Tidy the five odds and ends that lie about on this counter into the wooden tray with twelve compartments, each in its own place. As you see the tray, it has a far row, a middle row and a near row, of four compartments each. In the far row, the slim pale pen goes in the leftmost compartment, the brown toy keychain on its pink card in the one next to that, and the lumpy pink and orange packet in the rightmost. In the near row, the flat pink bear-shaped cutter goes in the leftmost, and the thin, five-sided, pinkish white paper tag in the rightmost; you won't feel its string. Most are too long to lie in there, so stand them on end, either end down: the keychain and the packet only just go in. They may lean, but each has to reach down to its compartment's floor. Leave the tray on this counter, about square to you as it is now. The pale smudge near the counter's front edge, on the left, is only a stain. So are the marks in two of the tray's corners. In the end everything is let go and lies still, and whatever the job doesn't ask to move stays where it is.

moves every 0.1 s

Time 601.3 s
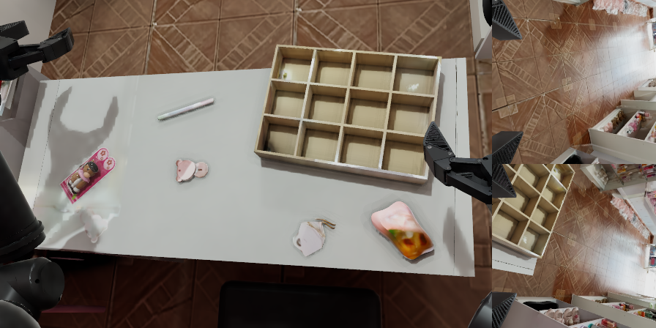C569 R543634303487557581598496519103e523625182 L373638366522559577596502471104e384626245

L509505488499506500460
L518510477499512500460
L513510480499510501464
L512512478498510502479e477502481
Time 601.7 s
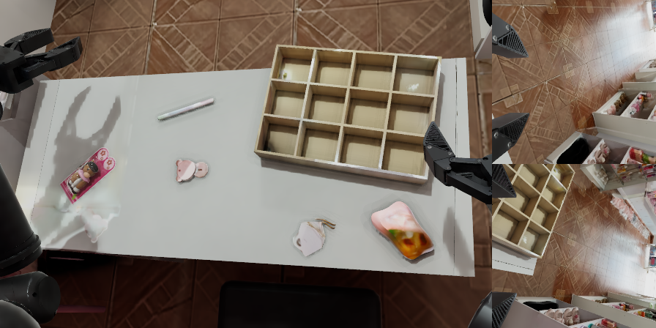C569 R543634303487557581598496519103e523625182 L380640360533560573591501458067e381628240

L518511474498513502494e473501478
L513513475498511502500
L515513475498511501500
L519514473498513501500
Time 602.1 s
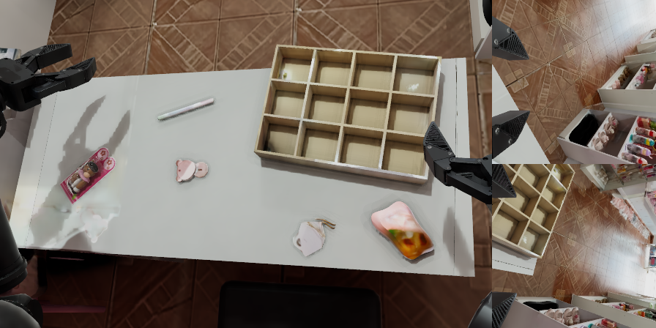C569 R543634303487557581598496519103e523625182 L387644351544562565582501443064e374628232

L518513474498512502500
L518514473498511502500e483498481
L520514471499513501500e483498480
L517515471498512502500
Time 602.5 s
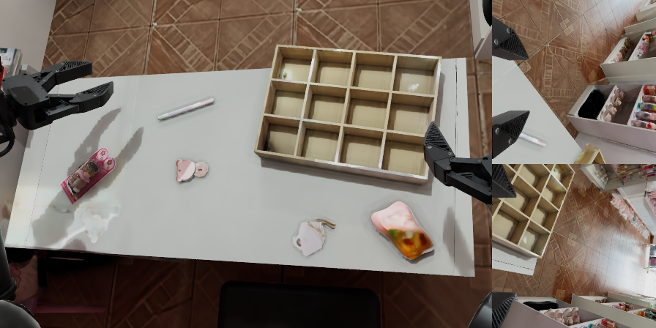C569 R543634303487557581598496519103e523625182 L396649340554563556571502430064e369628225

L518515471498512502500
L521514471498513502500
L518514473498512501500
L519513473499513501500
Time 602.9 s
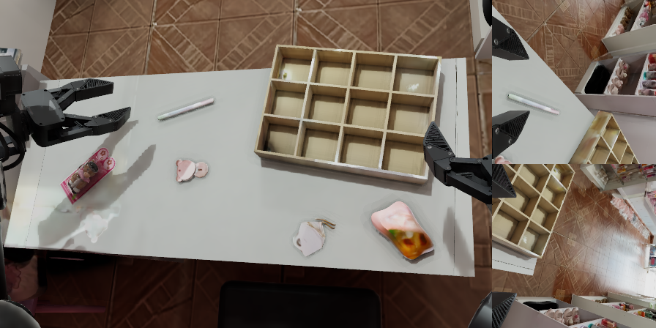C569 R543634303487557581598496519103e523625182 L404654330561565545557502418064e366627219

L519515471498514502500
L516514475498512502500
L515514476498513502500
L518515472498515502500
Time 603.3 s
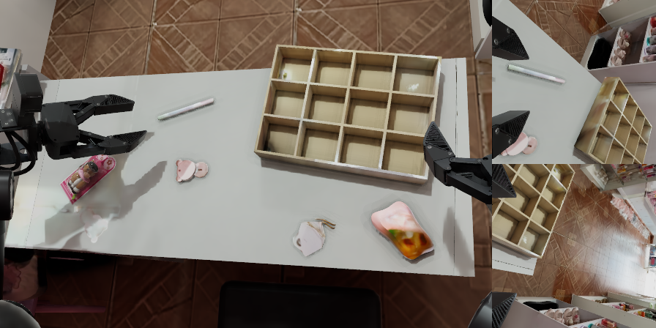C569 R543634303487557581598496519103e523625182 L412658320567567531541502409064e363626217

L513512480499511501500
L513512480499512501500
L516514475498516502500
L517515474498518503500
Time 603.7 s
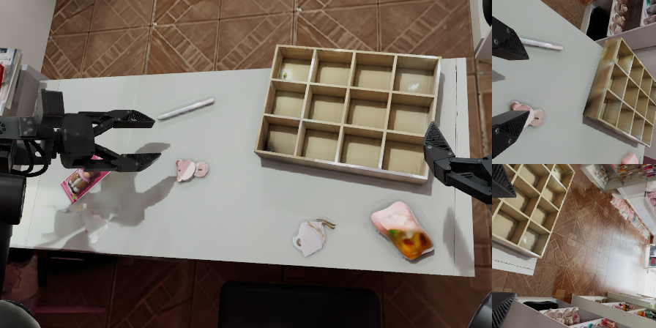C569 R543634303487557581598496519103e523625182 L419663311571569516521501402064e360625217

L514513479499517503500
L508508488499511501500
L506507491499505501500
L506509491
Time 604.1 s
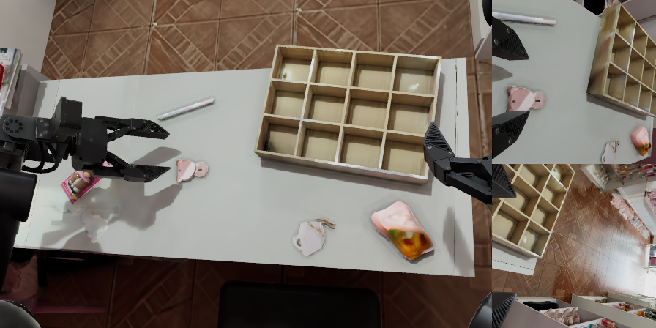C569 R543634303487557581598496519103e523625182 L423667306571571506508500400064e358624219

L507509490500502500500
L506507490
L505507492
L505506493500501500500
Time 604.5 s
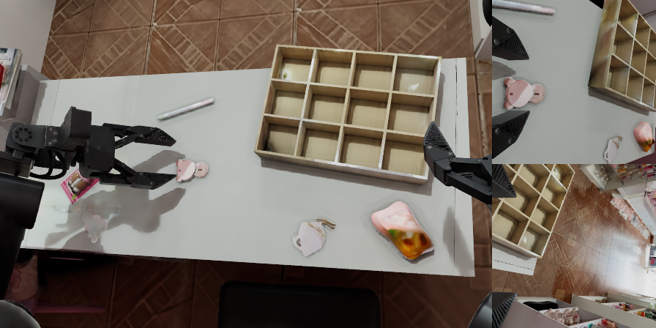C569 R543634303487557581598496519103e523625182 L425669303571570505506500400064e359624217

L505505493
L505505493500502500500
L505505493
L503504496
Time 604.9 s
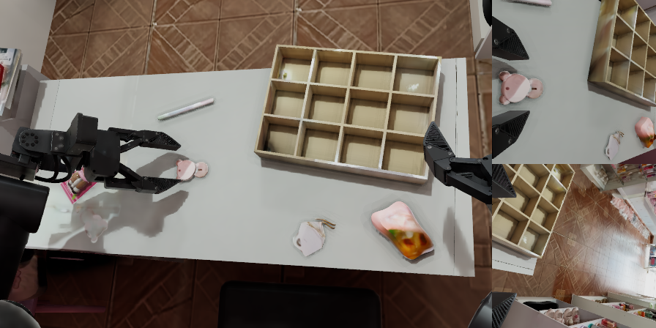C569 R543634303487557581598496519103e523625182 L426671302571570504505501400064e359624216

L501502498
L501501499
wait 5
L499504499
L499507499
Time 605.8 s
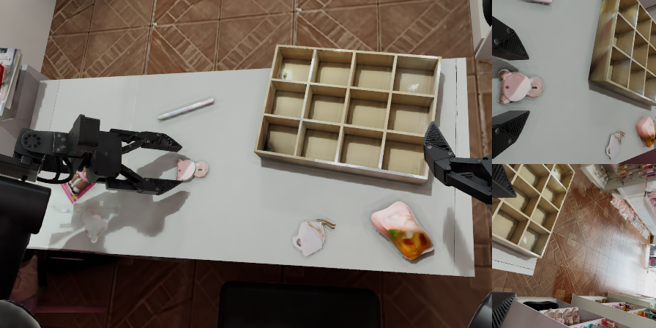C569 R543634303487557581598496519103e523625182 L426672301571571503504501400064e359624216

L499508499
L499507499
L499507499499499500500
L500508499
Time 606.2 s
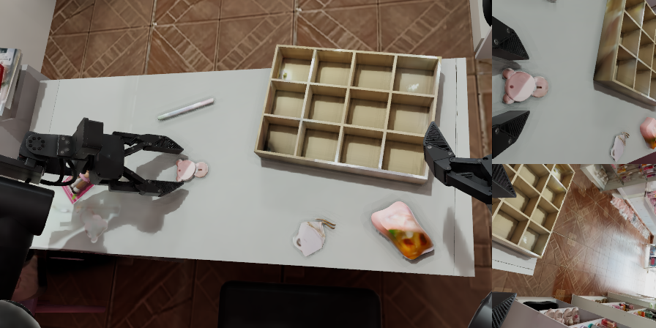C569 R543634303487557581598496519103e523625182 L426675301571571504505500400064e359624215

L500505499
L500503499
L500503500
L500504500
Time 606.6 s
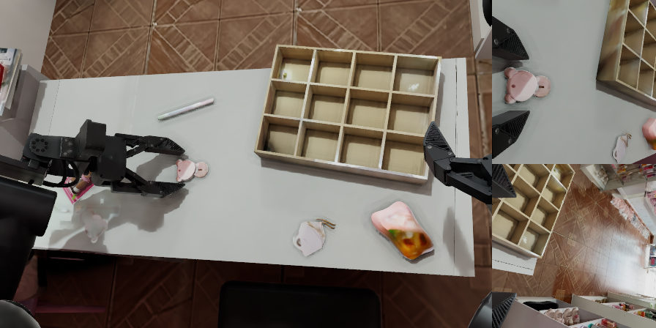C569 R543634303487557581598496519103e523625182 L426676301571571503505500400064e360624215

L500503500
L500504500
L500500500
L500500500
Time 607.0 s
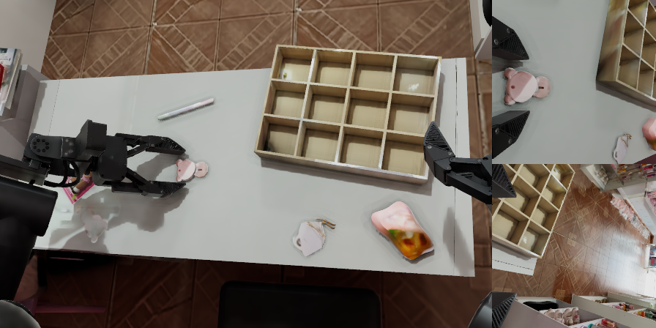C569 R543634303487557581598496519103e523625182 L426677301571570504505500400064e360624215

hold
hold
L500499500500500500495
L500497500500500500495
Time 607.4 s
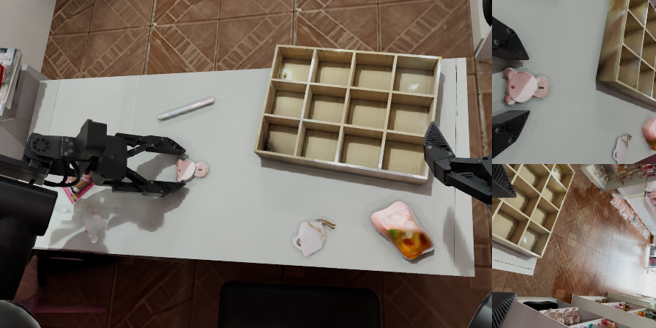C569 R543634303487557581598496519103e523625182 L426676301571570504505500400062e360624215

L500497500500500500460
L500498500501500500460
L499499500501500500460
L499500500500500500460
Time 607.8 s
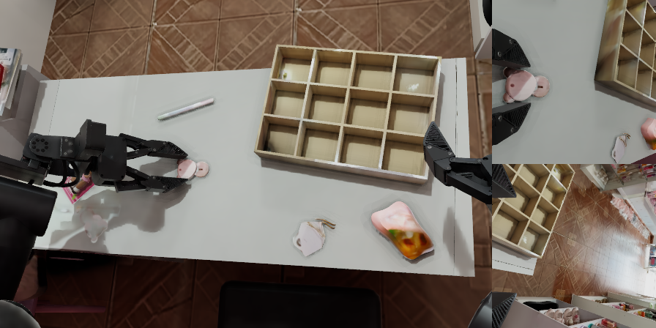C569 R543634303487557581598496519103e523625182 L426676301571570504505500400045e360624215

L499500500500500500460
L499500500500500500460
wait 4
L504486501503505503490
L508473501506510506490
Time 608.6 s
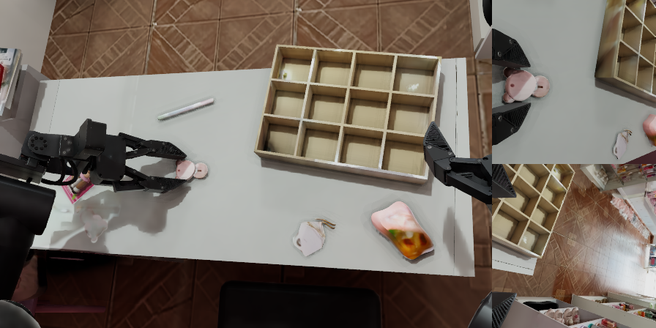C569 R543634303487557581598496519103e523625182 L427673301569573502501502400045e359624217

L516467505509513507490
L519471505509514507490
L523473505509515507490
L524474506510515508490
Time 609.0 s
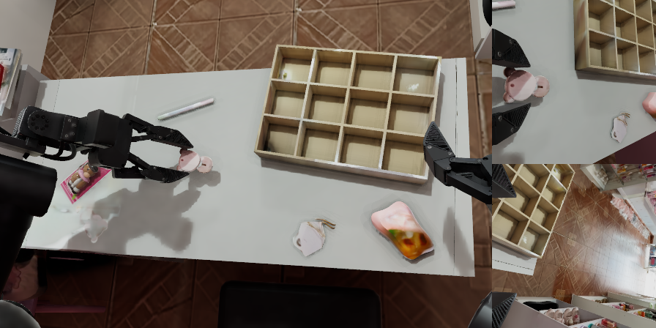C569 R543634303487557581598496519103e523625182 L434663302560580497480511403045e357622227

L525476507510515508490
L524478506510515507490e501489540
L524480506509515507490e500486540
L521482506509516509490
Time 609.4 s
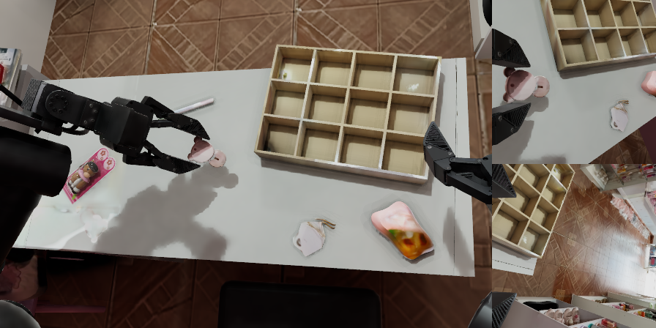C569 R543634303487557581598496519103e523625182 L442656303549587495458518411045e358619241

L522484507510515508490
L524484507510515507490
L525485505509515508490e511482538
L525485506509515507490e510478540
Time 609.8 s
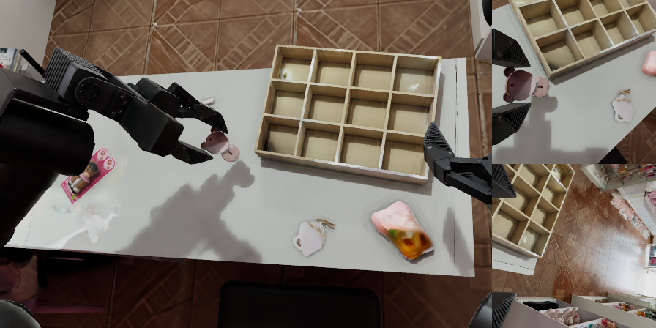C569 R543634303487557581598496519103e523625182 L451651305537593496438521424045e363614255

L521487507510515508490
L521488507510515508490
L524489504509516508490
L523490505509515508490e517475532
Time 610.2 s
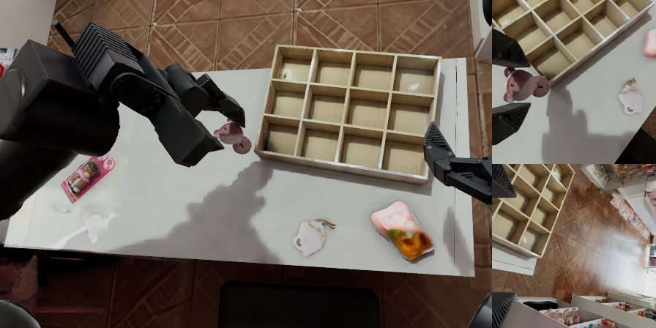C569 R543634303487557581598496519103e523625182 L459648307524597500421520442045e370608266

L523491505509515507490e515471532
L519491507510515508490
L520493505510515508490
L520495504510515508490e522475523
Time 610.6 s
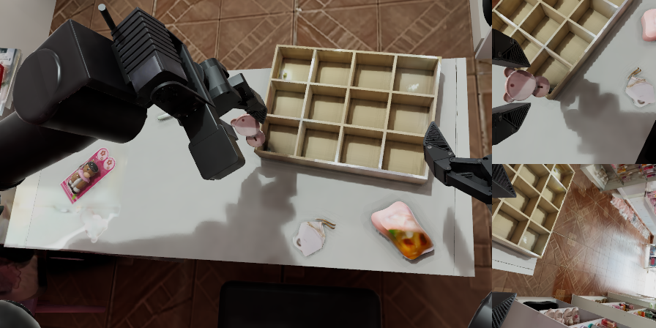C569 R543634303487557581598496519103e523625182 L466647309514599508409516462045e377599276

L519498503509515508490e520471523
L516498506510515509490
L516501504509515508490
L515504503509515508490
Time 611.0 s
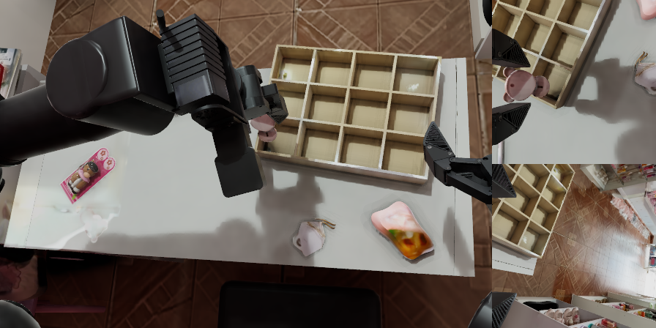C569 R543634303487557581598496519103e523625182 L472648311504598518402507483045e384591283

L511510502508514508490e518477512
L509515501508513507490e515477511
L503519504506508505490
L501521501502503502490
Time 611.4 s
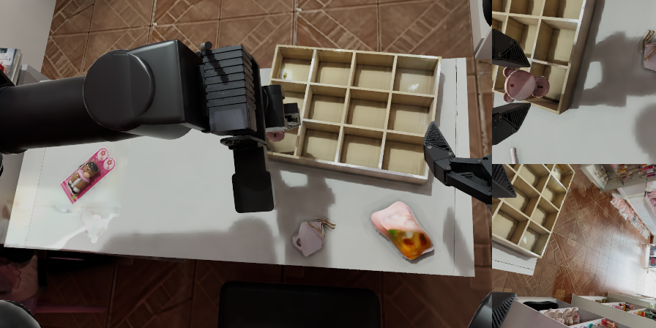C569 R543634303487557581598496519103e523625182 L474654312500597526400500497045e389586286

L500520499
L501513497
L501510498e502495502
L502511499e502494502
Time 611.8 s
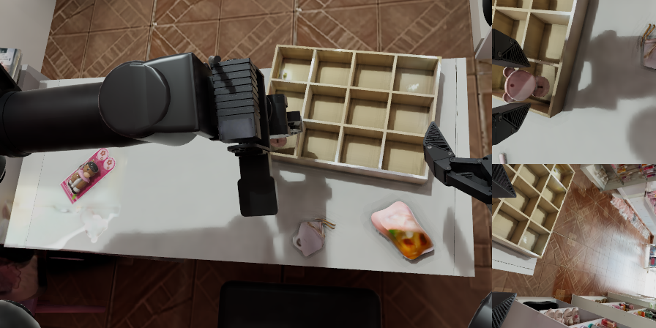C569 R543634303487557581598496519103e523625182 L474660311499597525400500497045e390587286

L500509501
L501508499
L501507499
L501508498
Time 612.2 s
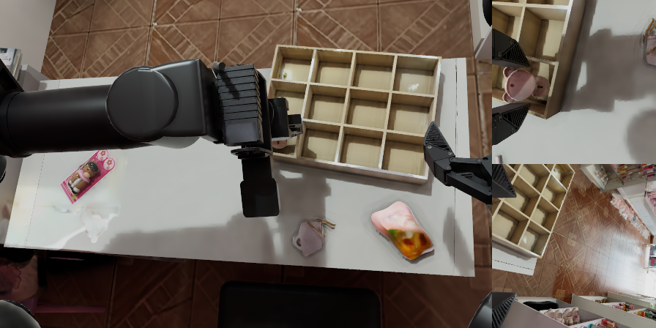C569 R543634303487557581598496519103e523625182 L474663311499597526400500497045e390587286

L501508499
L501507499
L501504499
L501502498
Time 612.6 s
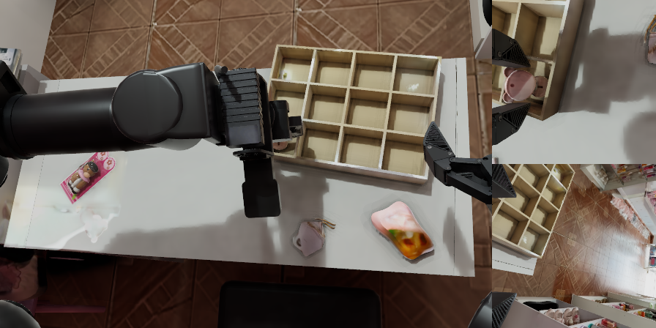C569 R543634303487557581598496519103e523625182 L474665312499597526400500497045e391588285

L502501498
L502500498
L502500499
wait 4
L500500500500500500516
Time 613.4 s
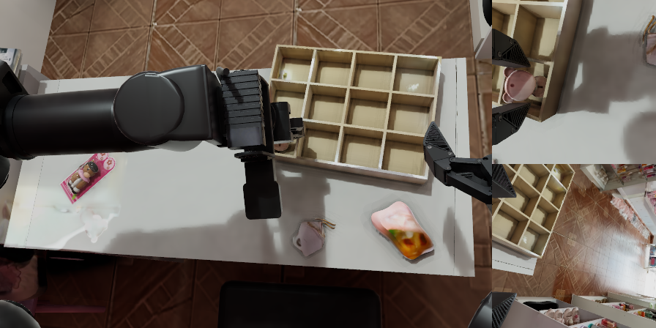C569 R543634303487557581598496519103e523625182 L475666311499597526400500498045e391588285

L500500500500500500516
L500500500500500500514
L500500500500500500506
hold
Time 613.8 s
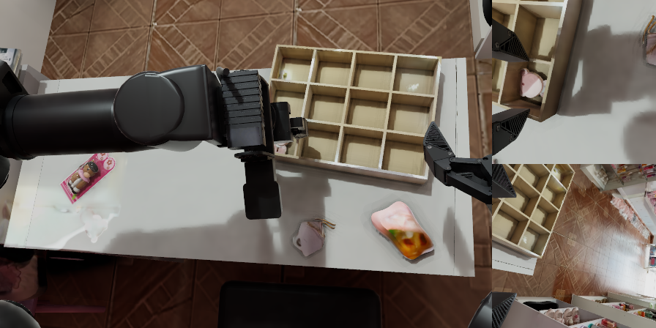C569 R543634303487557581598496519103e523625182 L475666311499597526400500498059e391588285

hold
hold
hold
R494508489501497501473 L497485500
R488515478501494501473 L494470500
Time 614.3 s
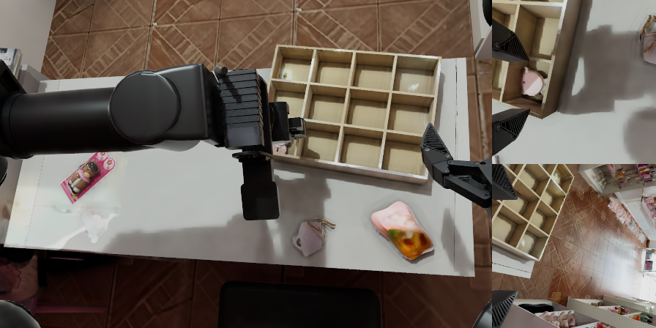C569 R541635301484555582597495522094e521624178 L474662310499597525400499498059e389587286

R488524471500494502477 L494463502501501499500
R488524471500494502489e491476457 L483472502501504499500
R489525470499495502500e497472457 L471480500500507499500
R491525468498494501500 L464484501500507500500e462480501
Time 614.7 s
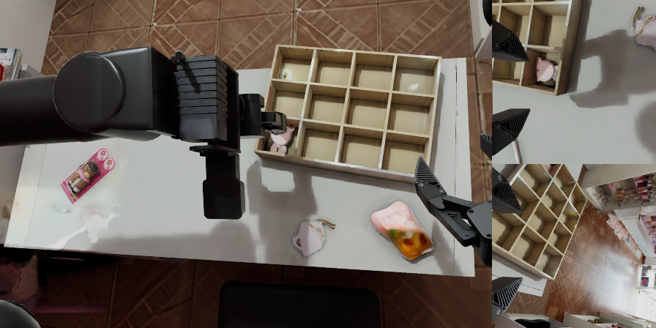C569 R536643291475553581595497532076e516616162 L466652310502597526400500506059e380581286

R488524471500493502500 L463487501500506500493e462480498
R488524471500494502500e501473471 L462491501501506501493
R488525471500494502500e509471472 L461494500500506500494
R493518480499495501500 L475496500500503500500
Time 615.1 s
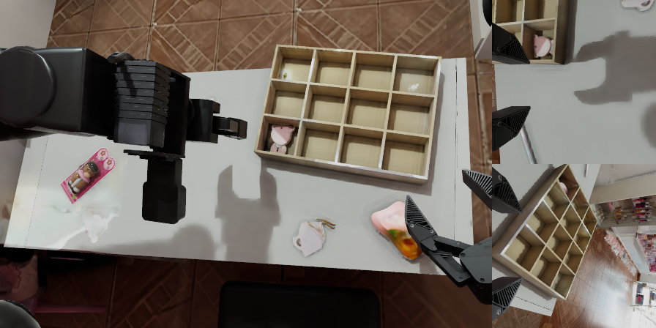C569 R532650281466551579592498540076e517606152 L453649309504597526401500515053e366576284

R492518481499496501500 L474497501500503500500
R488518479501495501500e511480485 L469497498500506500500
R487525473499495502500e515476483 L460497500500505501500
R492518480498496501500 L475498500
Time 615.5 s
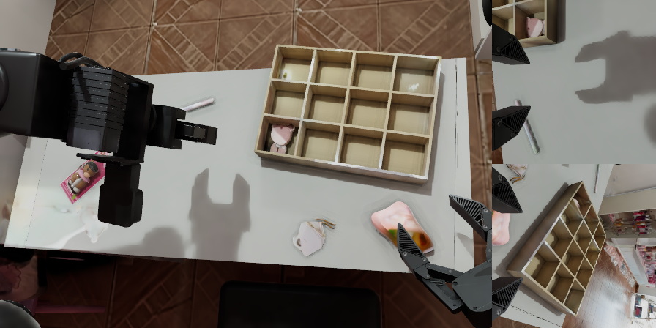C569 R528657273461550577589499546076e520600147 L441648308505597525402500522053e355572279

R493518485 L476499500500503500500
R490522484e509486492 L469500498500506500500
R489528479e512483491 L460500500501505500500
R491519483 L475499500
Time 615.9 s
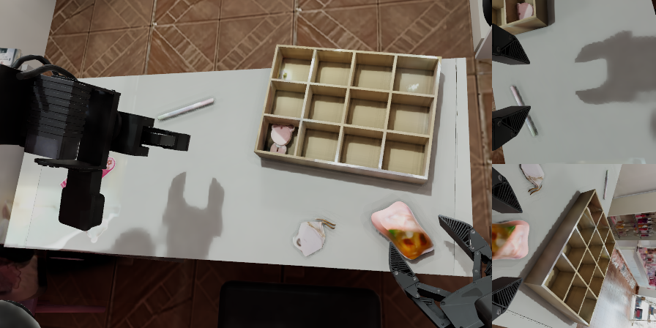C569 R525665267460550577589499546076e523595145 L430648307508596525404500529053e346570273

R496508493 L475500499500502501500
Re521489498 L469501498500505500500
Re526486498 L461501499500505500500
R498503496 L474500500
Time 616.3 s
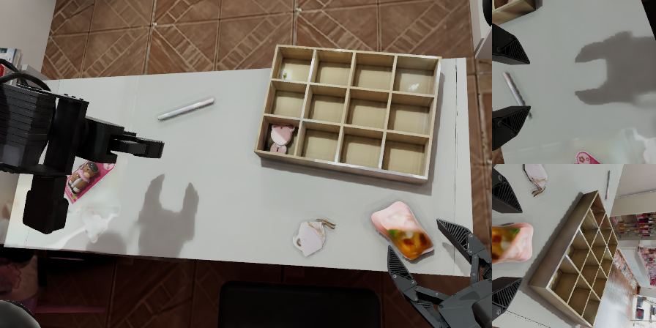C569 R525666266460550577589499546076e528592145 L419649306509597524406500535053e338567266

R499502497 L476500500500503501500
Re516491500 L469501498500506500500
Re520489501 L461502499500506500500
R498501498 L475500501
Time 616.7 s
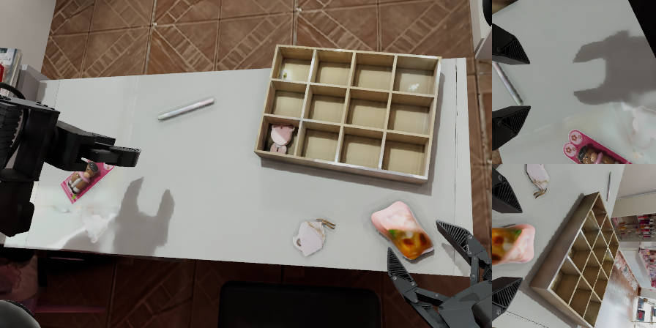C569 R525666266460550577588500547076e531590145 L408650304511597523410500543053e332565258

L476500502501502500500
L469502500501506500500e486500479
Re513493501 L461503499500506501500
Re513494501 L476502499
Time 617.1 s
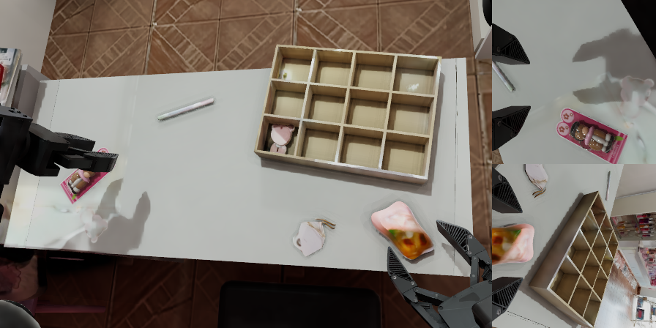C569 R525666266460550577589500546076e533589145 L396650303513597522414500550053e328564251

L476502499500503500500
L469504499500508500500
L461505498500508500500
L477502499500504500500
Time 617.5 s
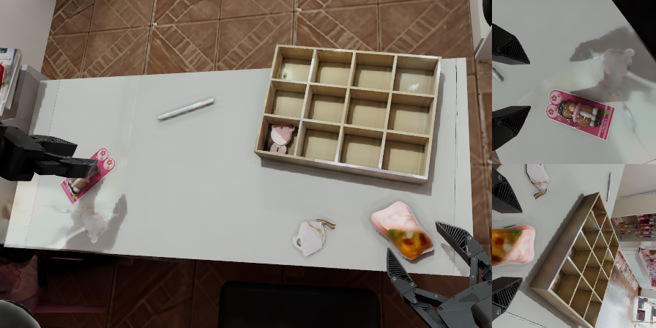C569 R525666266460550577589500547076e534588145 L385652303515597521419500559053e324562244

L480502498500505501500
L479504498500508500500
L477504498501507500500
L482503497500506500500
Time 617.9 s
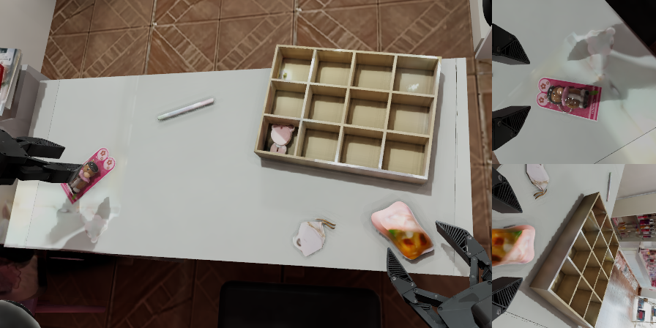C569 R525666266460550577589500547076e535588145 L377654302517597520426500567053e322561239

Re506498501 L486502496500504500500
Re506497501 L491501498
L494503498500504500500
L494504498500506500500
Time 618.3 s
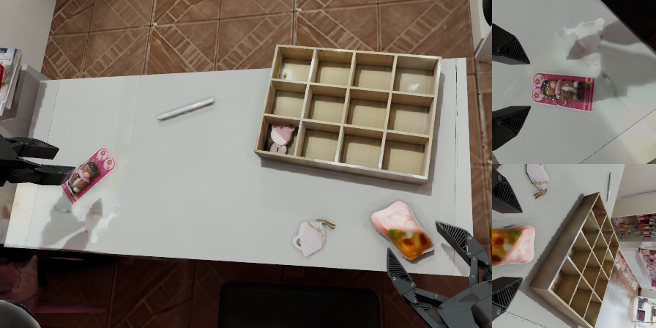C569 R525666266460550577588500547076e536587145 L373655302518596519430499571053e321561236

L494504496499505500500
L495504497499504500500
L495504498500504500500
L495504497500505500500
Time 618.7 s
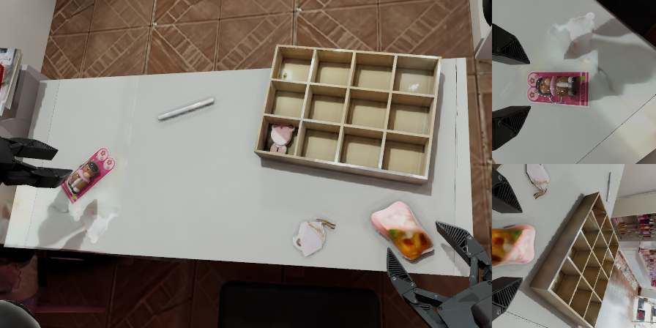C569 R525666266460550577589500546076e536587145 L371656302519597517435499576053e321561234

L495504497500505500500
L497502498
L499501497
hold
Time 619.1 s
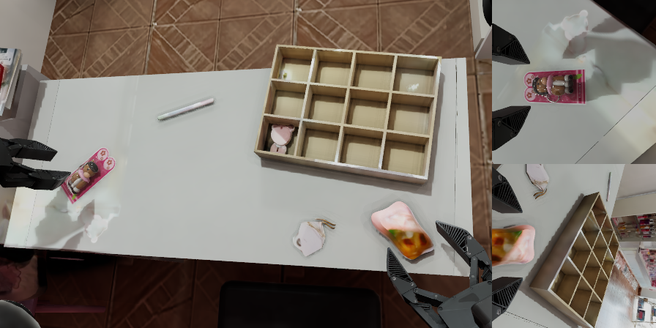C569 R525666266460550577589500546076e536587146 L370657301520597517438499578053e321561233

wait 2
R500508500
R500514501
R501514502500499500500
R501510503
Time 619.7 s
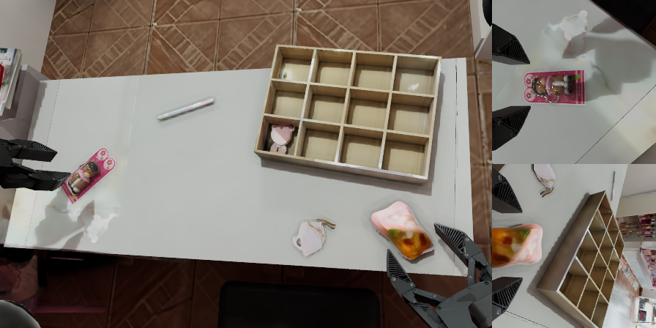C569 R525671265460550576588500547076e536590147 L370657301520597517438499578053e321561233

R500508502
R499506501
R499506501
R499506502
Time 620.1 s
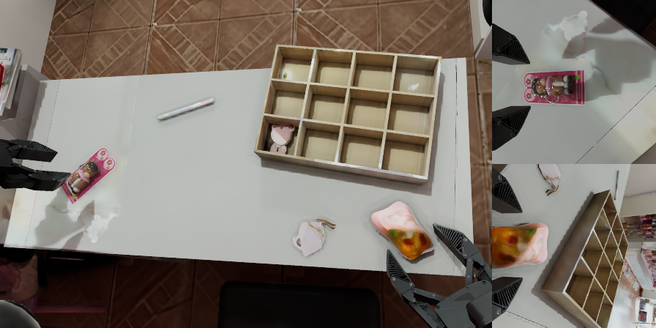C569 R525673265459550576588500547076e536592148 L370657301520597517438499578053e321561233

R499506502
R500505502
R500503501500499500460
R499500501500499500460
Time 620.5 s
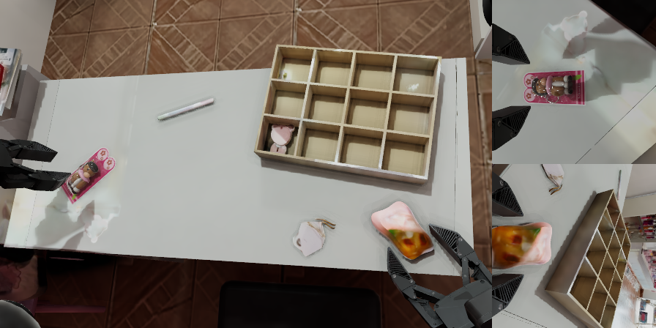C569 R525675266459550576588500547060e537593149 L370657301520597517438499578053e321561233

R499499501501499500460
R500499501501499500460
R500500501500500500460
R500500501500500500460
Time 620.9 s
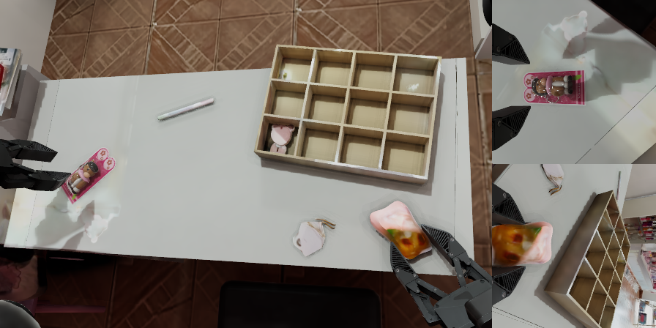C569 R525675266459550576588500548051e537593149 L370657301520597517438499578053e321561233

hold
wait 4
R500478503499497497490
R500457505498494494490
R502449511498490490490
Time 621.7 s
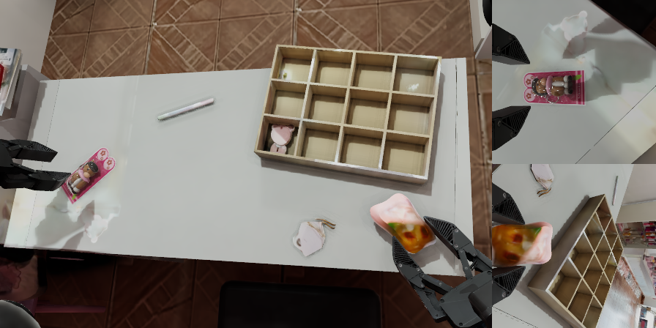C569 R525665268458554573585496553051e541587148 L370657301520597517438499578053e321561233

R502455514497488487490
R503459523497488487490
R503463527497488487490e533496520
R504470531498487486490e536502529
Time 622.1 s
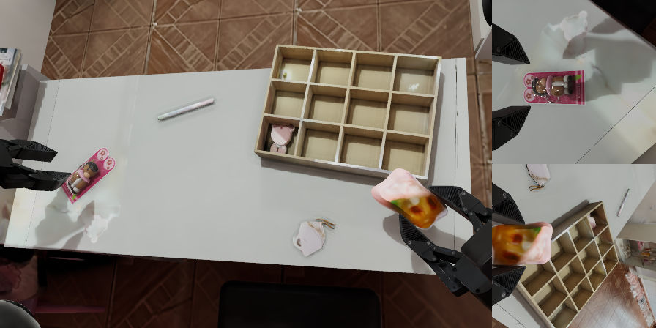C569 R527650276457566562573484567051e553581154 L370657301520597517438499578053e321561233

R504475533498487486490
R505481534498487486490
R504483535498487487490
R504487536497487487490
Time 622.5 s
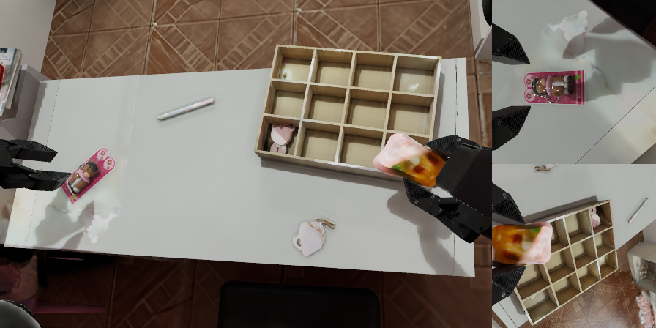C569 R528644289461576552556475579051e569580173 L370657301520597517438499578053e321561233

R505490536497487486490
R505493535497487486490
R505496533497487487490
R506499532497487487490
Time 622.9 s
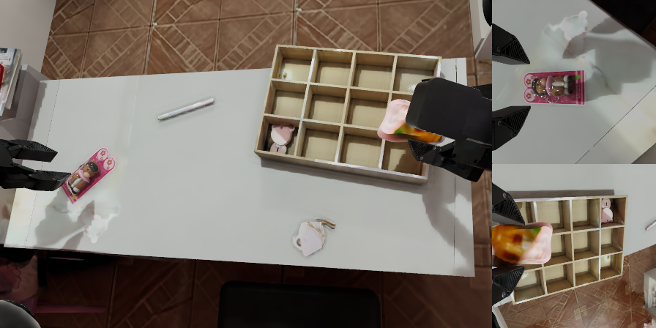C569 R530642303467585542535469589051e580569198 L370657301520597517438499578053e321561233

R506500530496487487490
R506501529496488486490
R506502529497488486490
R505504526497488486490
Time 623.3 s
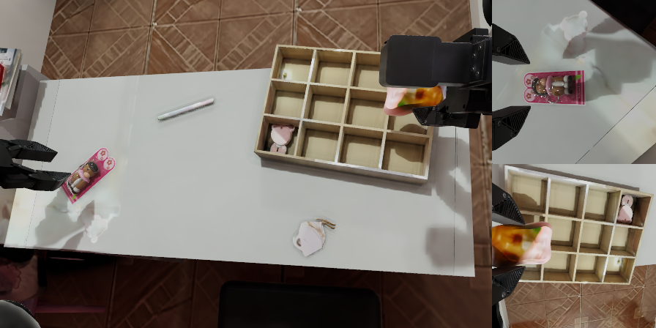C569 R531642315478591534512468594050e581552222 L370657301520597517438499578053e321561233

R506507523496488486490
R504507522495488486490e483470548
R505507521496488486490e480475545
R504507518496487487490
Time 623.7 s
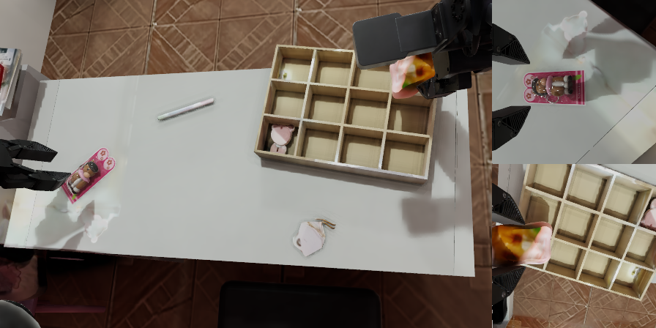C569 R533644325491596527489472595050e573541240 L370657301520597517438499578053e321561233

R505509516495488487490
R504508515496488486490
R502507513496488487490
R501506506497493492490
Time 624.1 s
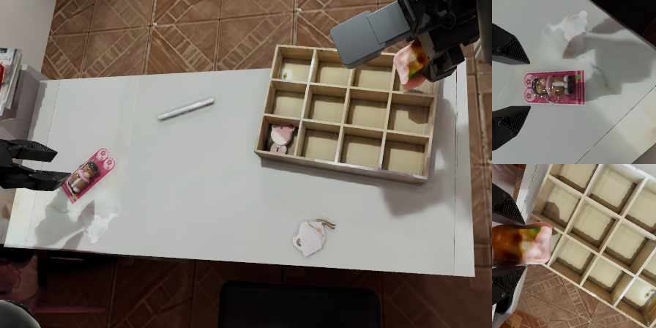C569 R534646330504597522469480593050e565536252 L370657301520597517438499578053e321561233

R502506505498494492490
R503507506497492491490
R501506506497492492490
R502506504497493492490
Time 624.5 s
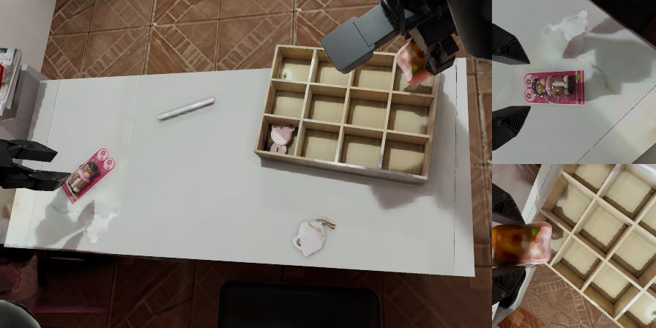C569 R535648333514597521458487590050e559535258 L370657301520597517438499578053e321561233

R501506503497492491490
R500505503497492492490
R501506501497491490490
R502507501496489487490
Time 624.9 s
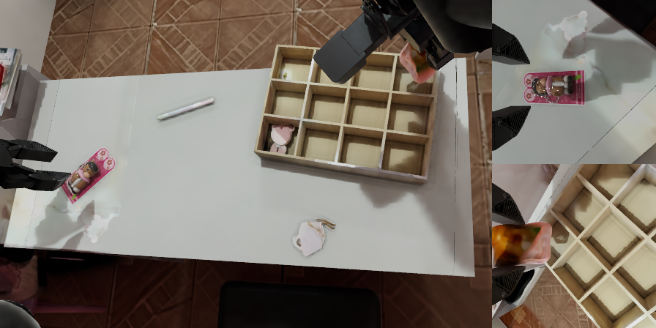C569 R535649335525595520445497584050e554534263 L370657301520597517438499578053e321561233

R500506500497493492490
R500503500
R501502499
hold
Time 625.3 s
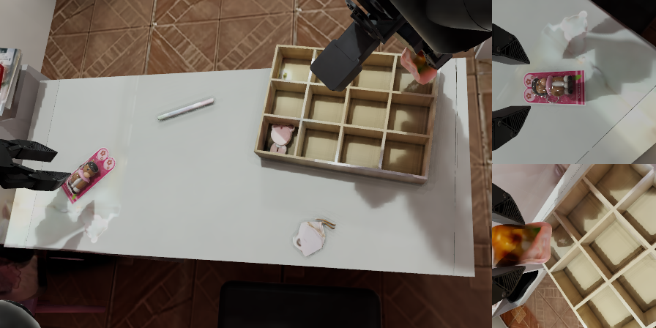C569 R535650335528594520442500581050e551534265 L370657301520597517438499578053e321561233

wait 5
R500504500
R500508500
R501510500
R501510500
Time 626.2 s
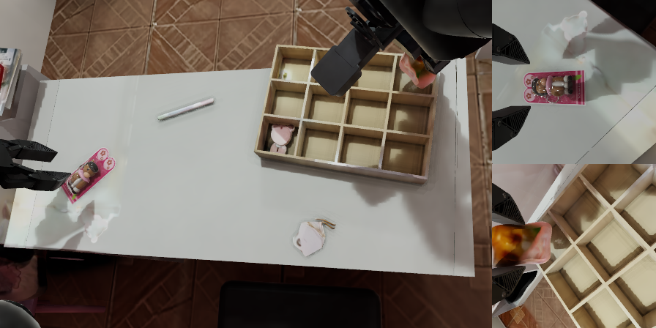C569 R535653334528594520442500581050e550535266 L370657301520597517438499578053e321561233

R501510500
R501510500
R501507500
R501507500
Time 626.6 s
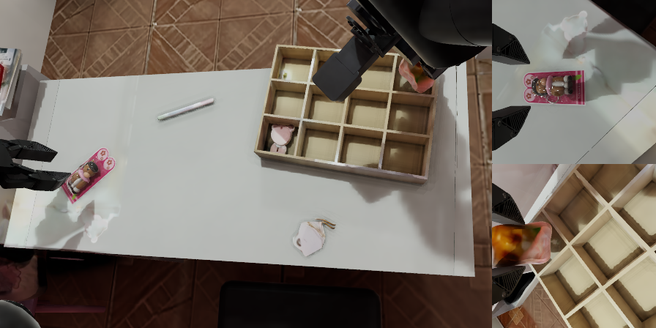C569 R535657334528594519442501581050e550537267 L370657301520597517438499578053e321561233

R501508501
R501509500
R500508500
R500507500
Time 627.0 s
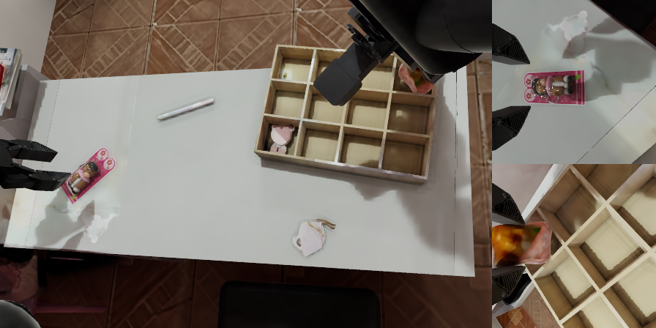C569 R535660334528594519442501581050e549539268 L370657301520597517438499578053e321561233

R500506501
R500506501
R500506501
R500504501
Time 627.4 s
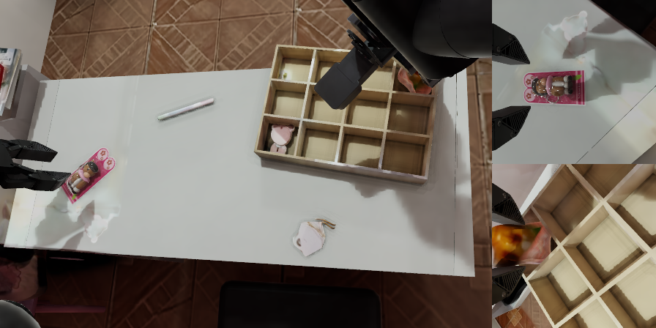C569 R535663334528594519442501581050e549541269 L370657301520597517438499578053e321561233

R500502501
hold
hold
hold
R500500501500500500516
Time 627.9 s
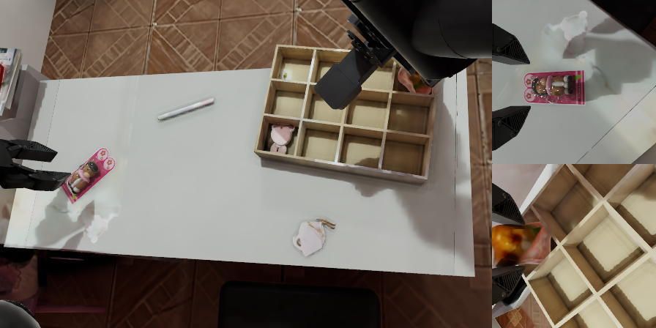C569 R535663334528594519442501581051e549541269 L370657301520597517438499578053e321561233

R500500501500500500516
R500500501500500500514
R500500501500500500506
hold
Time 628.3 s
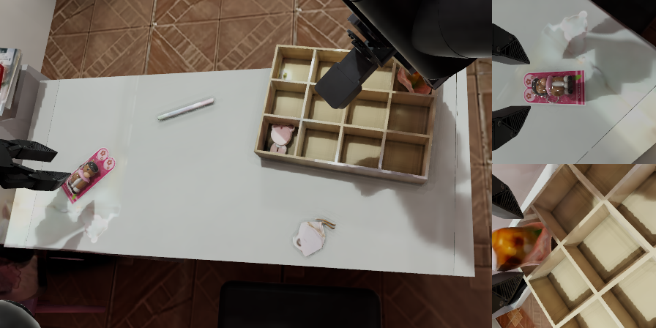C569 R535663334528594519442501581065e549541269 L370657301520597517438499578053e321561233

hold
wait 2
R489483492
R478467484
R473471479499497503500
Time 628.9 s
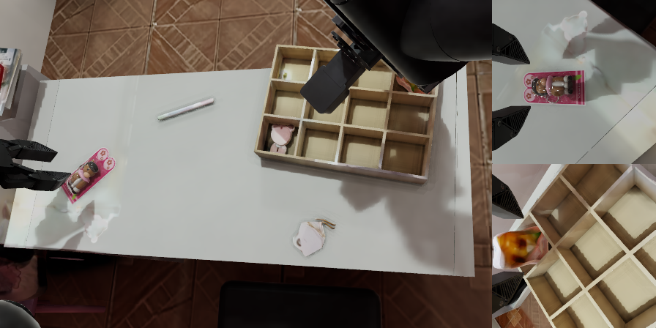C569 R530656329528594519441501581065e549536267 L370657301520597517438499578053e321561233

R475484476498496504500
R479492474497497503500
R479496474498496503500
R479499473498496503500
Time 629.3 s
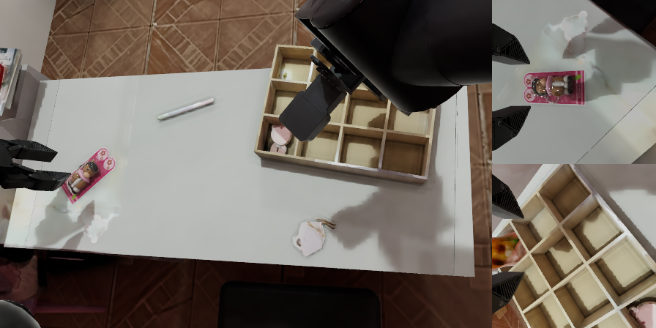C569 R521653319522596517436501577065e551532264 L370657301520597517438499578053e321561233

R480501473497497503500
R480504473497497503500
R479505473498497503500
R479506472498497503500e505506499
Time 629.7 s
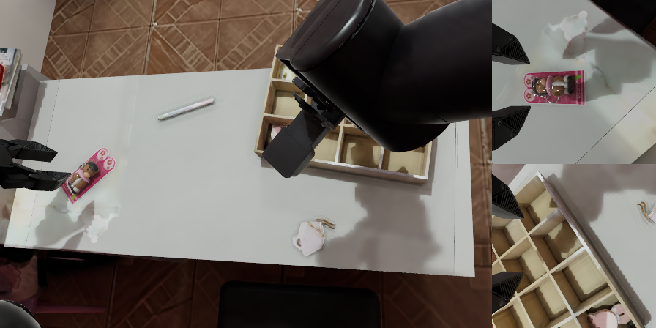C569 R513655308518597515432501574065e552532264 L370657301520597517438499578053e321561233

R479508471497496503500e504509500
R479510469496496503500
R480510471497497503500
R480511471497497503500
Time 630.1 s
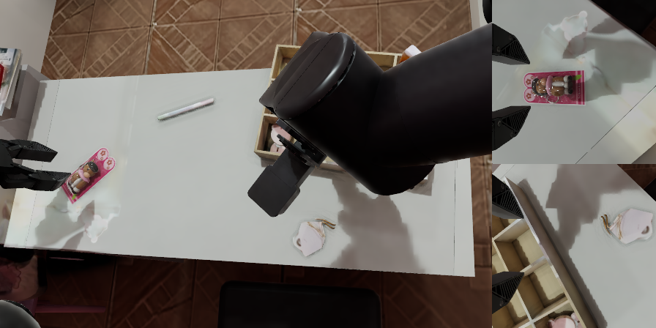C569 R505659296513598512429501570065e552535265 L370657301520597517438499578053e321561233

R480512470497496503500
R480512471497496503500
R481513471496496503500
R480513470496495503500
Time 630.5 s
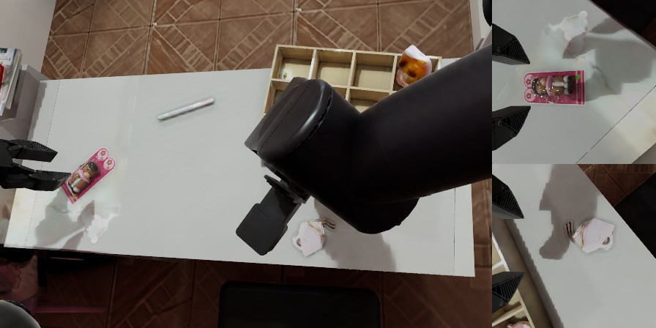C569 R497663285509599508425501566065e550539267 L370657301520597517438499578053e321561233

R481513470496495503500
R481514470496495503500
R482515472496495504500
R483514474496494504500e498517505
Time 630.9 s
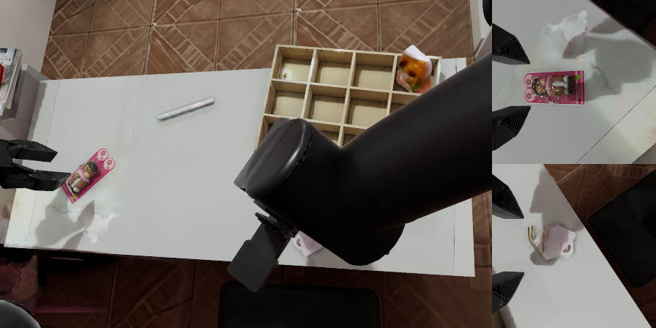C569 R490669274503600504420500560065e548544270 L370657301520597517438499578053e321561233

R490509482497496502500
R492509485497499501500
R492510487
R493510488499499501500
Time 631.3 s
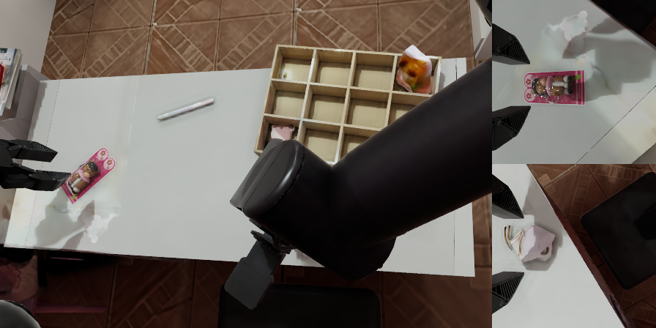C569 R486673268501600501418500558065e546549272 L370657301520597517438499578053e321561233

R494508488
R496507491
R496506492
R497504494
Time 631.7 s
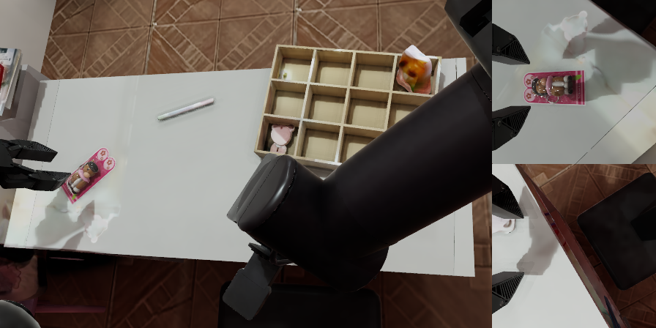C569 R485675265501600501418500557065e544552274 L370657301520597517438499578053e321561233

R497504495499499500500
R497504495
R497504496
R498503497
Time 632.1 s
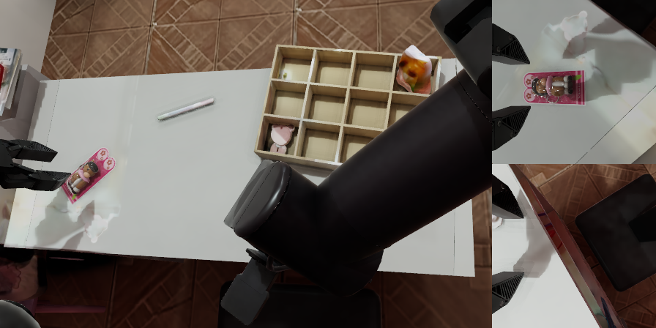C569 R484677264501600500417501556065e543554274 L370657301520597517438499578053e321561233

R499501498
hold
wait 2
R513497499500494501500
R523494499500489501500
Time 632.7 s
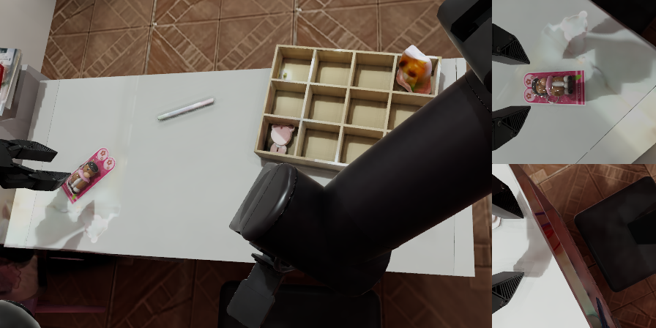C569 R486676263499600500414499551065e544552274 L370657301520597517438499578053e321561233

R529493502500491499500
R519495503500495499500
R515499503501497499500
R513503503501497500500
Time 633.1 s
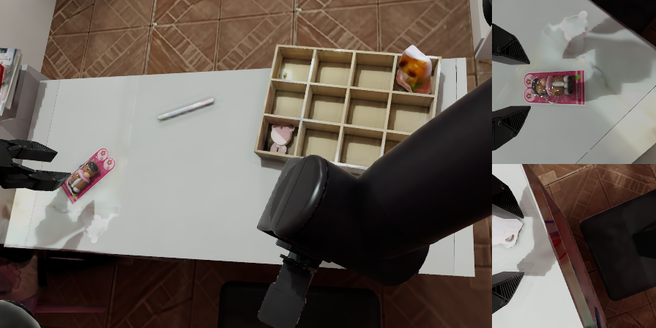C569 R492675263500600500410500543065e547545271 L370657301520597517438499578053e321561233

R513503501500497499500
R512503502
R509502502500498500500
R508502502
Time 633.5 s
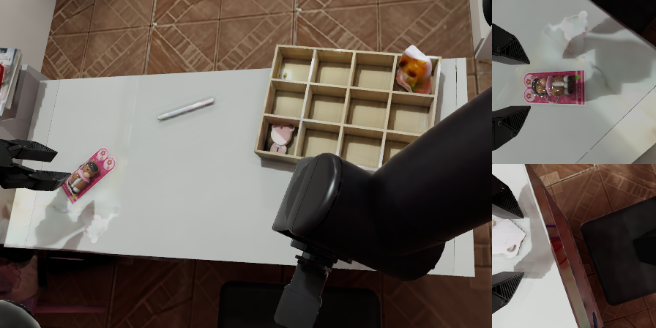C569 R496676263500600499408500540065e548543270 L370657301520597517438499578053e321561233

R509502503501499500500
R508502502501498500500
R508501501
R505500502
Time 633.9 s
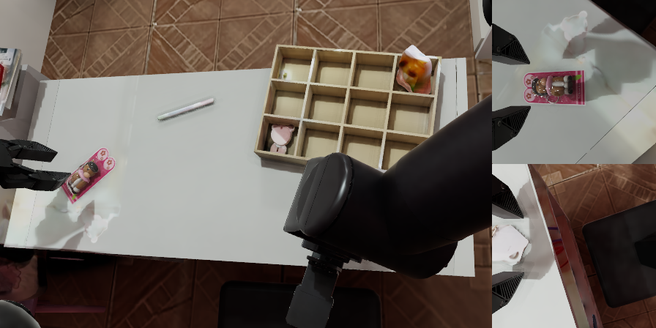C569 R498677263500600500407500537065e548542270 L370657301520597517438499578053e321561233

R503500502
R501500502
R501500502
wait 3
R501502501500499499500
R500505500
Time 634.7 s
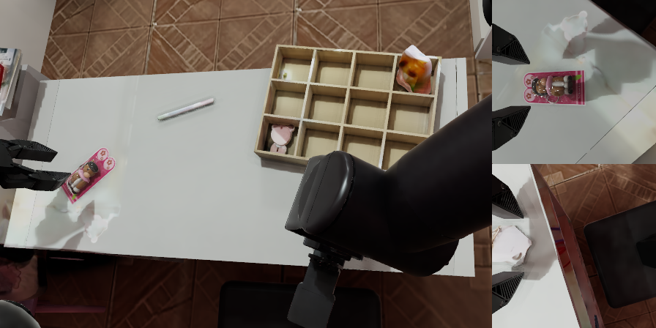C569 R499678264500600500407500537065e548543270 L370657301520597517438499578053e321561233

R500507499
R500507499500498500500
R499506499
R500505497
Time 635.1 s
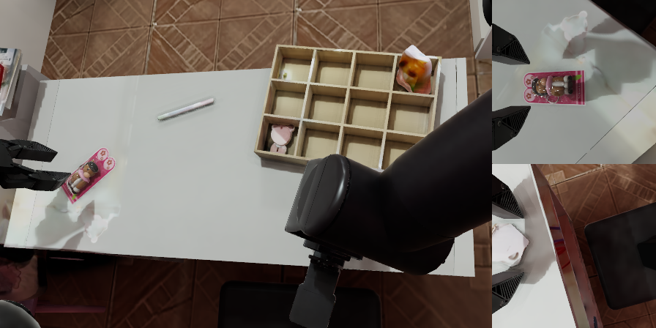C569 R499680264500600500407500536065e547544271 L370657301520597517438499578053e321561233

R500504498
R500500500
hold
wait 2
R500500500500500500494
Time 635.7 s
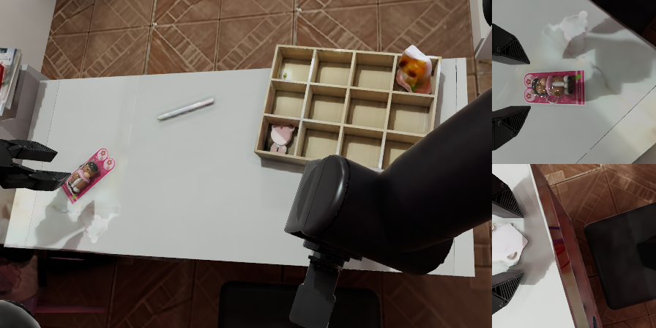C569 R499680264500600500407500536066e547544271 L370657301520597517438499578053e321561233

R500499500500500500494
R500498500500500500488
R500498500500500500490
R500499499500500500488
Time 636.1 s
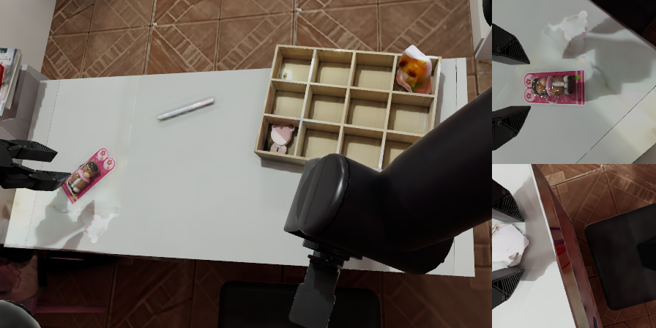C569 R499679264500600500406500535056e547544271 L370657301520597517438499578053e321561233

R499500499500500500488
R499500500500500501488
R500500500500500501488
R500500500500500500494
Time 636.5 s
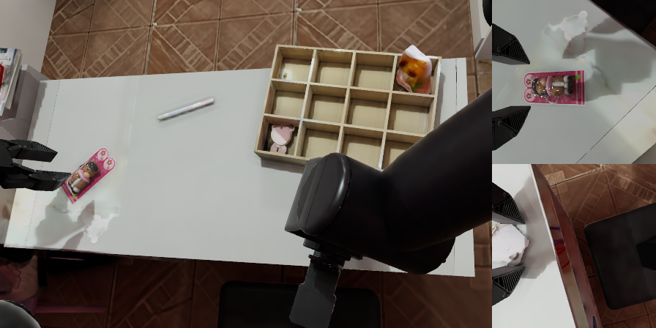C569 R499679264500600500406500535051e548543270 L370657301520597517438499578053e321561233

R500500500500500500494
R500500500500500500494
R500500499500500500504
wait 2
R500480500499505503500
R501461501498509507500
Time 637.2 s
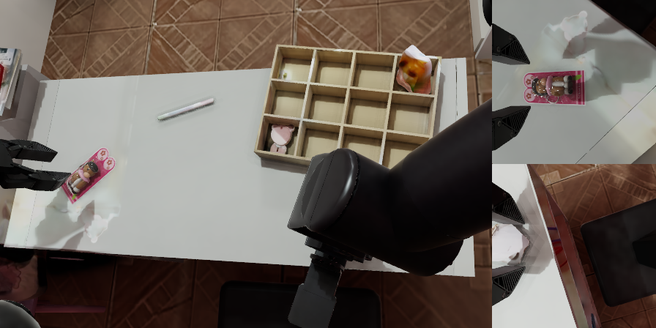C569 R499674263497600498408498539051e551540266 L370657301520597517438499578053e321561233

R503455509498513510500
R505457512498515510500
R508461515498516510500
R509462517499516511500e534495442
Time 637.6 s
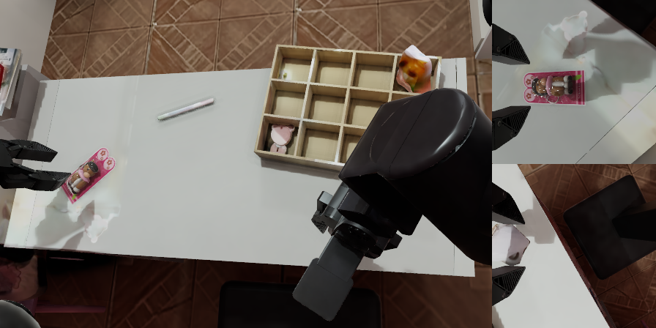C569 R500658265481598494419488558051e566531247 L370657301520597517438499578053e321561233

R512466521499517511500e531503443
R512468522498517511500
R515473524498516511500
R515477525498516511500
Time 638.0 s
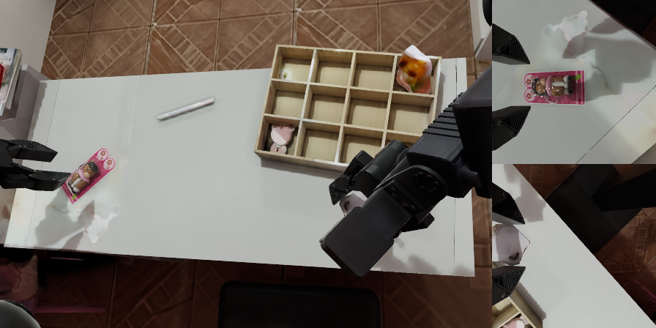C569 R505646272465593495437480575051e576534229 L370657301520597517438499578053e321561233

R516483523498516511500
R516486522498516511500e509517475
R515491520497516511500
R514493521497516511500
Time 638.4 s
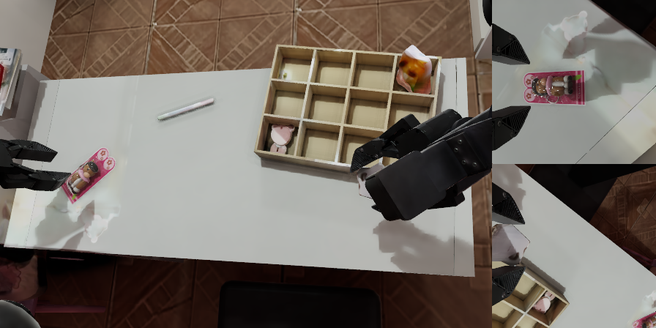C569 R510641281449586500460476588051e580540220 L370657301520597517438499578053e321561233

R515496520497516511500
R515498519497515511500
R514501518497515511500
R514502517497516511500
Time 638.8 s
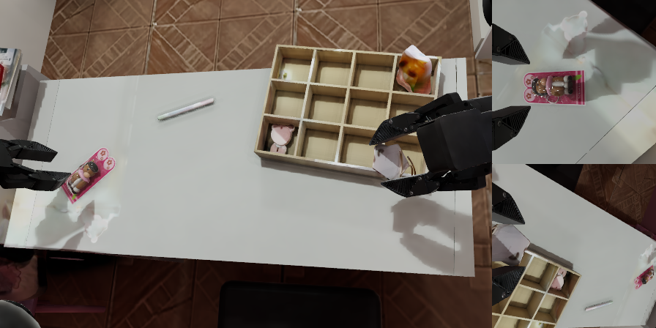C569 R515641288437577508484477596051e581547217 L370657301520597517438499578053e321561233

R513505516496516511500
R513506515496515511500
R511508513496515511500
R510510512496515511500
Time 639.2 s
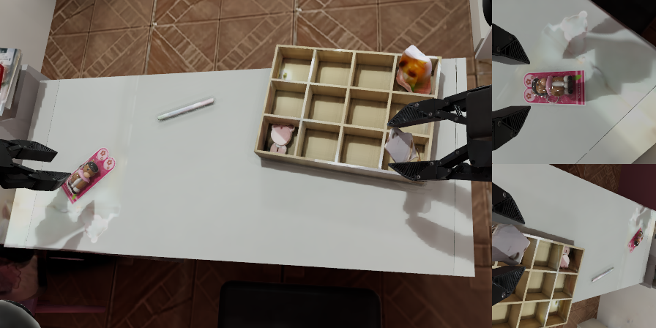C569 R519643295428567518509482598051e582555214 L370657301520597517438499578053e321561233

R509512511496516511500
R508513509496516511500
R507514507496515511500
R505514506496515512500
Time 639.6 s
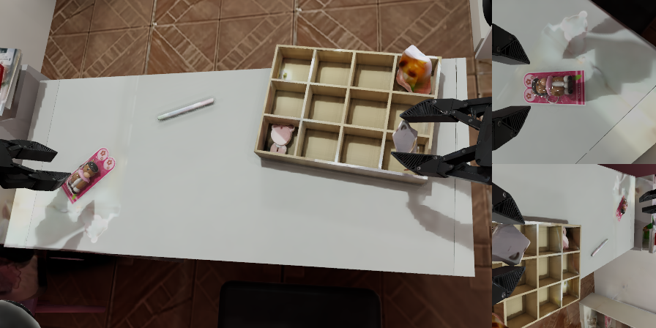C569 R522647299424557531533492594051e582564210 L370657301520597517438499578053e321561233

R504517505496515511500
R503520503496514510500
R502521500498508506500
R501520499499503502500
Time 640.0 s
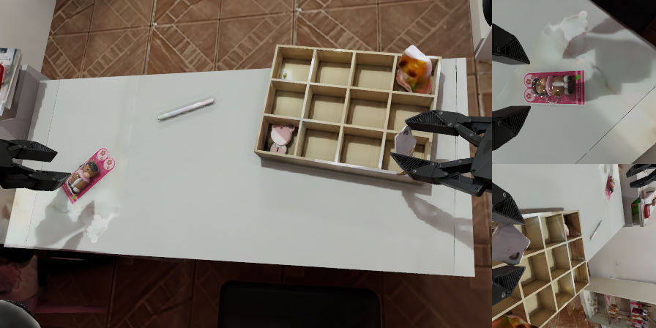C569 R523655300424551540547500588051e581573206 L370657301520597517438499578053e321561233

R500514502
R500510503
R500508502
R500507502
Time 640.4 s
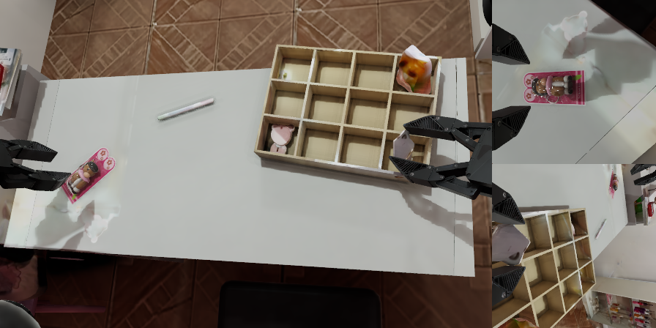C569 R523660300424550541547500588051e579580204 L370657301520597517438499578053e321561233

R500506501
R500506501
R500506501
R500505501
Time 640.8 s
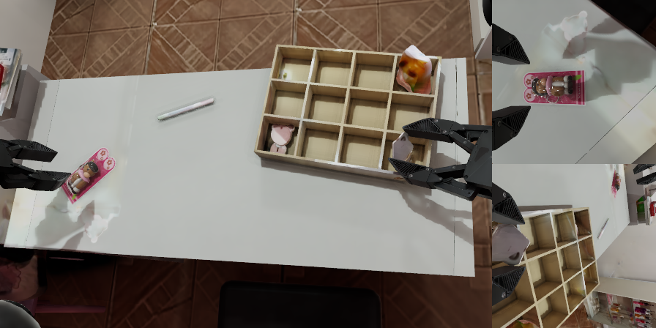C569 R523663300424550541547500588051e578583204 L370657301520597517438499578053e321561233

R500503501
hold
hold
hold
hold
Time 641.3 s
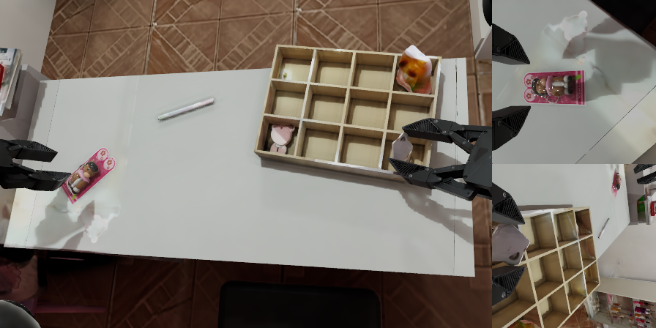C569 R523663300424550541547500588051e577584204 L370657301520597517438499578053e321561233

R500500500500500500516
R500500500500500500516
R500500500500500500513
R500500500500500500505
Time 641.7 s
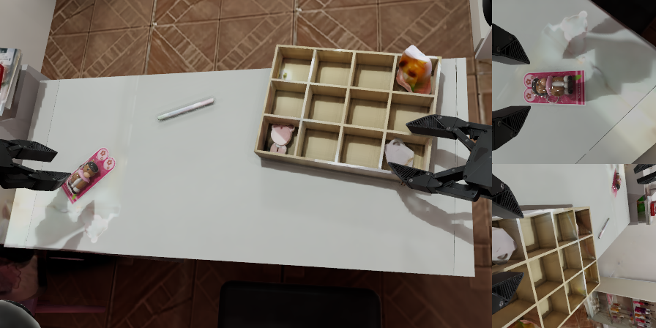C569 R523663300424550541547500588065e577584204 L370657301520597517438499578053e321561233

hold
hold
hold
hold
R506491497 L500515500
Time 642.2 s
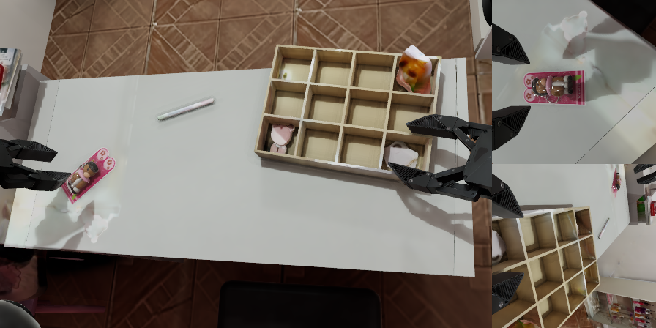C569 R523662300424550541548501588066e578582204 L370657301520596517438499578053e321561233

R512482493 L501530500
R515478492 L501539496
R509488492 L501526496
R507484492 L500511496
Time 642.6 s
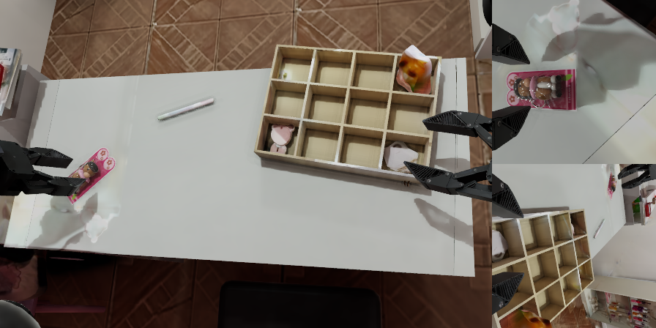C569 R528655298424550542548500588066e581571206 L370668301520597517438500578053e321563235

R507476493 L500502500
R508478493
R504492491
R502494493
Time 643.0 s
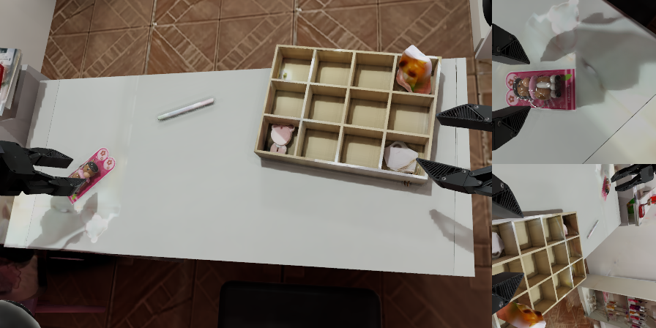C569 R531647297424550541548500588066e582555214 L370668301520597517438499578053e322563235

R501489497
R501487499
R501489499
R501491500
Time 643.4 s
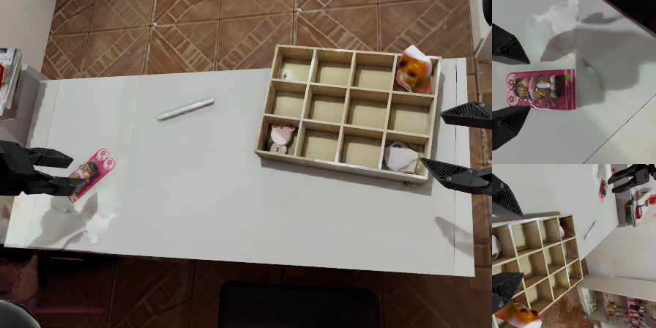C569 R531643296424550541547501588066e582549218 L370668301520597517438499578053e322563236

R501492500
R500492500
R500493501
R500492501
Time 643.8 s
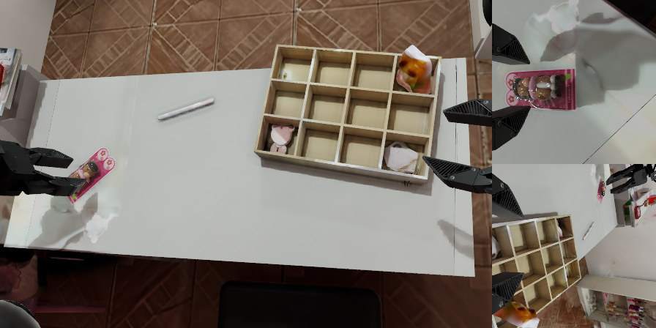C569 R532640296424550541547501588066e581546219 L370668301520597517438499578053e322563236

R500493501
R500496501
R500498501
R500498501
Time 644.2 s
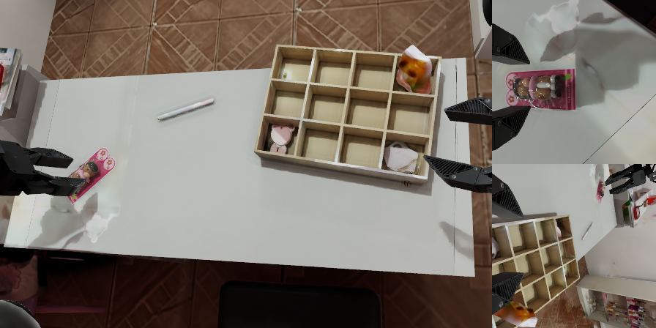C569 R532639296424550541547501588066e581544219 L370668301520597517438499578053e322563236

R500498501
hold
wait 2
L500506500
L499511500
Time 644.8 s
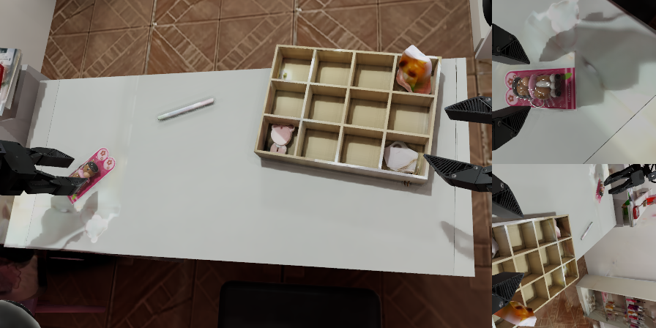C569 R532639296424550541547500588066e581544219 L370670301520596517438499578053e322564236

L498512499
L498510499
L499508499
L499508499
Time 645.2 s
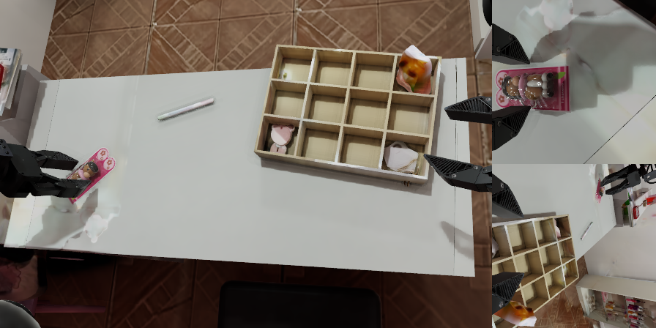C569 R532639296424550541547500588066e581544219 L370673301520596517438499578053e322565237

L499508499
L499508499
L500505499
L500502500499500500460
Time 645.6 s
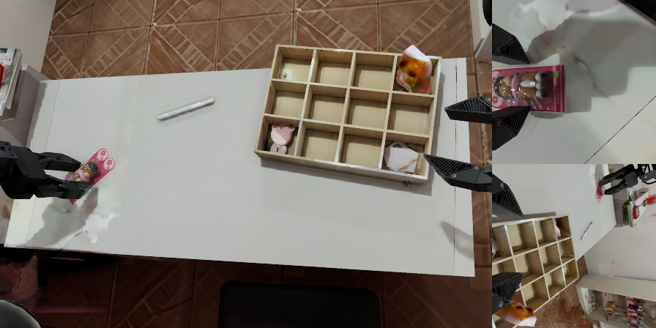C569 R532639296424550541547500588066e581544219 L370676301520597516438500578049e322565237

L500500500499500500460
L500499500500500500460
L499499500500500500473
L499499499500500500474
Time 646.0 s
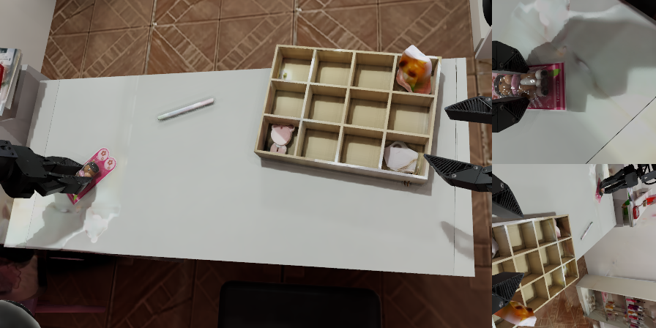C569 R532639296424550541547500588066e581544219 L370676301520597516438500578027e322566238

L499499499500499500474
hold
hold
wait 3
L511487503498496498490
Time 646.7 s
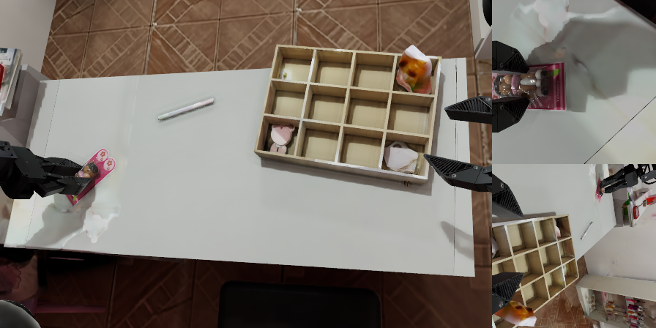C569 R532639296424550541547500588066e581544219 L370675300520597515436502577027e323565238

L521474506495492497490
L529472515494489495490
L530477517494486494490
L530482516493485495490
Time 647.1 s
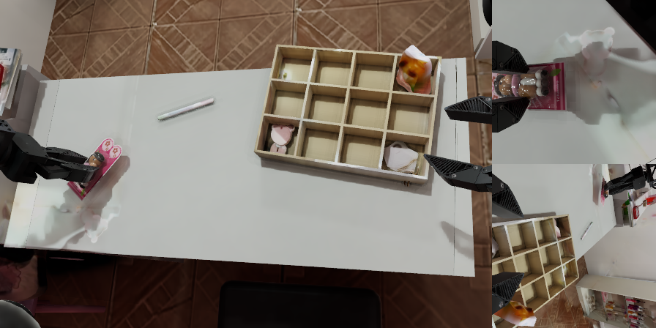C569 R532639296424550541547500588066e581544219 L381666302526596509424515563027e325565245

L531484514492485495490
L520490511496492497490
L520492511496492497490
L528490509493487495490
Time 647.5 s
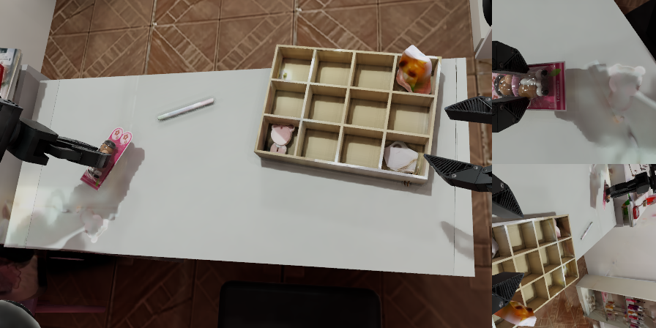C569 R532639296424550541547500588066e581544219 L391661306531595504416525547027e329567253

L522492510496492496490
L521492510496492497490
L529490510493487496490
L523493509495491496490
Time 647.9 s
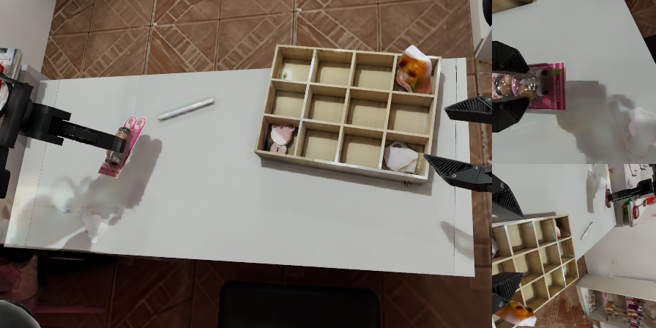C569 R532639296424550541547500588066e581544219 L401657310536593502412534532027e333568258

L522495508495491497490
L529492509493488496490
L524494508495491496490
L523495508495491497490e509509508
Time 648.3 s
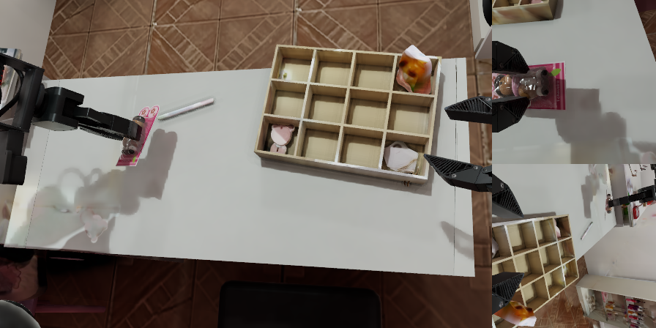C569 R532639296424550541547500588066e581544219 L411654313541591500410541516027e336569262

L529494509492488496490e511510509
L526496506494491496490
L524497506495491497490
L530494507493488496490
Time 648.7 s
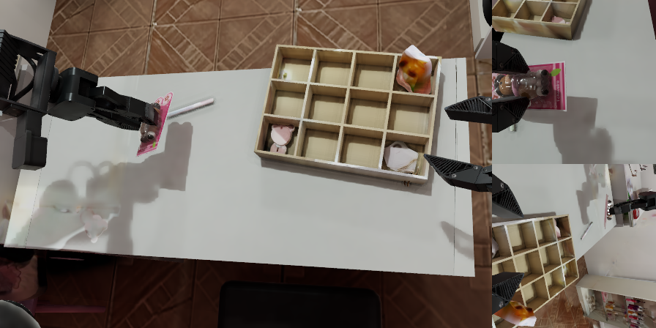C569 R532639296424550541547500588066e581544219 L421651317547588500412547498027e339572265

L525496504494492496490
L525497504494492496490
L530496508492487496490
L525497505494491497490
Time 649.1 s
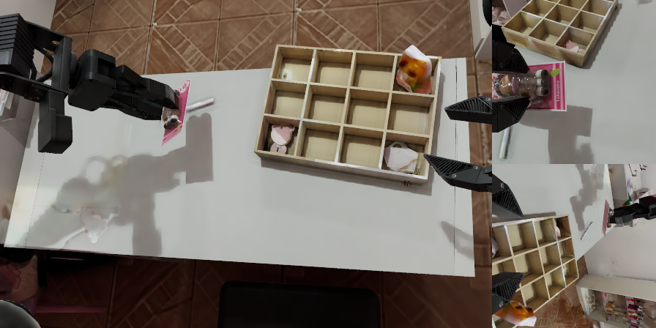C569 R532639296424550541547500588066e581544219 L432648321553585499417552480027e342574268

L526497503494492497490
L532495507493488495490
L527496504495492496490
L527496503494492496490
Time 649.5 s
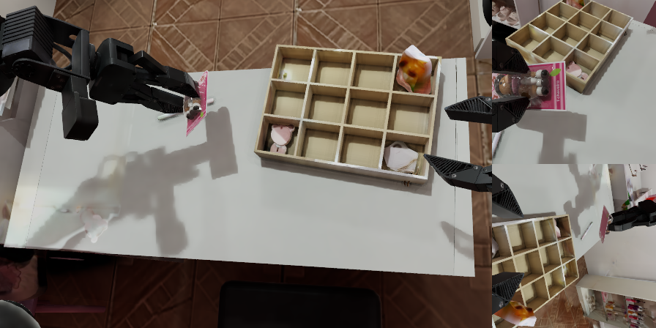C569 R532639296424550541547500588066e581544219 L442646324558582500424554464027e345576270

L532494507492488495490
L527496504494491496490e510512504
L527496504494491497490e511513504
L533496506492488495490
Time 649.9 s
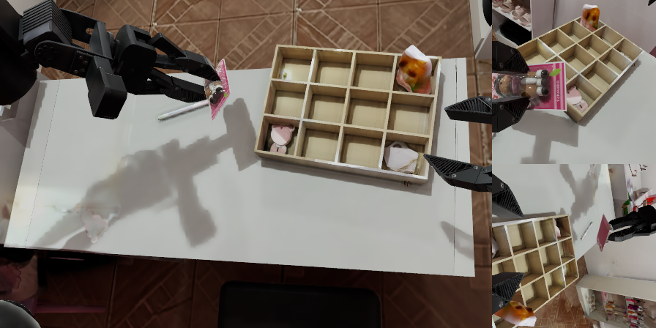C569 R532639296424550541547500588066e581544219 L453644328562578503435554447027e349580272

L528496502495492496490
L527497503494492496490
L533495507492488495490
L526497504495492496490
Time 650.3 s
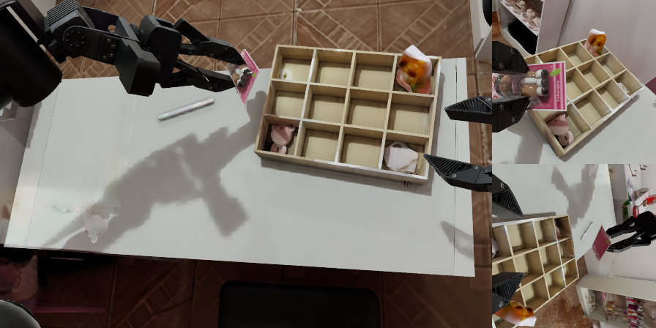C569 R532639296424550541547500588066e581544219 L464642331567574506447553434027e354583275

L526497502494491496490
L531497508491486495490
L537496505491486493490
L536497504491486493490e522519502
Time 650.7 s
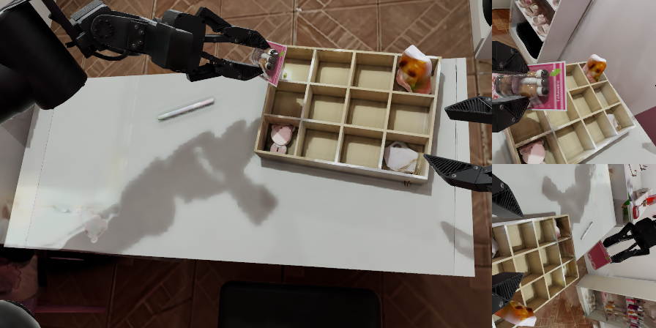C569 R532639296424550541547500588066e581544219 L475641336571570512466548419027e361586277

L533499504491486494490e523520501
L534499503490486493490
L531500503490485494490
L528500504490485494490
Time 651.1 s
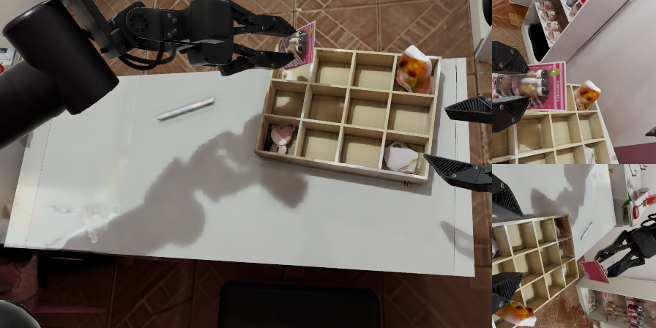C569 R532639296424550541547500588066e581544219 L487640339573565520490539409027e369593278

L527500502490486493490
L525502503490485493490
L522504503490485494490
L521504501490486494490
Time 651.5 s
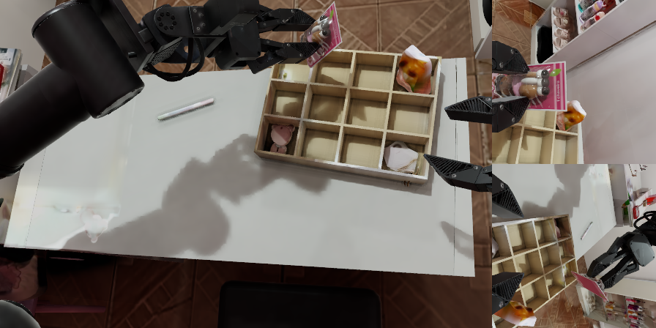C569 R532639296424550541547500588066e581544219 L496641342574561528514527405027e378599277

L513503499494492496490
L511504499494491496490
L509505502493488496490
L510504498494492496490
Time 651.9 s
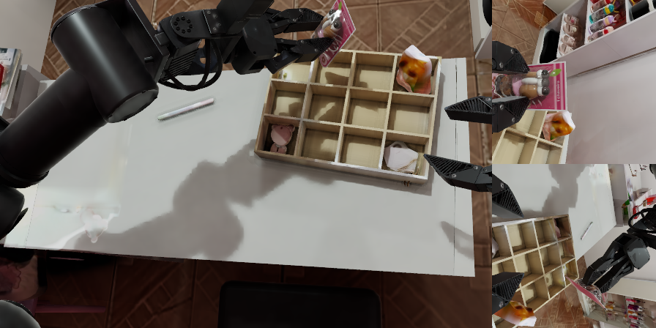C569 R532639296424550541547500588066e581544219 L500642343573559534529518406027e384604274

L508505498494492496490
L506506500493489496490
L507506498492490496490
L507507498492491495490
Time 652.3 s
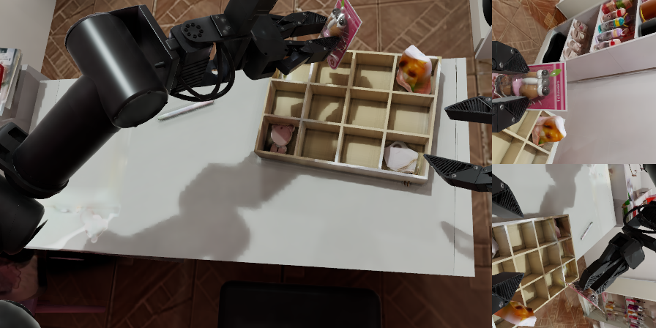C569 R532639296424550541547500588066e581544219 L502643344572558540543508410027e388609271

L505508499492489495490
L503509497493490496490
L503506496496496498490
L502503497
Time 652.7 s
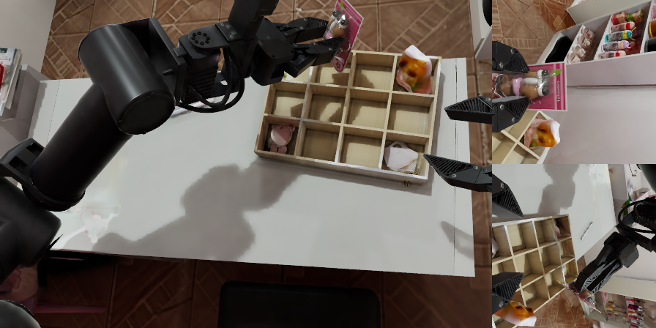C569 R532639296424550541547500588066e581544219 L502645344570557543552501415027e392613267

hold
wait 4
L499510499
L498518498
L497523497
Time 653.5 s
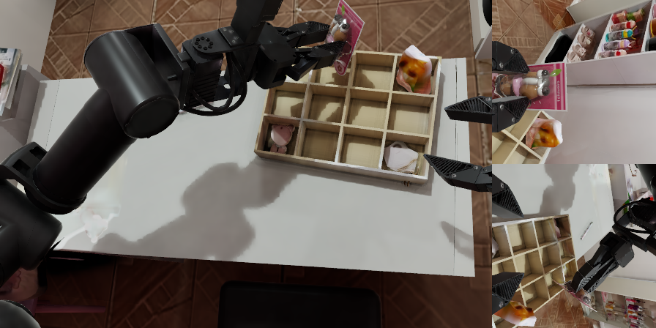C569 R532639296424550541547500588066e581544219 L503649344570557543552500415027e392614266

L497515498
L497511498
L498511499
L497514498e493498502
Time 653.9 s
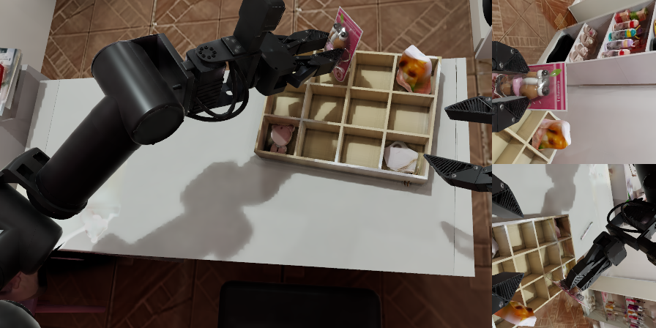C569 R532639296424550541547500588066e581544219 L502653343570557542552499415027e391615265

L497512498e492497503
L496509501
L497508501
L498508500
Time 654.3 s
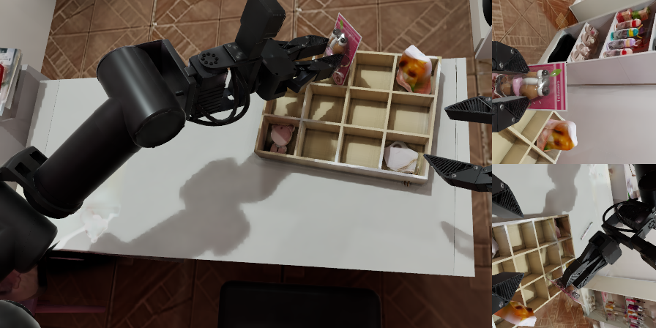C569 R532639296424550541547500588066e581544219 L502656343570557543552500415027e389614266

L498508499
L498505499
L498503499e496498502
L499502500
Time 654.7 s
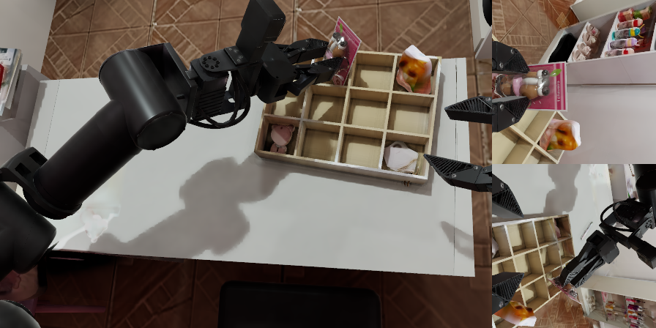C569 R532639296424550541547500588066e581544219 L502658342570557542552500415027e389614266

L498501501
hold
hold
hold
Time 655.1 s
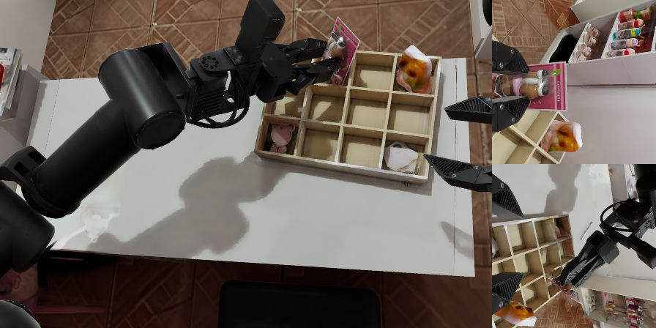C569 R532639296424550541547500588066e581544219 L501658343570558543552500415027e389614266

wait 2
L500500500500500499516
L501500500500500499516
L500502499499500500513
L500501500499500500506
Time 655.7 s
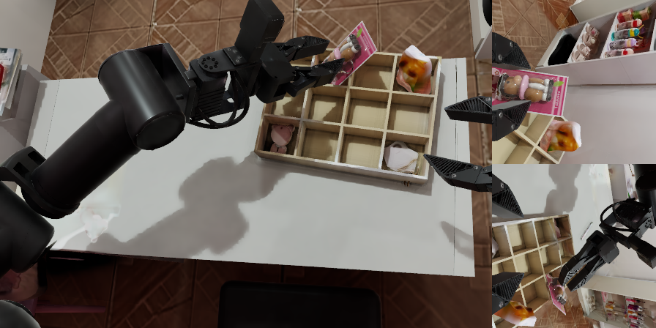C569 R532639296424550541547500588066e581544219 L501658343570557543552500415040e388614266

hold
hold
hold
hold
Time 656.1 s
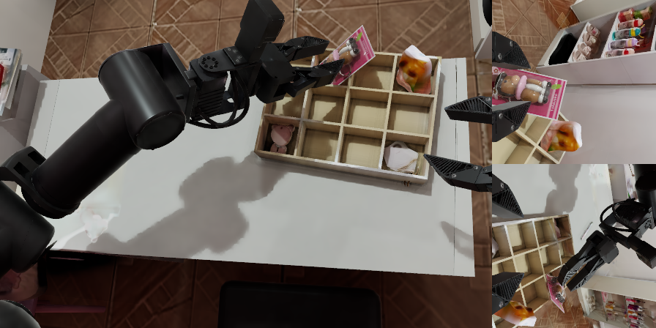C569 R532639296424550541547500588066e581544219 L501658343570557542552499415041e387614266

L486486494500500501500
L472472487
L464476491500502505500
L461490494498504509500
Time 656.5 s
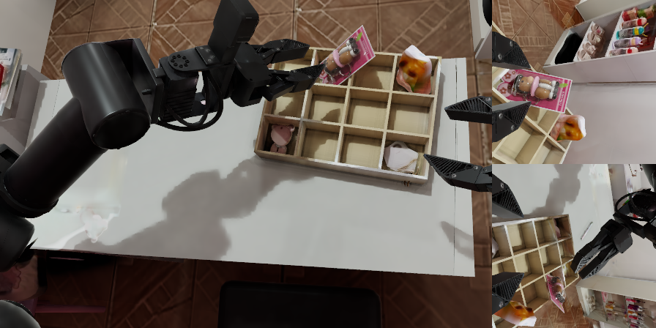C569 R532639296424550541547500588066e581544219 L491651337568562539550500413041e380612266

L466492499498504509500
L465495503499503508489
L464501502498504508489
L464505502498504509491
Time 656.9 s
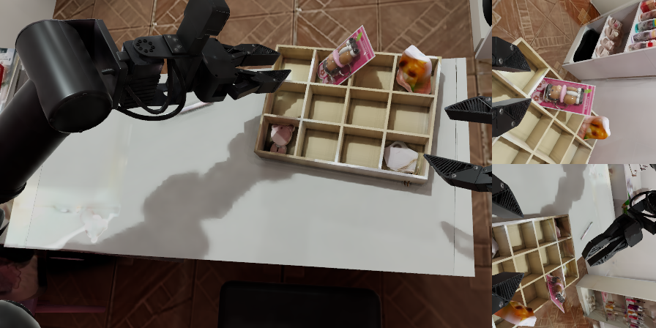C569 R532639296424550541547500588066e581544219 L477651336563571532544501410033e372606270

L465507502498504509500
L464509501498504509500e485487504
L464510502498503509500e486488503
L466511501498504510500
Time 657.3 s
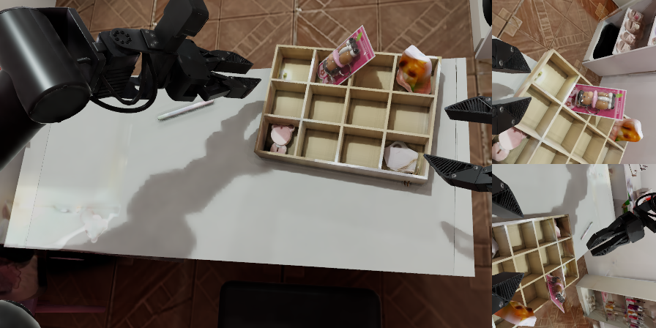C569 R532639296424550541547500588066e581544219 L464655335555580524538502408031e366600271

L465513503498505511500
L465512505498504510500
L464514505498504511500
L464516505497505512500
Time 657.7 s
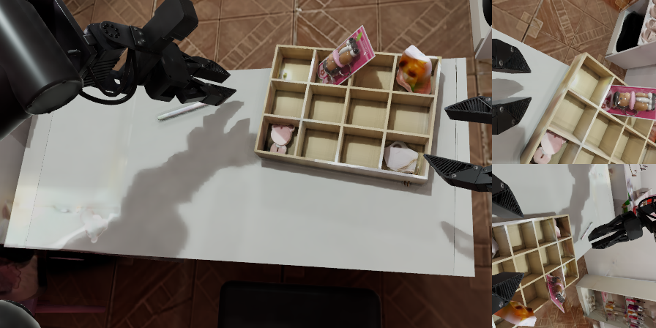C569 R532639296424550541547500588066e581544219 L451660334545588516531502405031e362593274

L470513504497504510500
L473512506498504511500
L475513504498505511500
L479511504498504509500
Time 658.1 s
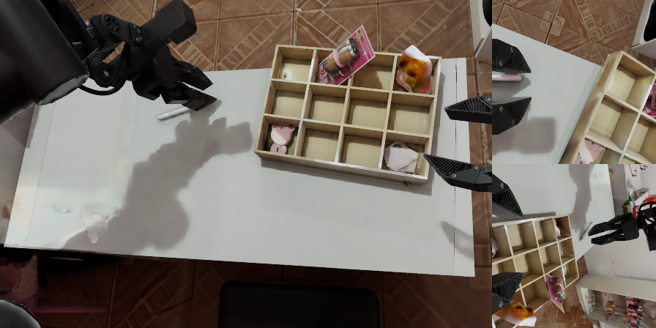C569 R532639296424550541547500588066e581544219 L441666335533594509525501403031e362587278

L485510503499503506500
L488510503500502504500
L490509501499501503500
L491508501
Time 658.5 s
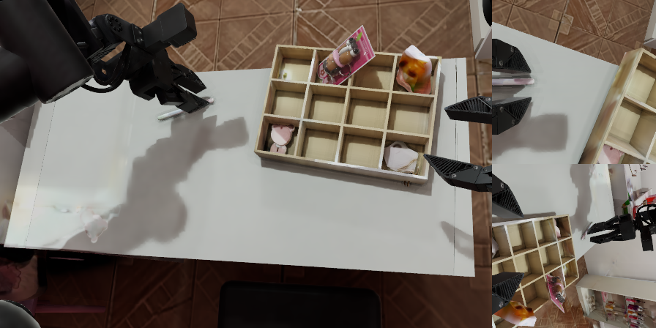C569 R532639296424550541547500588066e581544219 L436669335528596507522500402031e363586279

L492507502500501502500
L492507500
L492506501
L492506501500500502500
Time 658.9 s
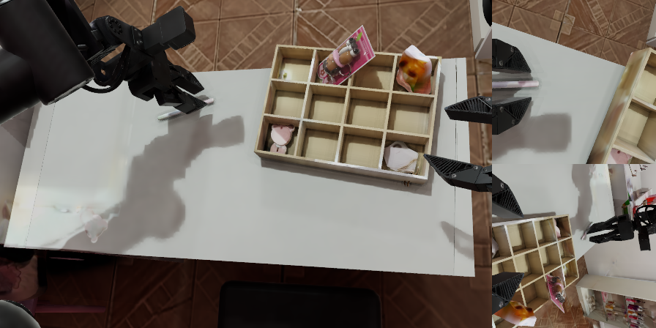C569 R532639296424550541547500588066e581544219 L434671336527596506521500402031e362585279

L492507500
L495504500
L498502500
L498502500
L498501500
L498501500
L498502500
L498501500
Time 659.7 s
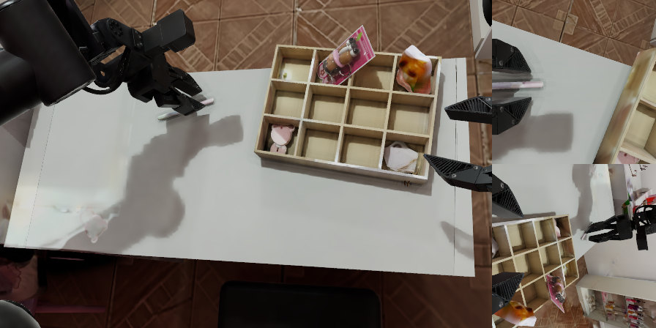C569 R532639296424550541547500588066e581544219 L433672336526596506521500402031e362586278

hold
hold
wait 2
L500503500
L500506500
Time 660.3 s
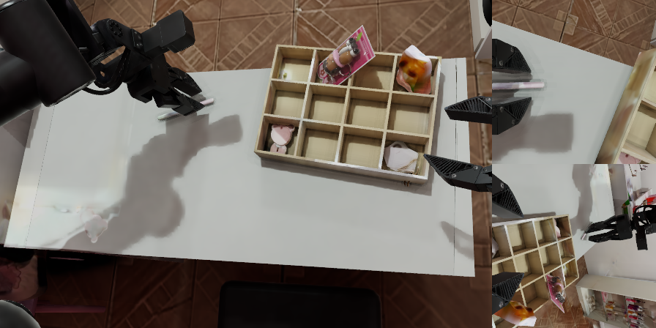C569 R532639296424550541547500588066e581544219 L433673336526596506521501402030e362586278

L500508499499499500500
L500508499
L501508499500499500500
L501506500
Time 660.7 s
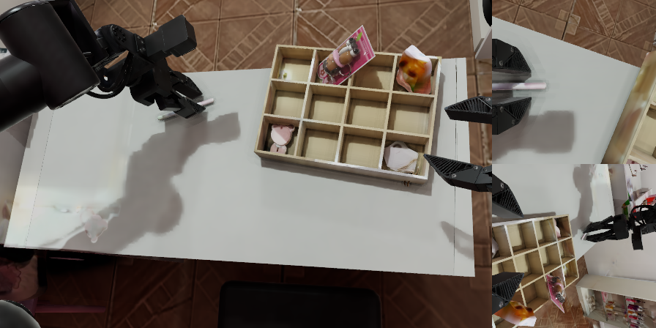C569 R532639296424550541547500588066e581544219 L432676335525597506522500403030e362587278

L502505499
L502504500
L502505500
L500500500
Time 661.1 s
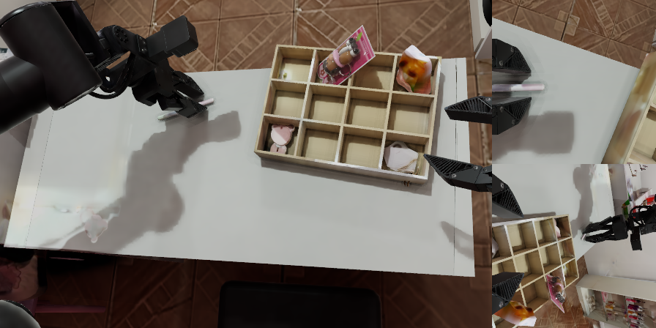C569 R532639296424550541547500588066e581544219 L432677336526596507522501403030e363588278

L500500500
hold
hold
L501499500
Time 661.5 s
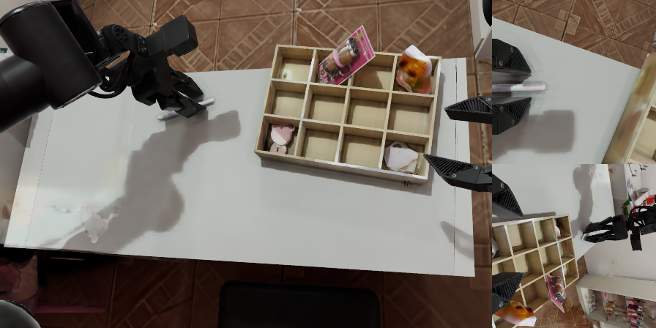C569 R532639296424550541547500588066e581544219 L432677336525597506523500403030e363587278

hold
L501499500501500500470
L500499500501500500470
L500499498500500500478
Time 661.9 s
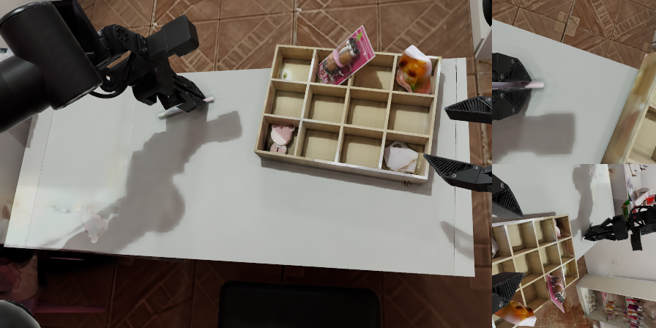C569 R532639296424550541547500588066e581544219 L433676336525597507522501403008e363587278

L499500499499500500493
L500500499499500500493
L500500500500500500493
hold
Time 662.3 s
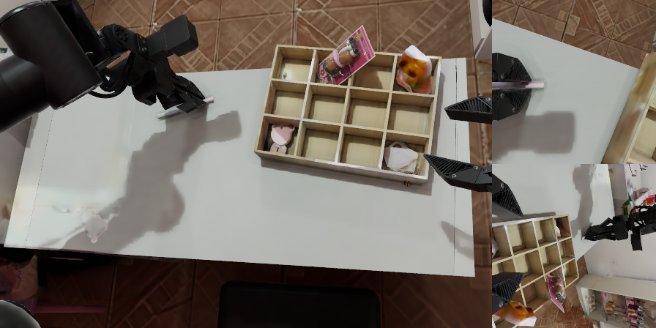C569 R532639296424550541547500588066e581544219 L432676336525597507522501403008e363587278

hold
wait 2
L507482501502497496493
L514465504504494492493
L524458510506491488493
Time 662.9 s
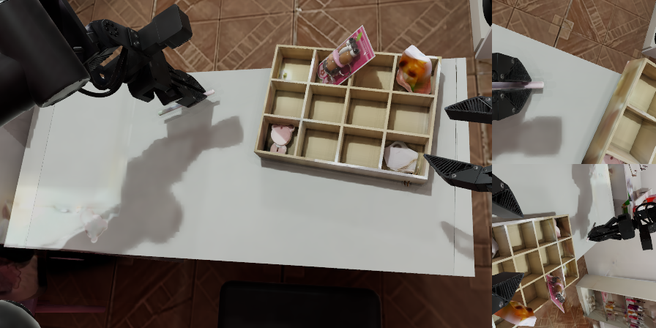C569 R532639296424550541547500588066e581544219 L437668337531594512528503404008e361588277

L530462510507490487493
L535467508506491486493
L538470508506491486493
L536475508506490486493
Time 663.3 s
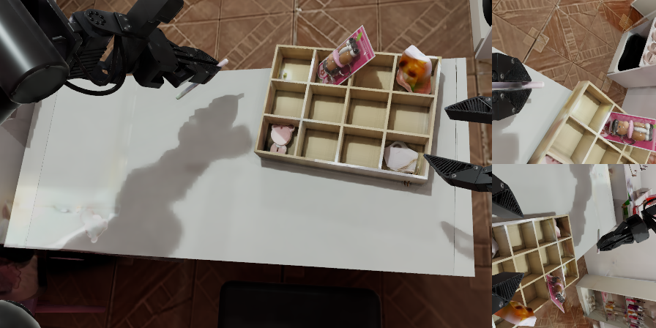C569 R532639296424550541547500588066e581544219 L449654343545585528543507410008e362594274

L536478505506491486493
L534482505505491487493
L535482505505491486493
L523488502503495491493
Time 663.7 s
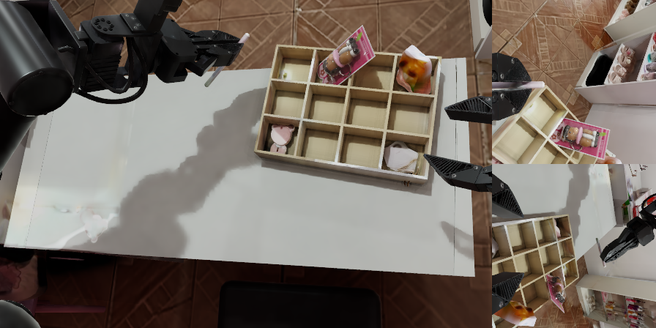C569 R532639296424550541547500588066e581544219 L462647346554574541555507417008e368604269

L522491501503495491493
L527486508505491488493
L533487506505490486493
L533489505506490486493
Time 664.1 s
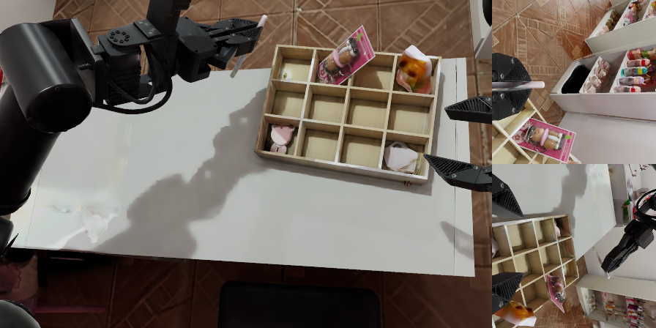C569 R532639296424550541547500588066e581544219 L472641350558560554566504425008e374612264

L532492505505491487493
L532495504504492488493
L531507506502495493493
L531520505
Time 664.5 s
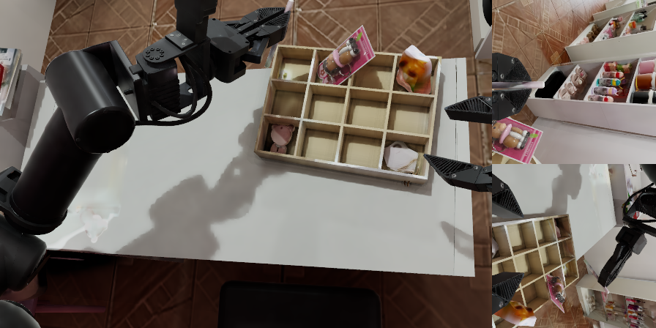C569 R532639296424550541547500588066e581544219 L484642353560550563573500431008e383618259

L524518504
L511517502
L502519501
L497523499
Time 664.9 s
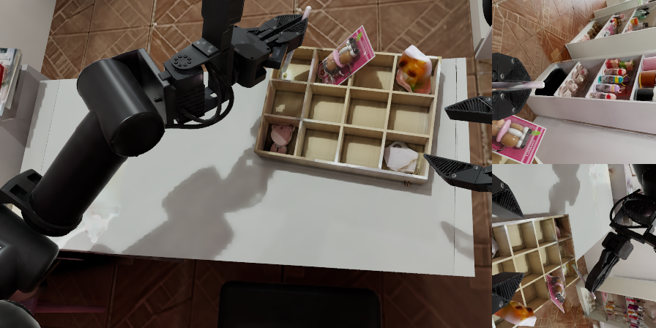C569 R532639296424550541547500588066e581544219 L489649354560549563572499431008e387619259

L497515499
L497512500
L497510501e494498503
L497512500e493497503
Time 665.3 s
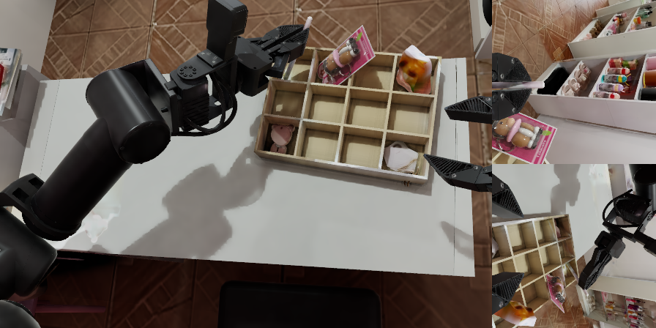C569 R532639296424550541547500588066e581544219 L489654353560549563572499431008e386620258

L496510502
L497507502
L497508501
L497508501
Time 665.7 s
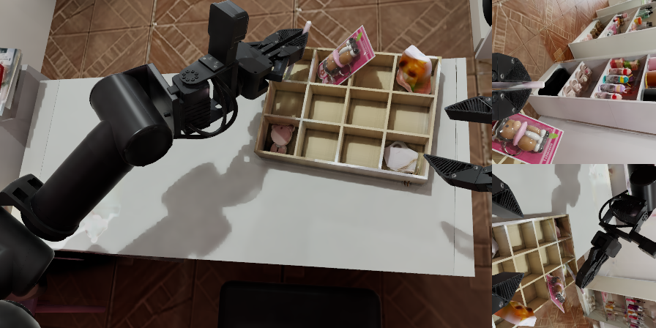C569 R532639296424550541547500588066e581544219 L488657353560549563572499431008e385620258

L498508501
L498505501
L499502501e497498503
Le497497503
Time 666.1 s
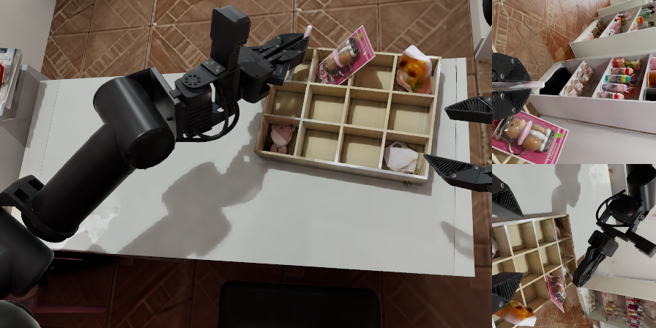C569 R532639296424550541547500588066e581544219 L488659352560550562572499431008e385620258

L498499503
L498499503
L498500503
L498500502
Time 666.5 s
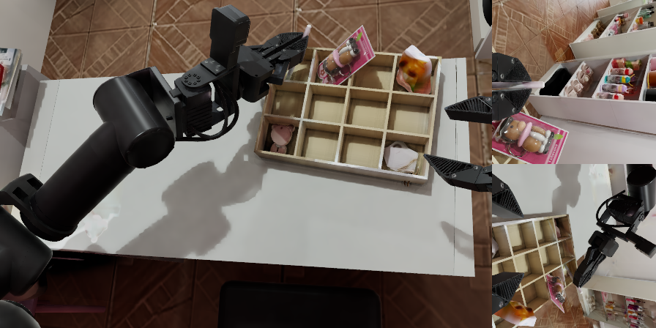C569 R532639296424550541547500588066e581544219 L488659353560550563573499431008e384619258

L499499502
hold
hold
hold
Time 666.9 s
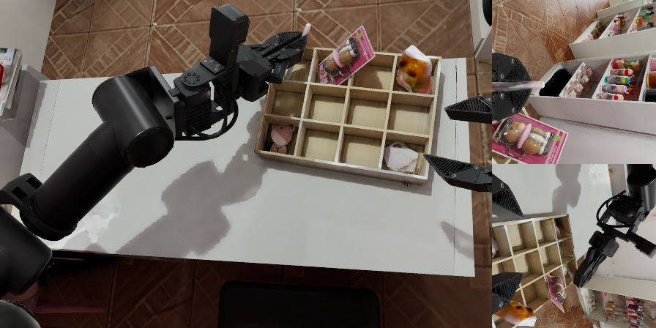C569 R532639296424550541547500588066e581544219 L488658353560550563573499431008e384619258

L500500500500500500516
L500500500500500500516
L500500500500500500513
L500500500500500500506
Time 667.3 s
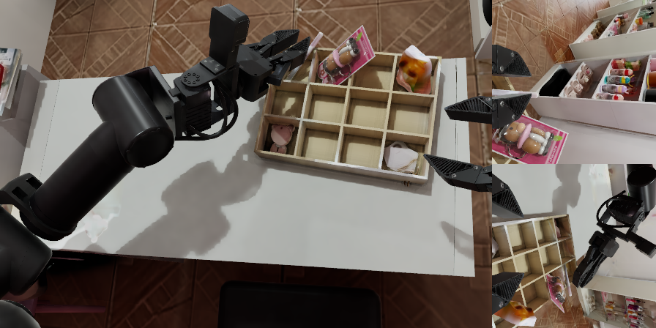C569 R532639296424550541547500588066e581544219 L488658353560550563573499431022e384619258

hold
hold
hold
hold
L492486492
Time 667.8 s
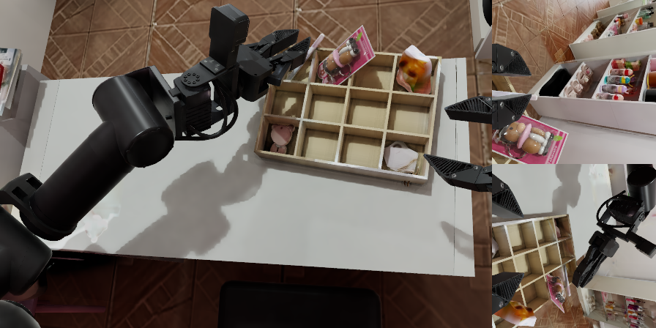C569 R532639296424550541547500588066e581544219 L487658352560550563573499431023e383619258

L485471485
L484461486
L487460489
L491457492
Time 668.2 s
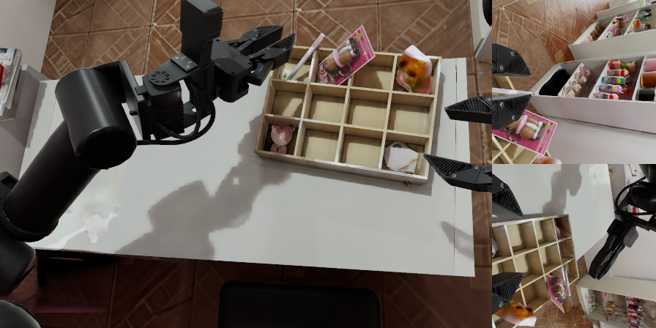C569 R532639296424550541547500588066e581544219 L482644347560550563573499431023e377618258

L494455495
L497470499
L500487501
hold
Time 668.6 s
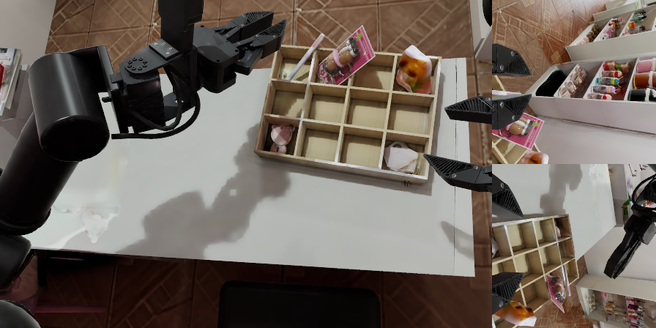C569 R532639296424550541547500588066e581544219 L481634346560550563573500432023e377617259

L501500498
L501500498
hold
hold
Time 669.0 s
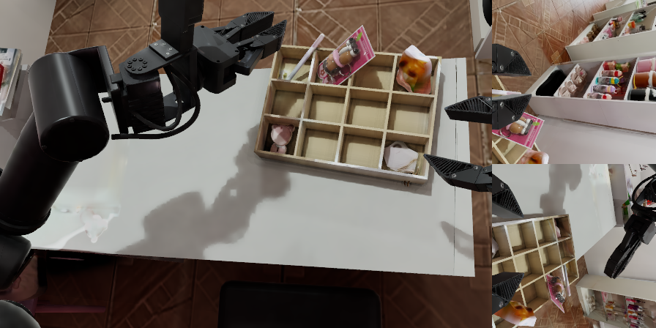C569 R532639296424550541547500588066e581544219 L481634346560550563573500431023e377617259

hold
hold
hold
hold
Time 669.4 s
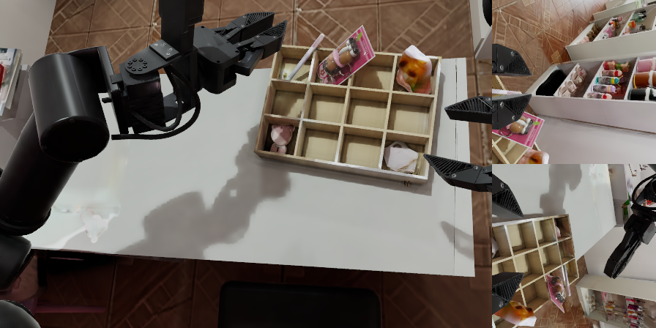C569 R532639296424550541547500588066e581544219 L481634346560550563573500431023e377617259

hold
hold
hold
hold
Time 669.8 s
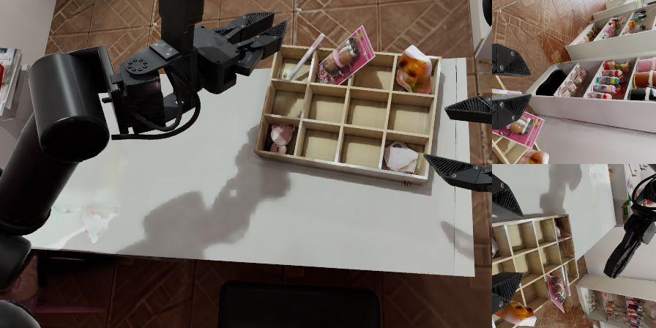C569 R532639296424550541547500588066e581544219 L481634346560550563573500431023e377617259

done
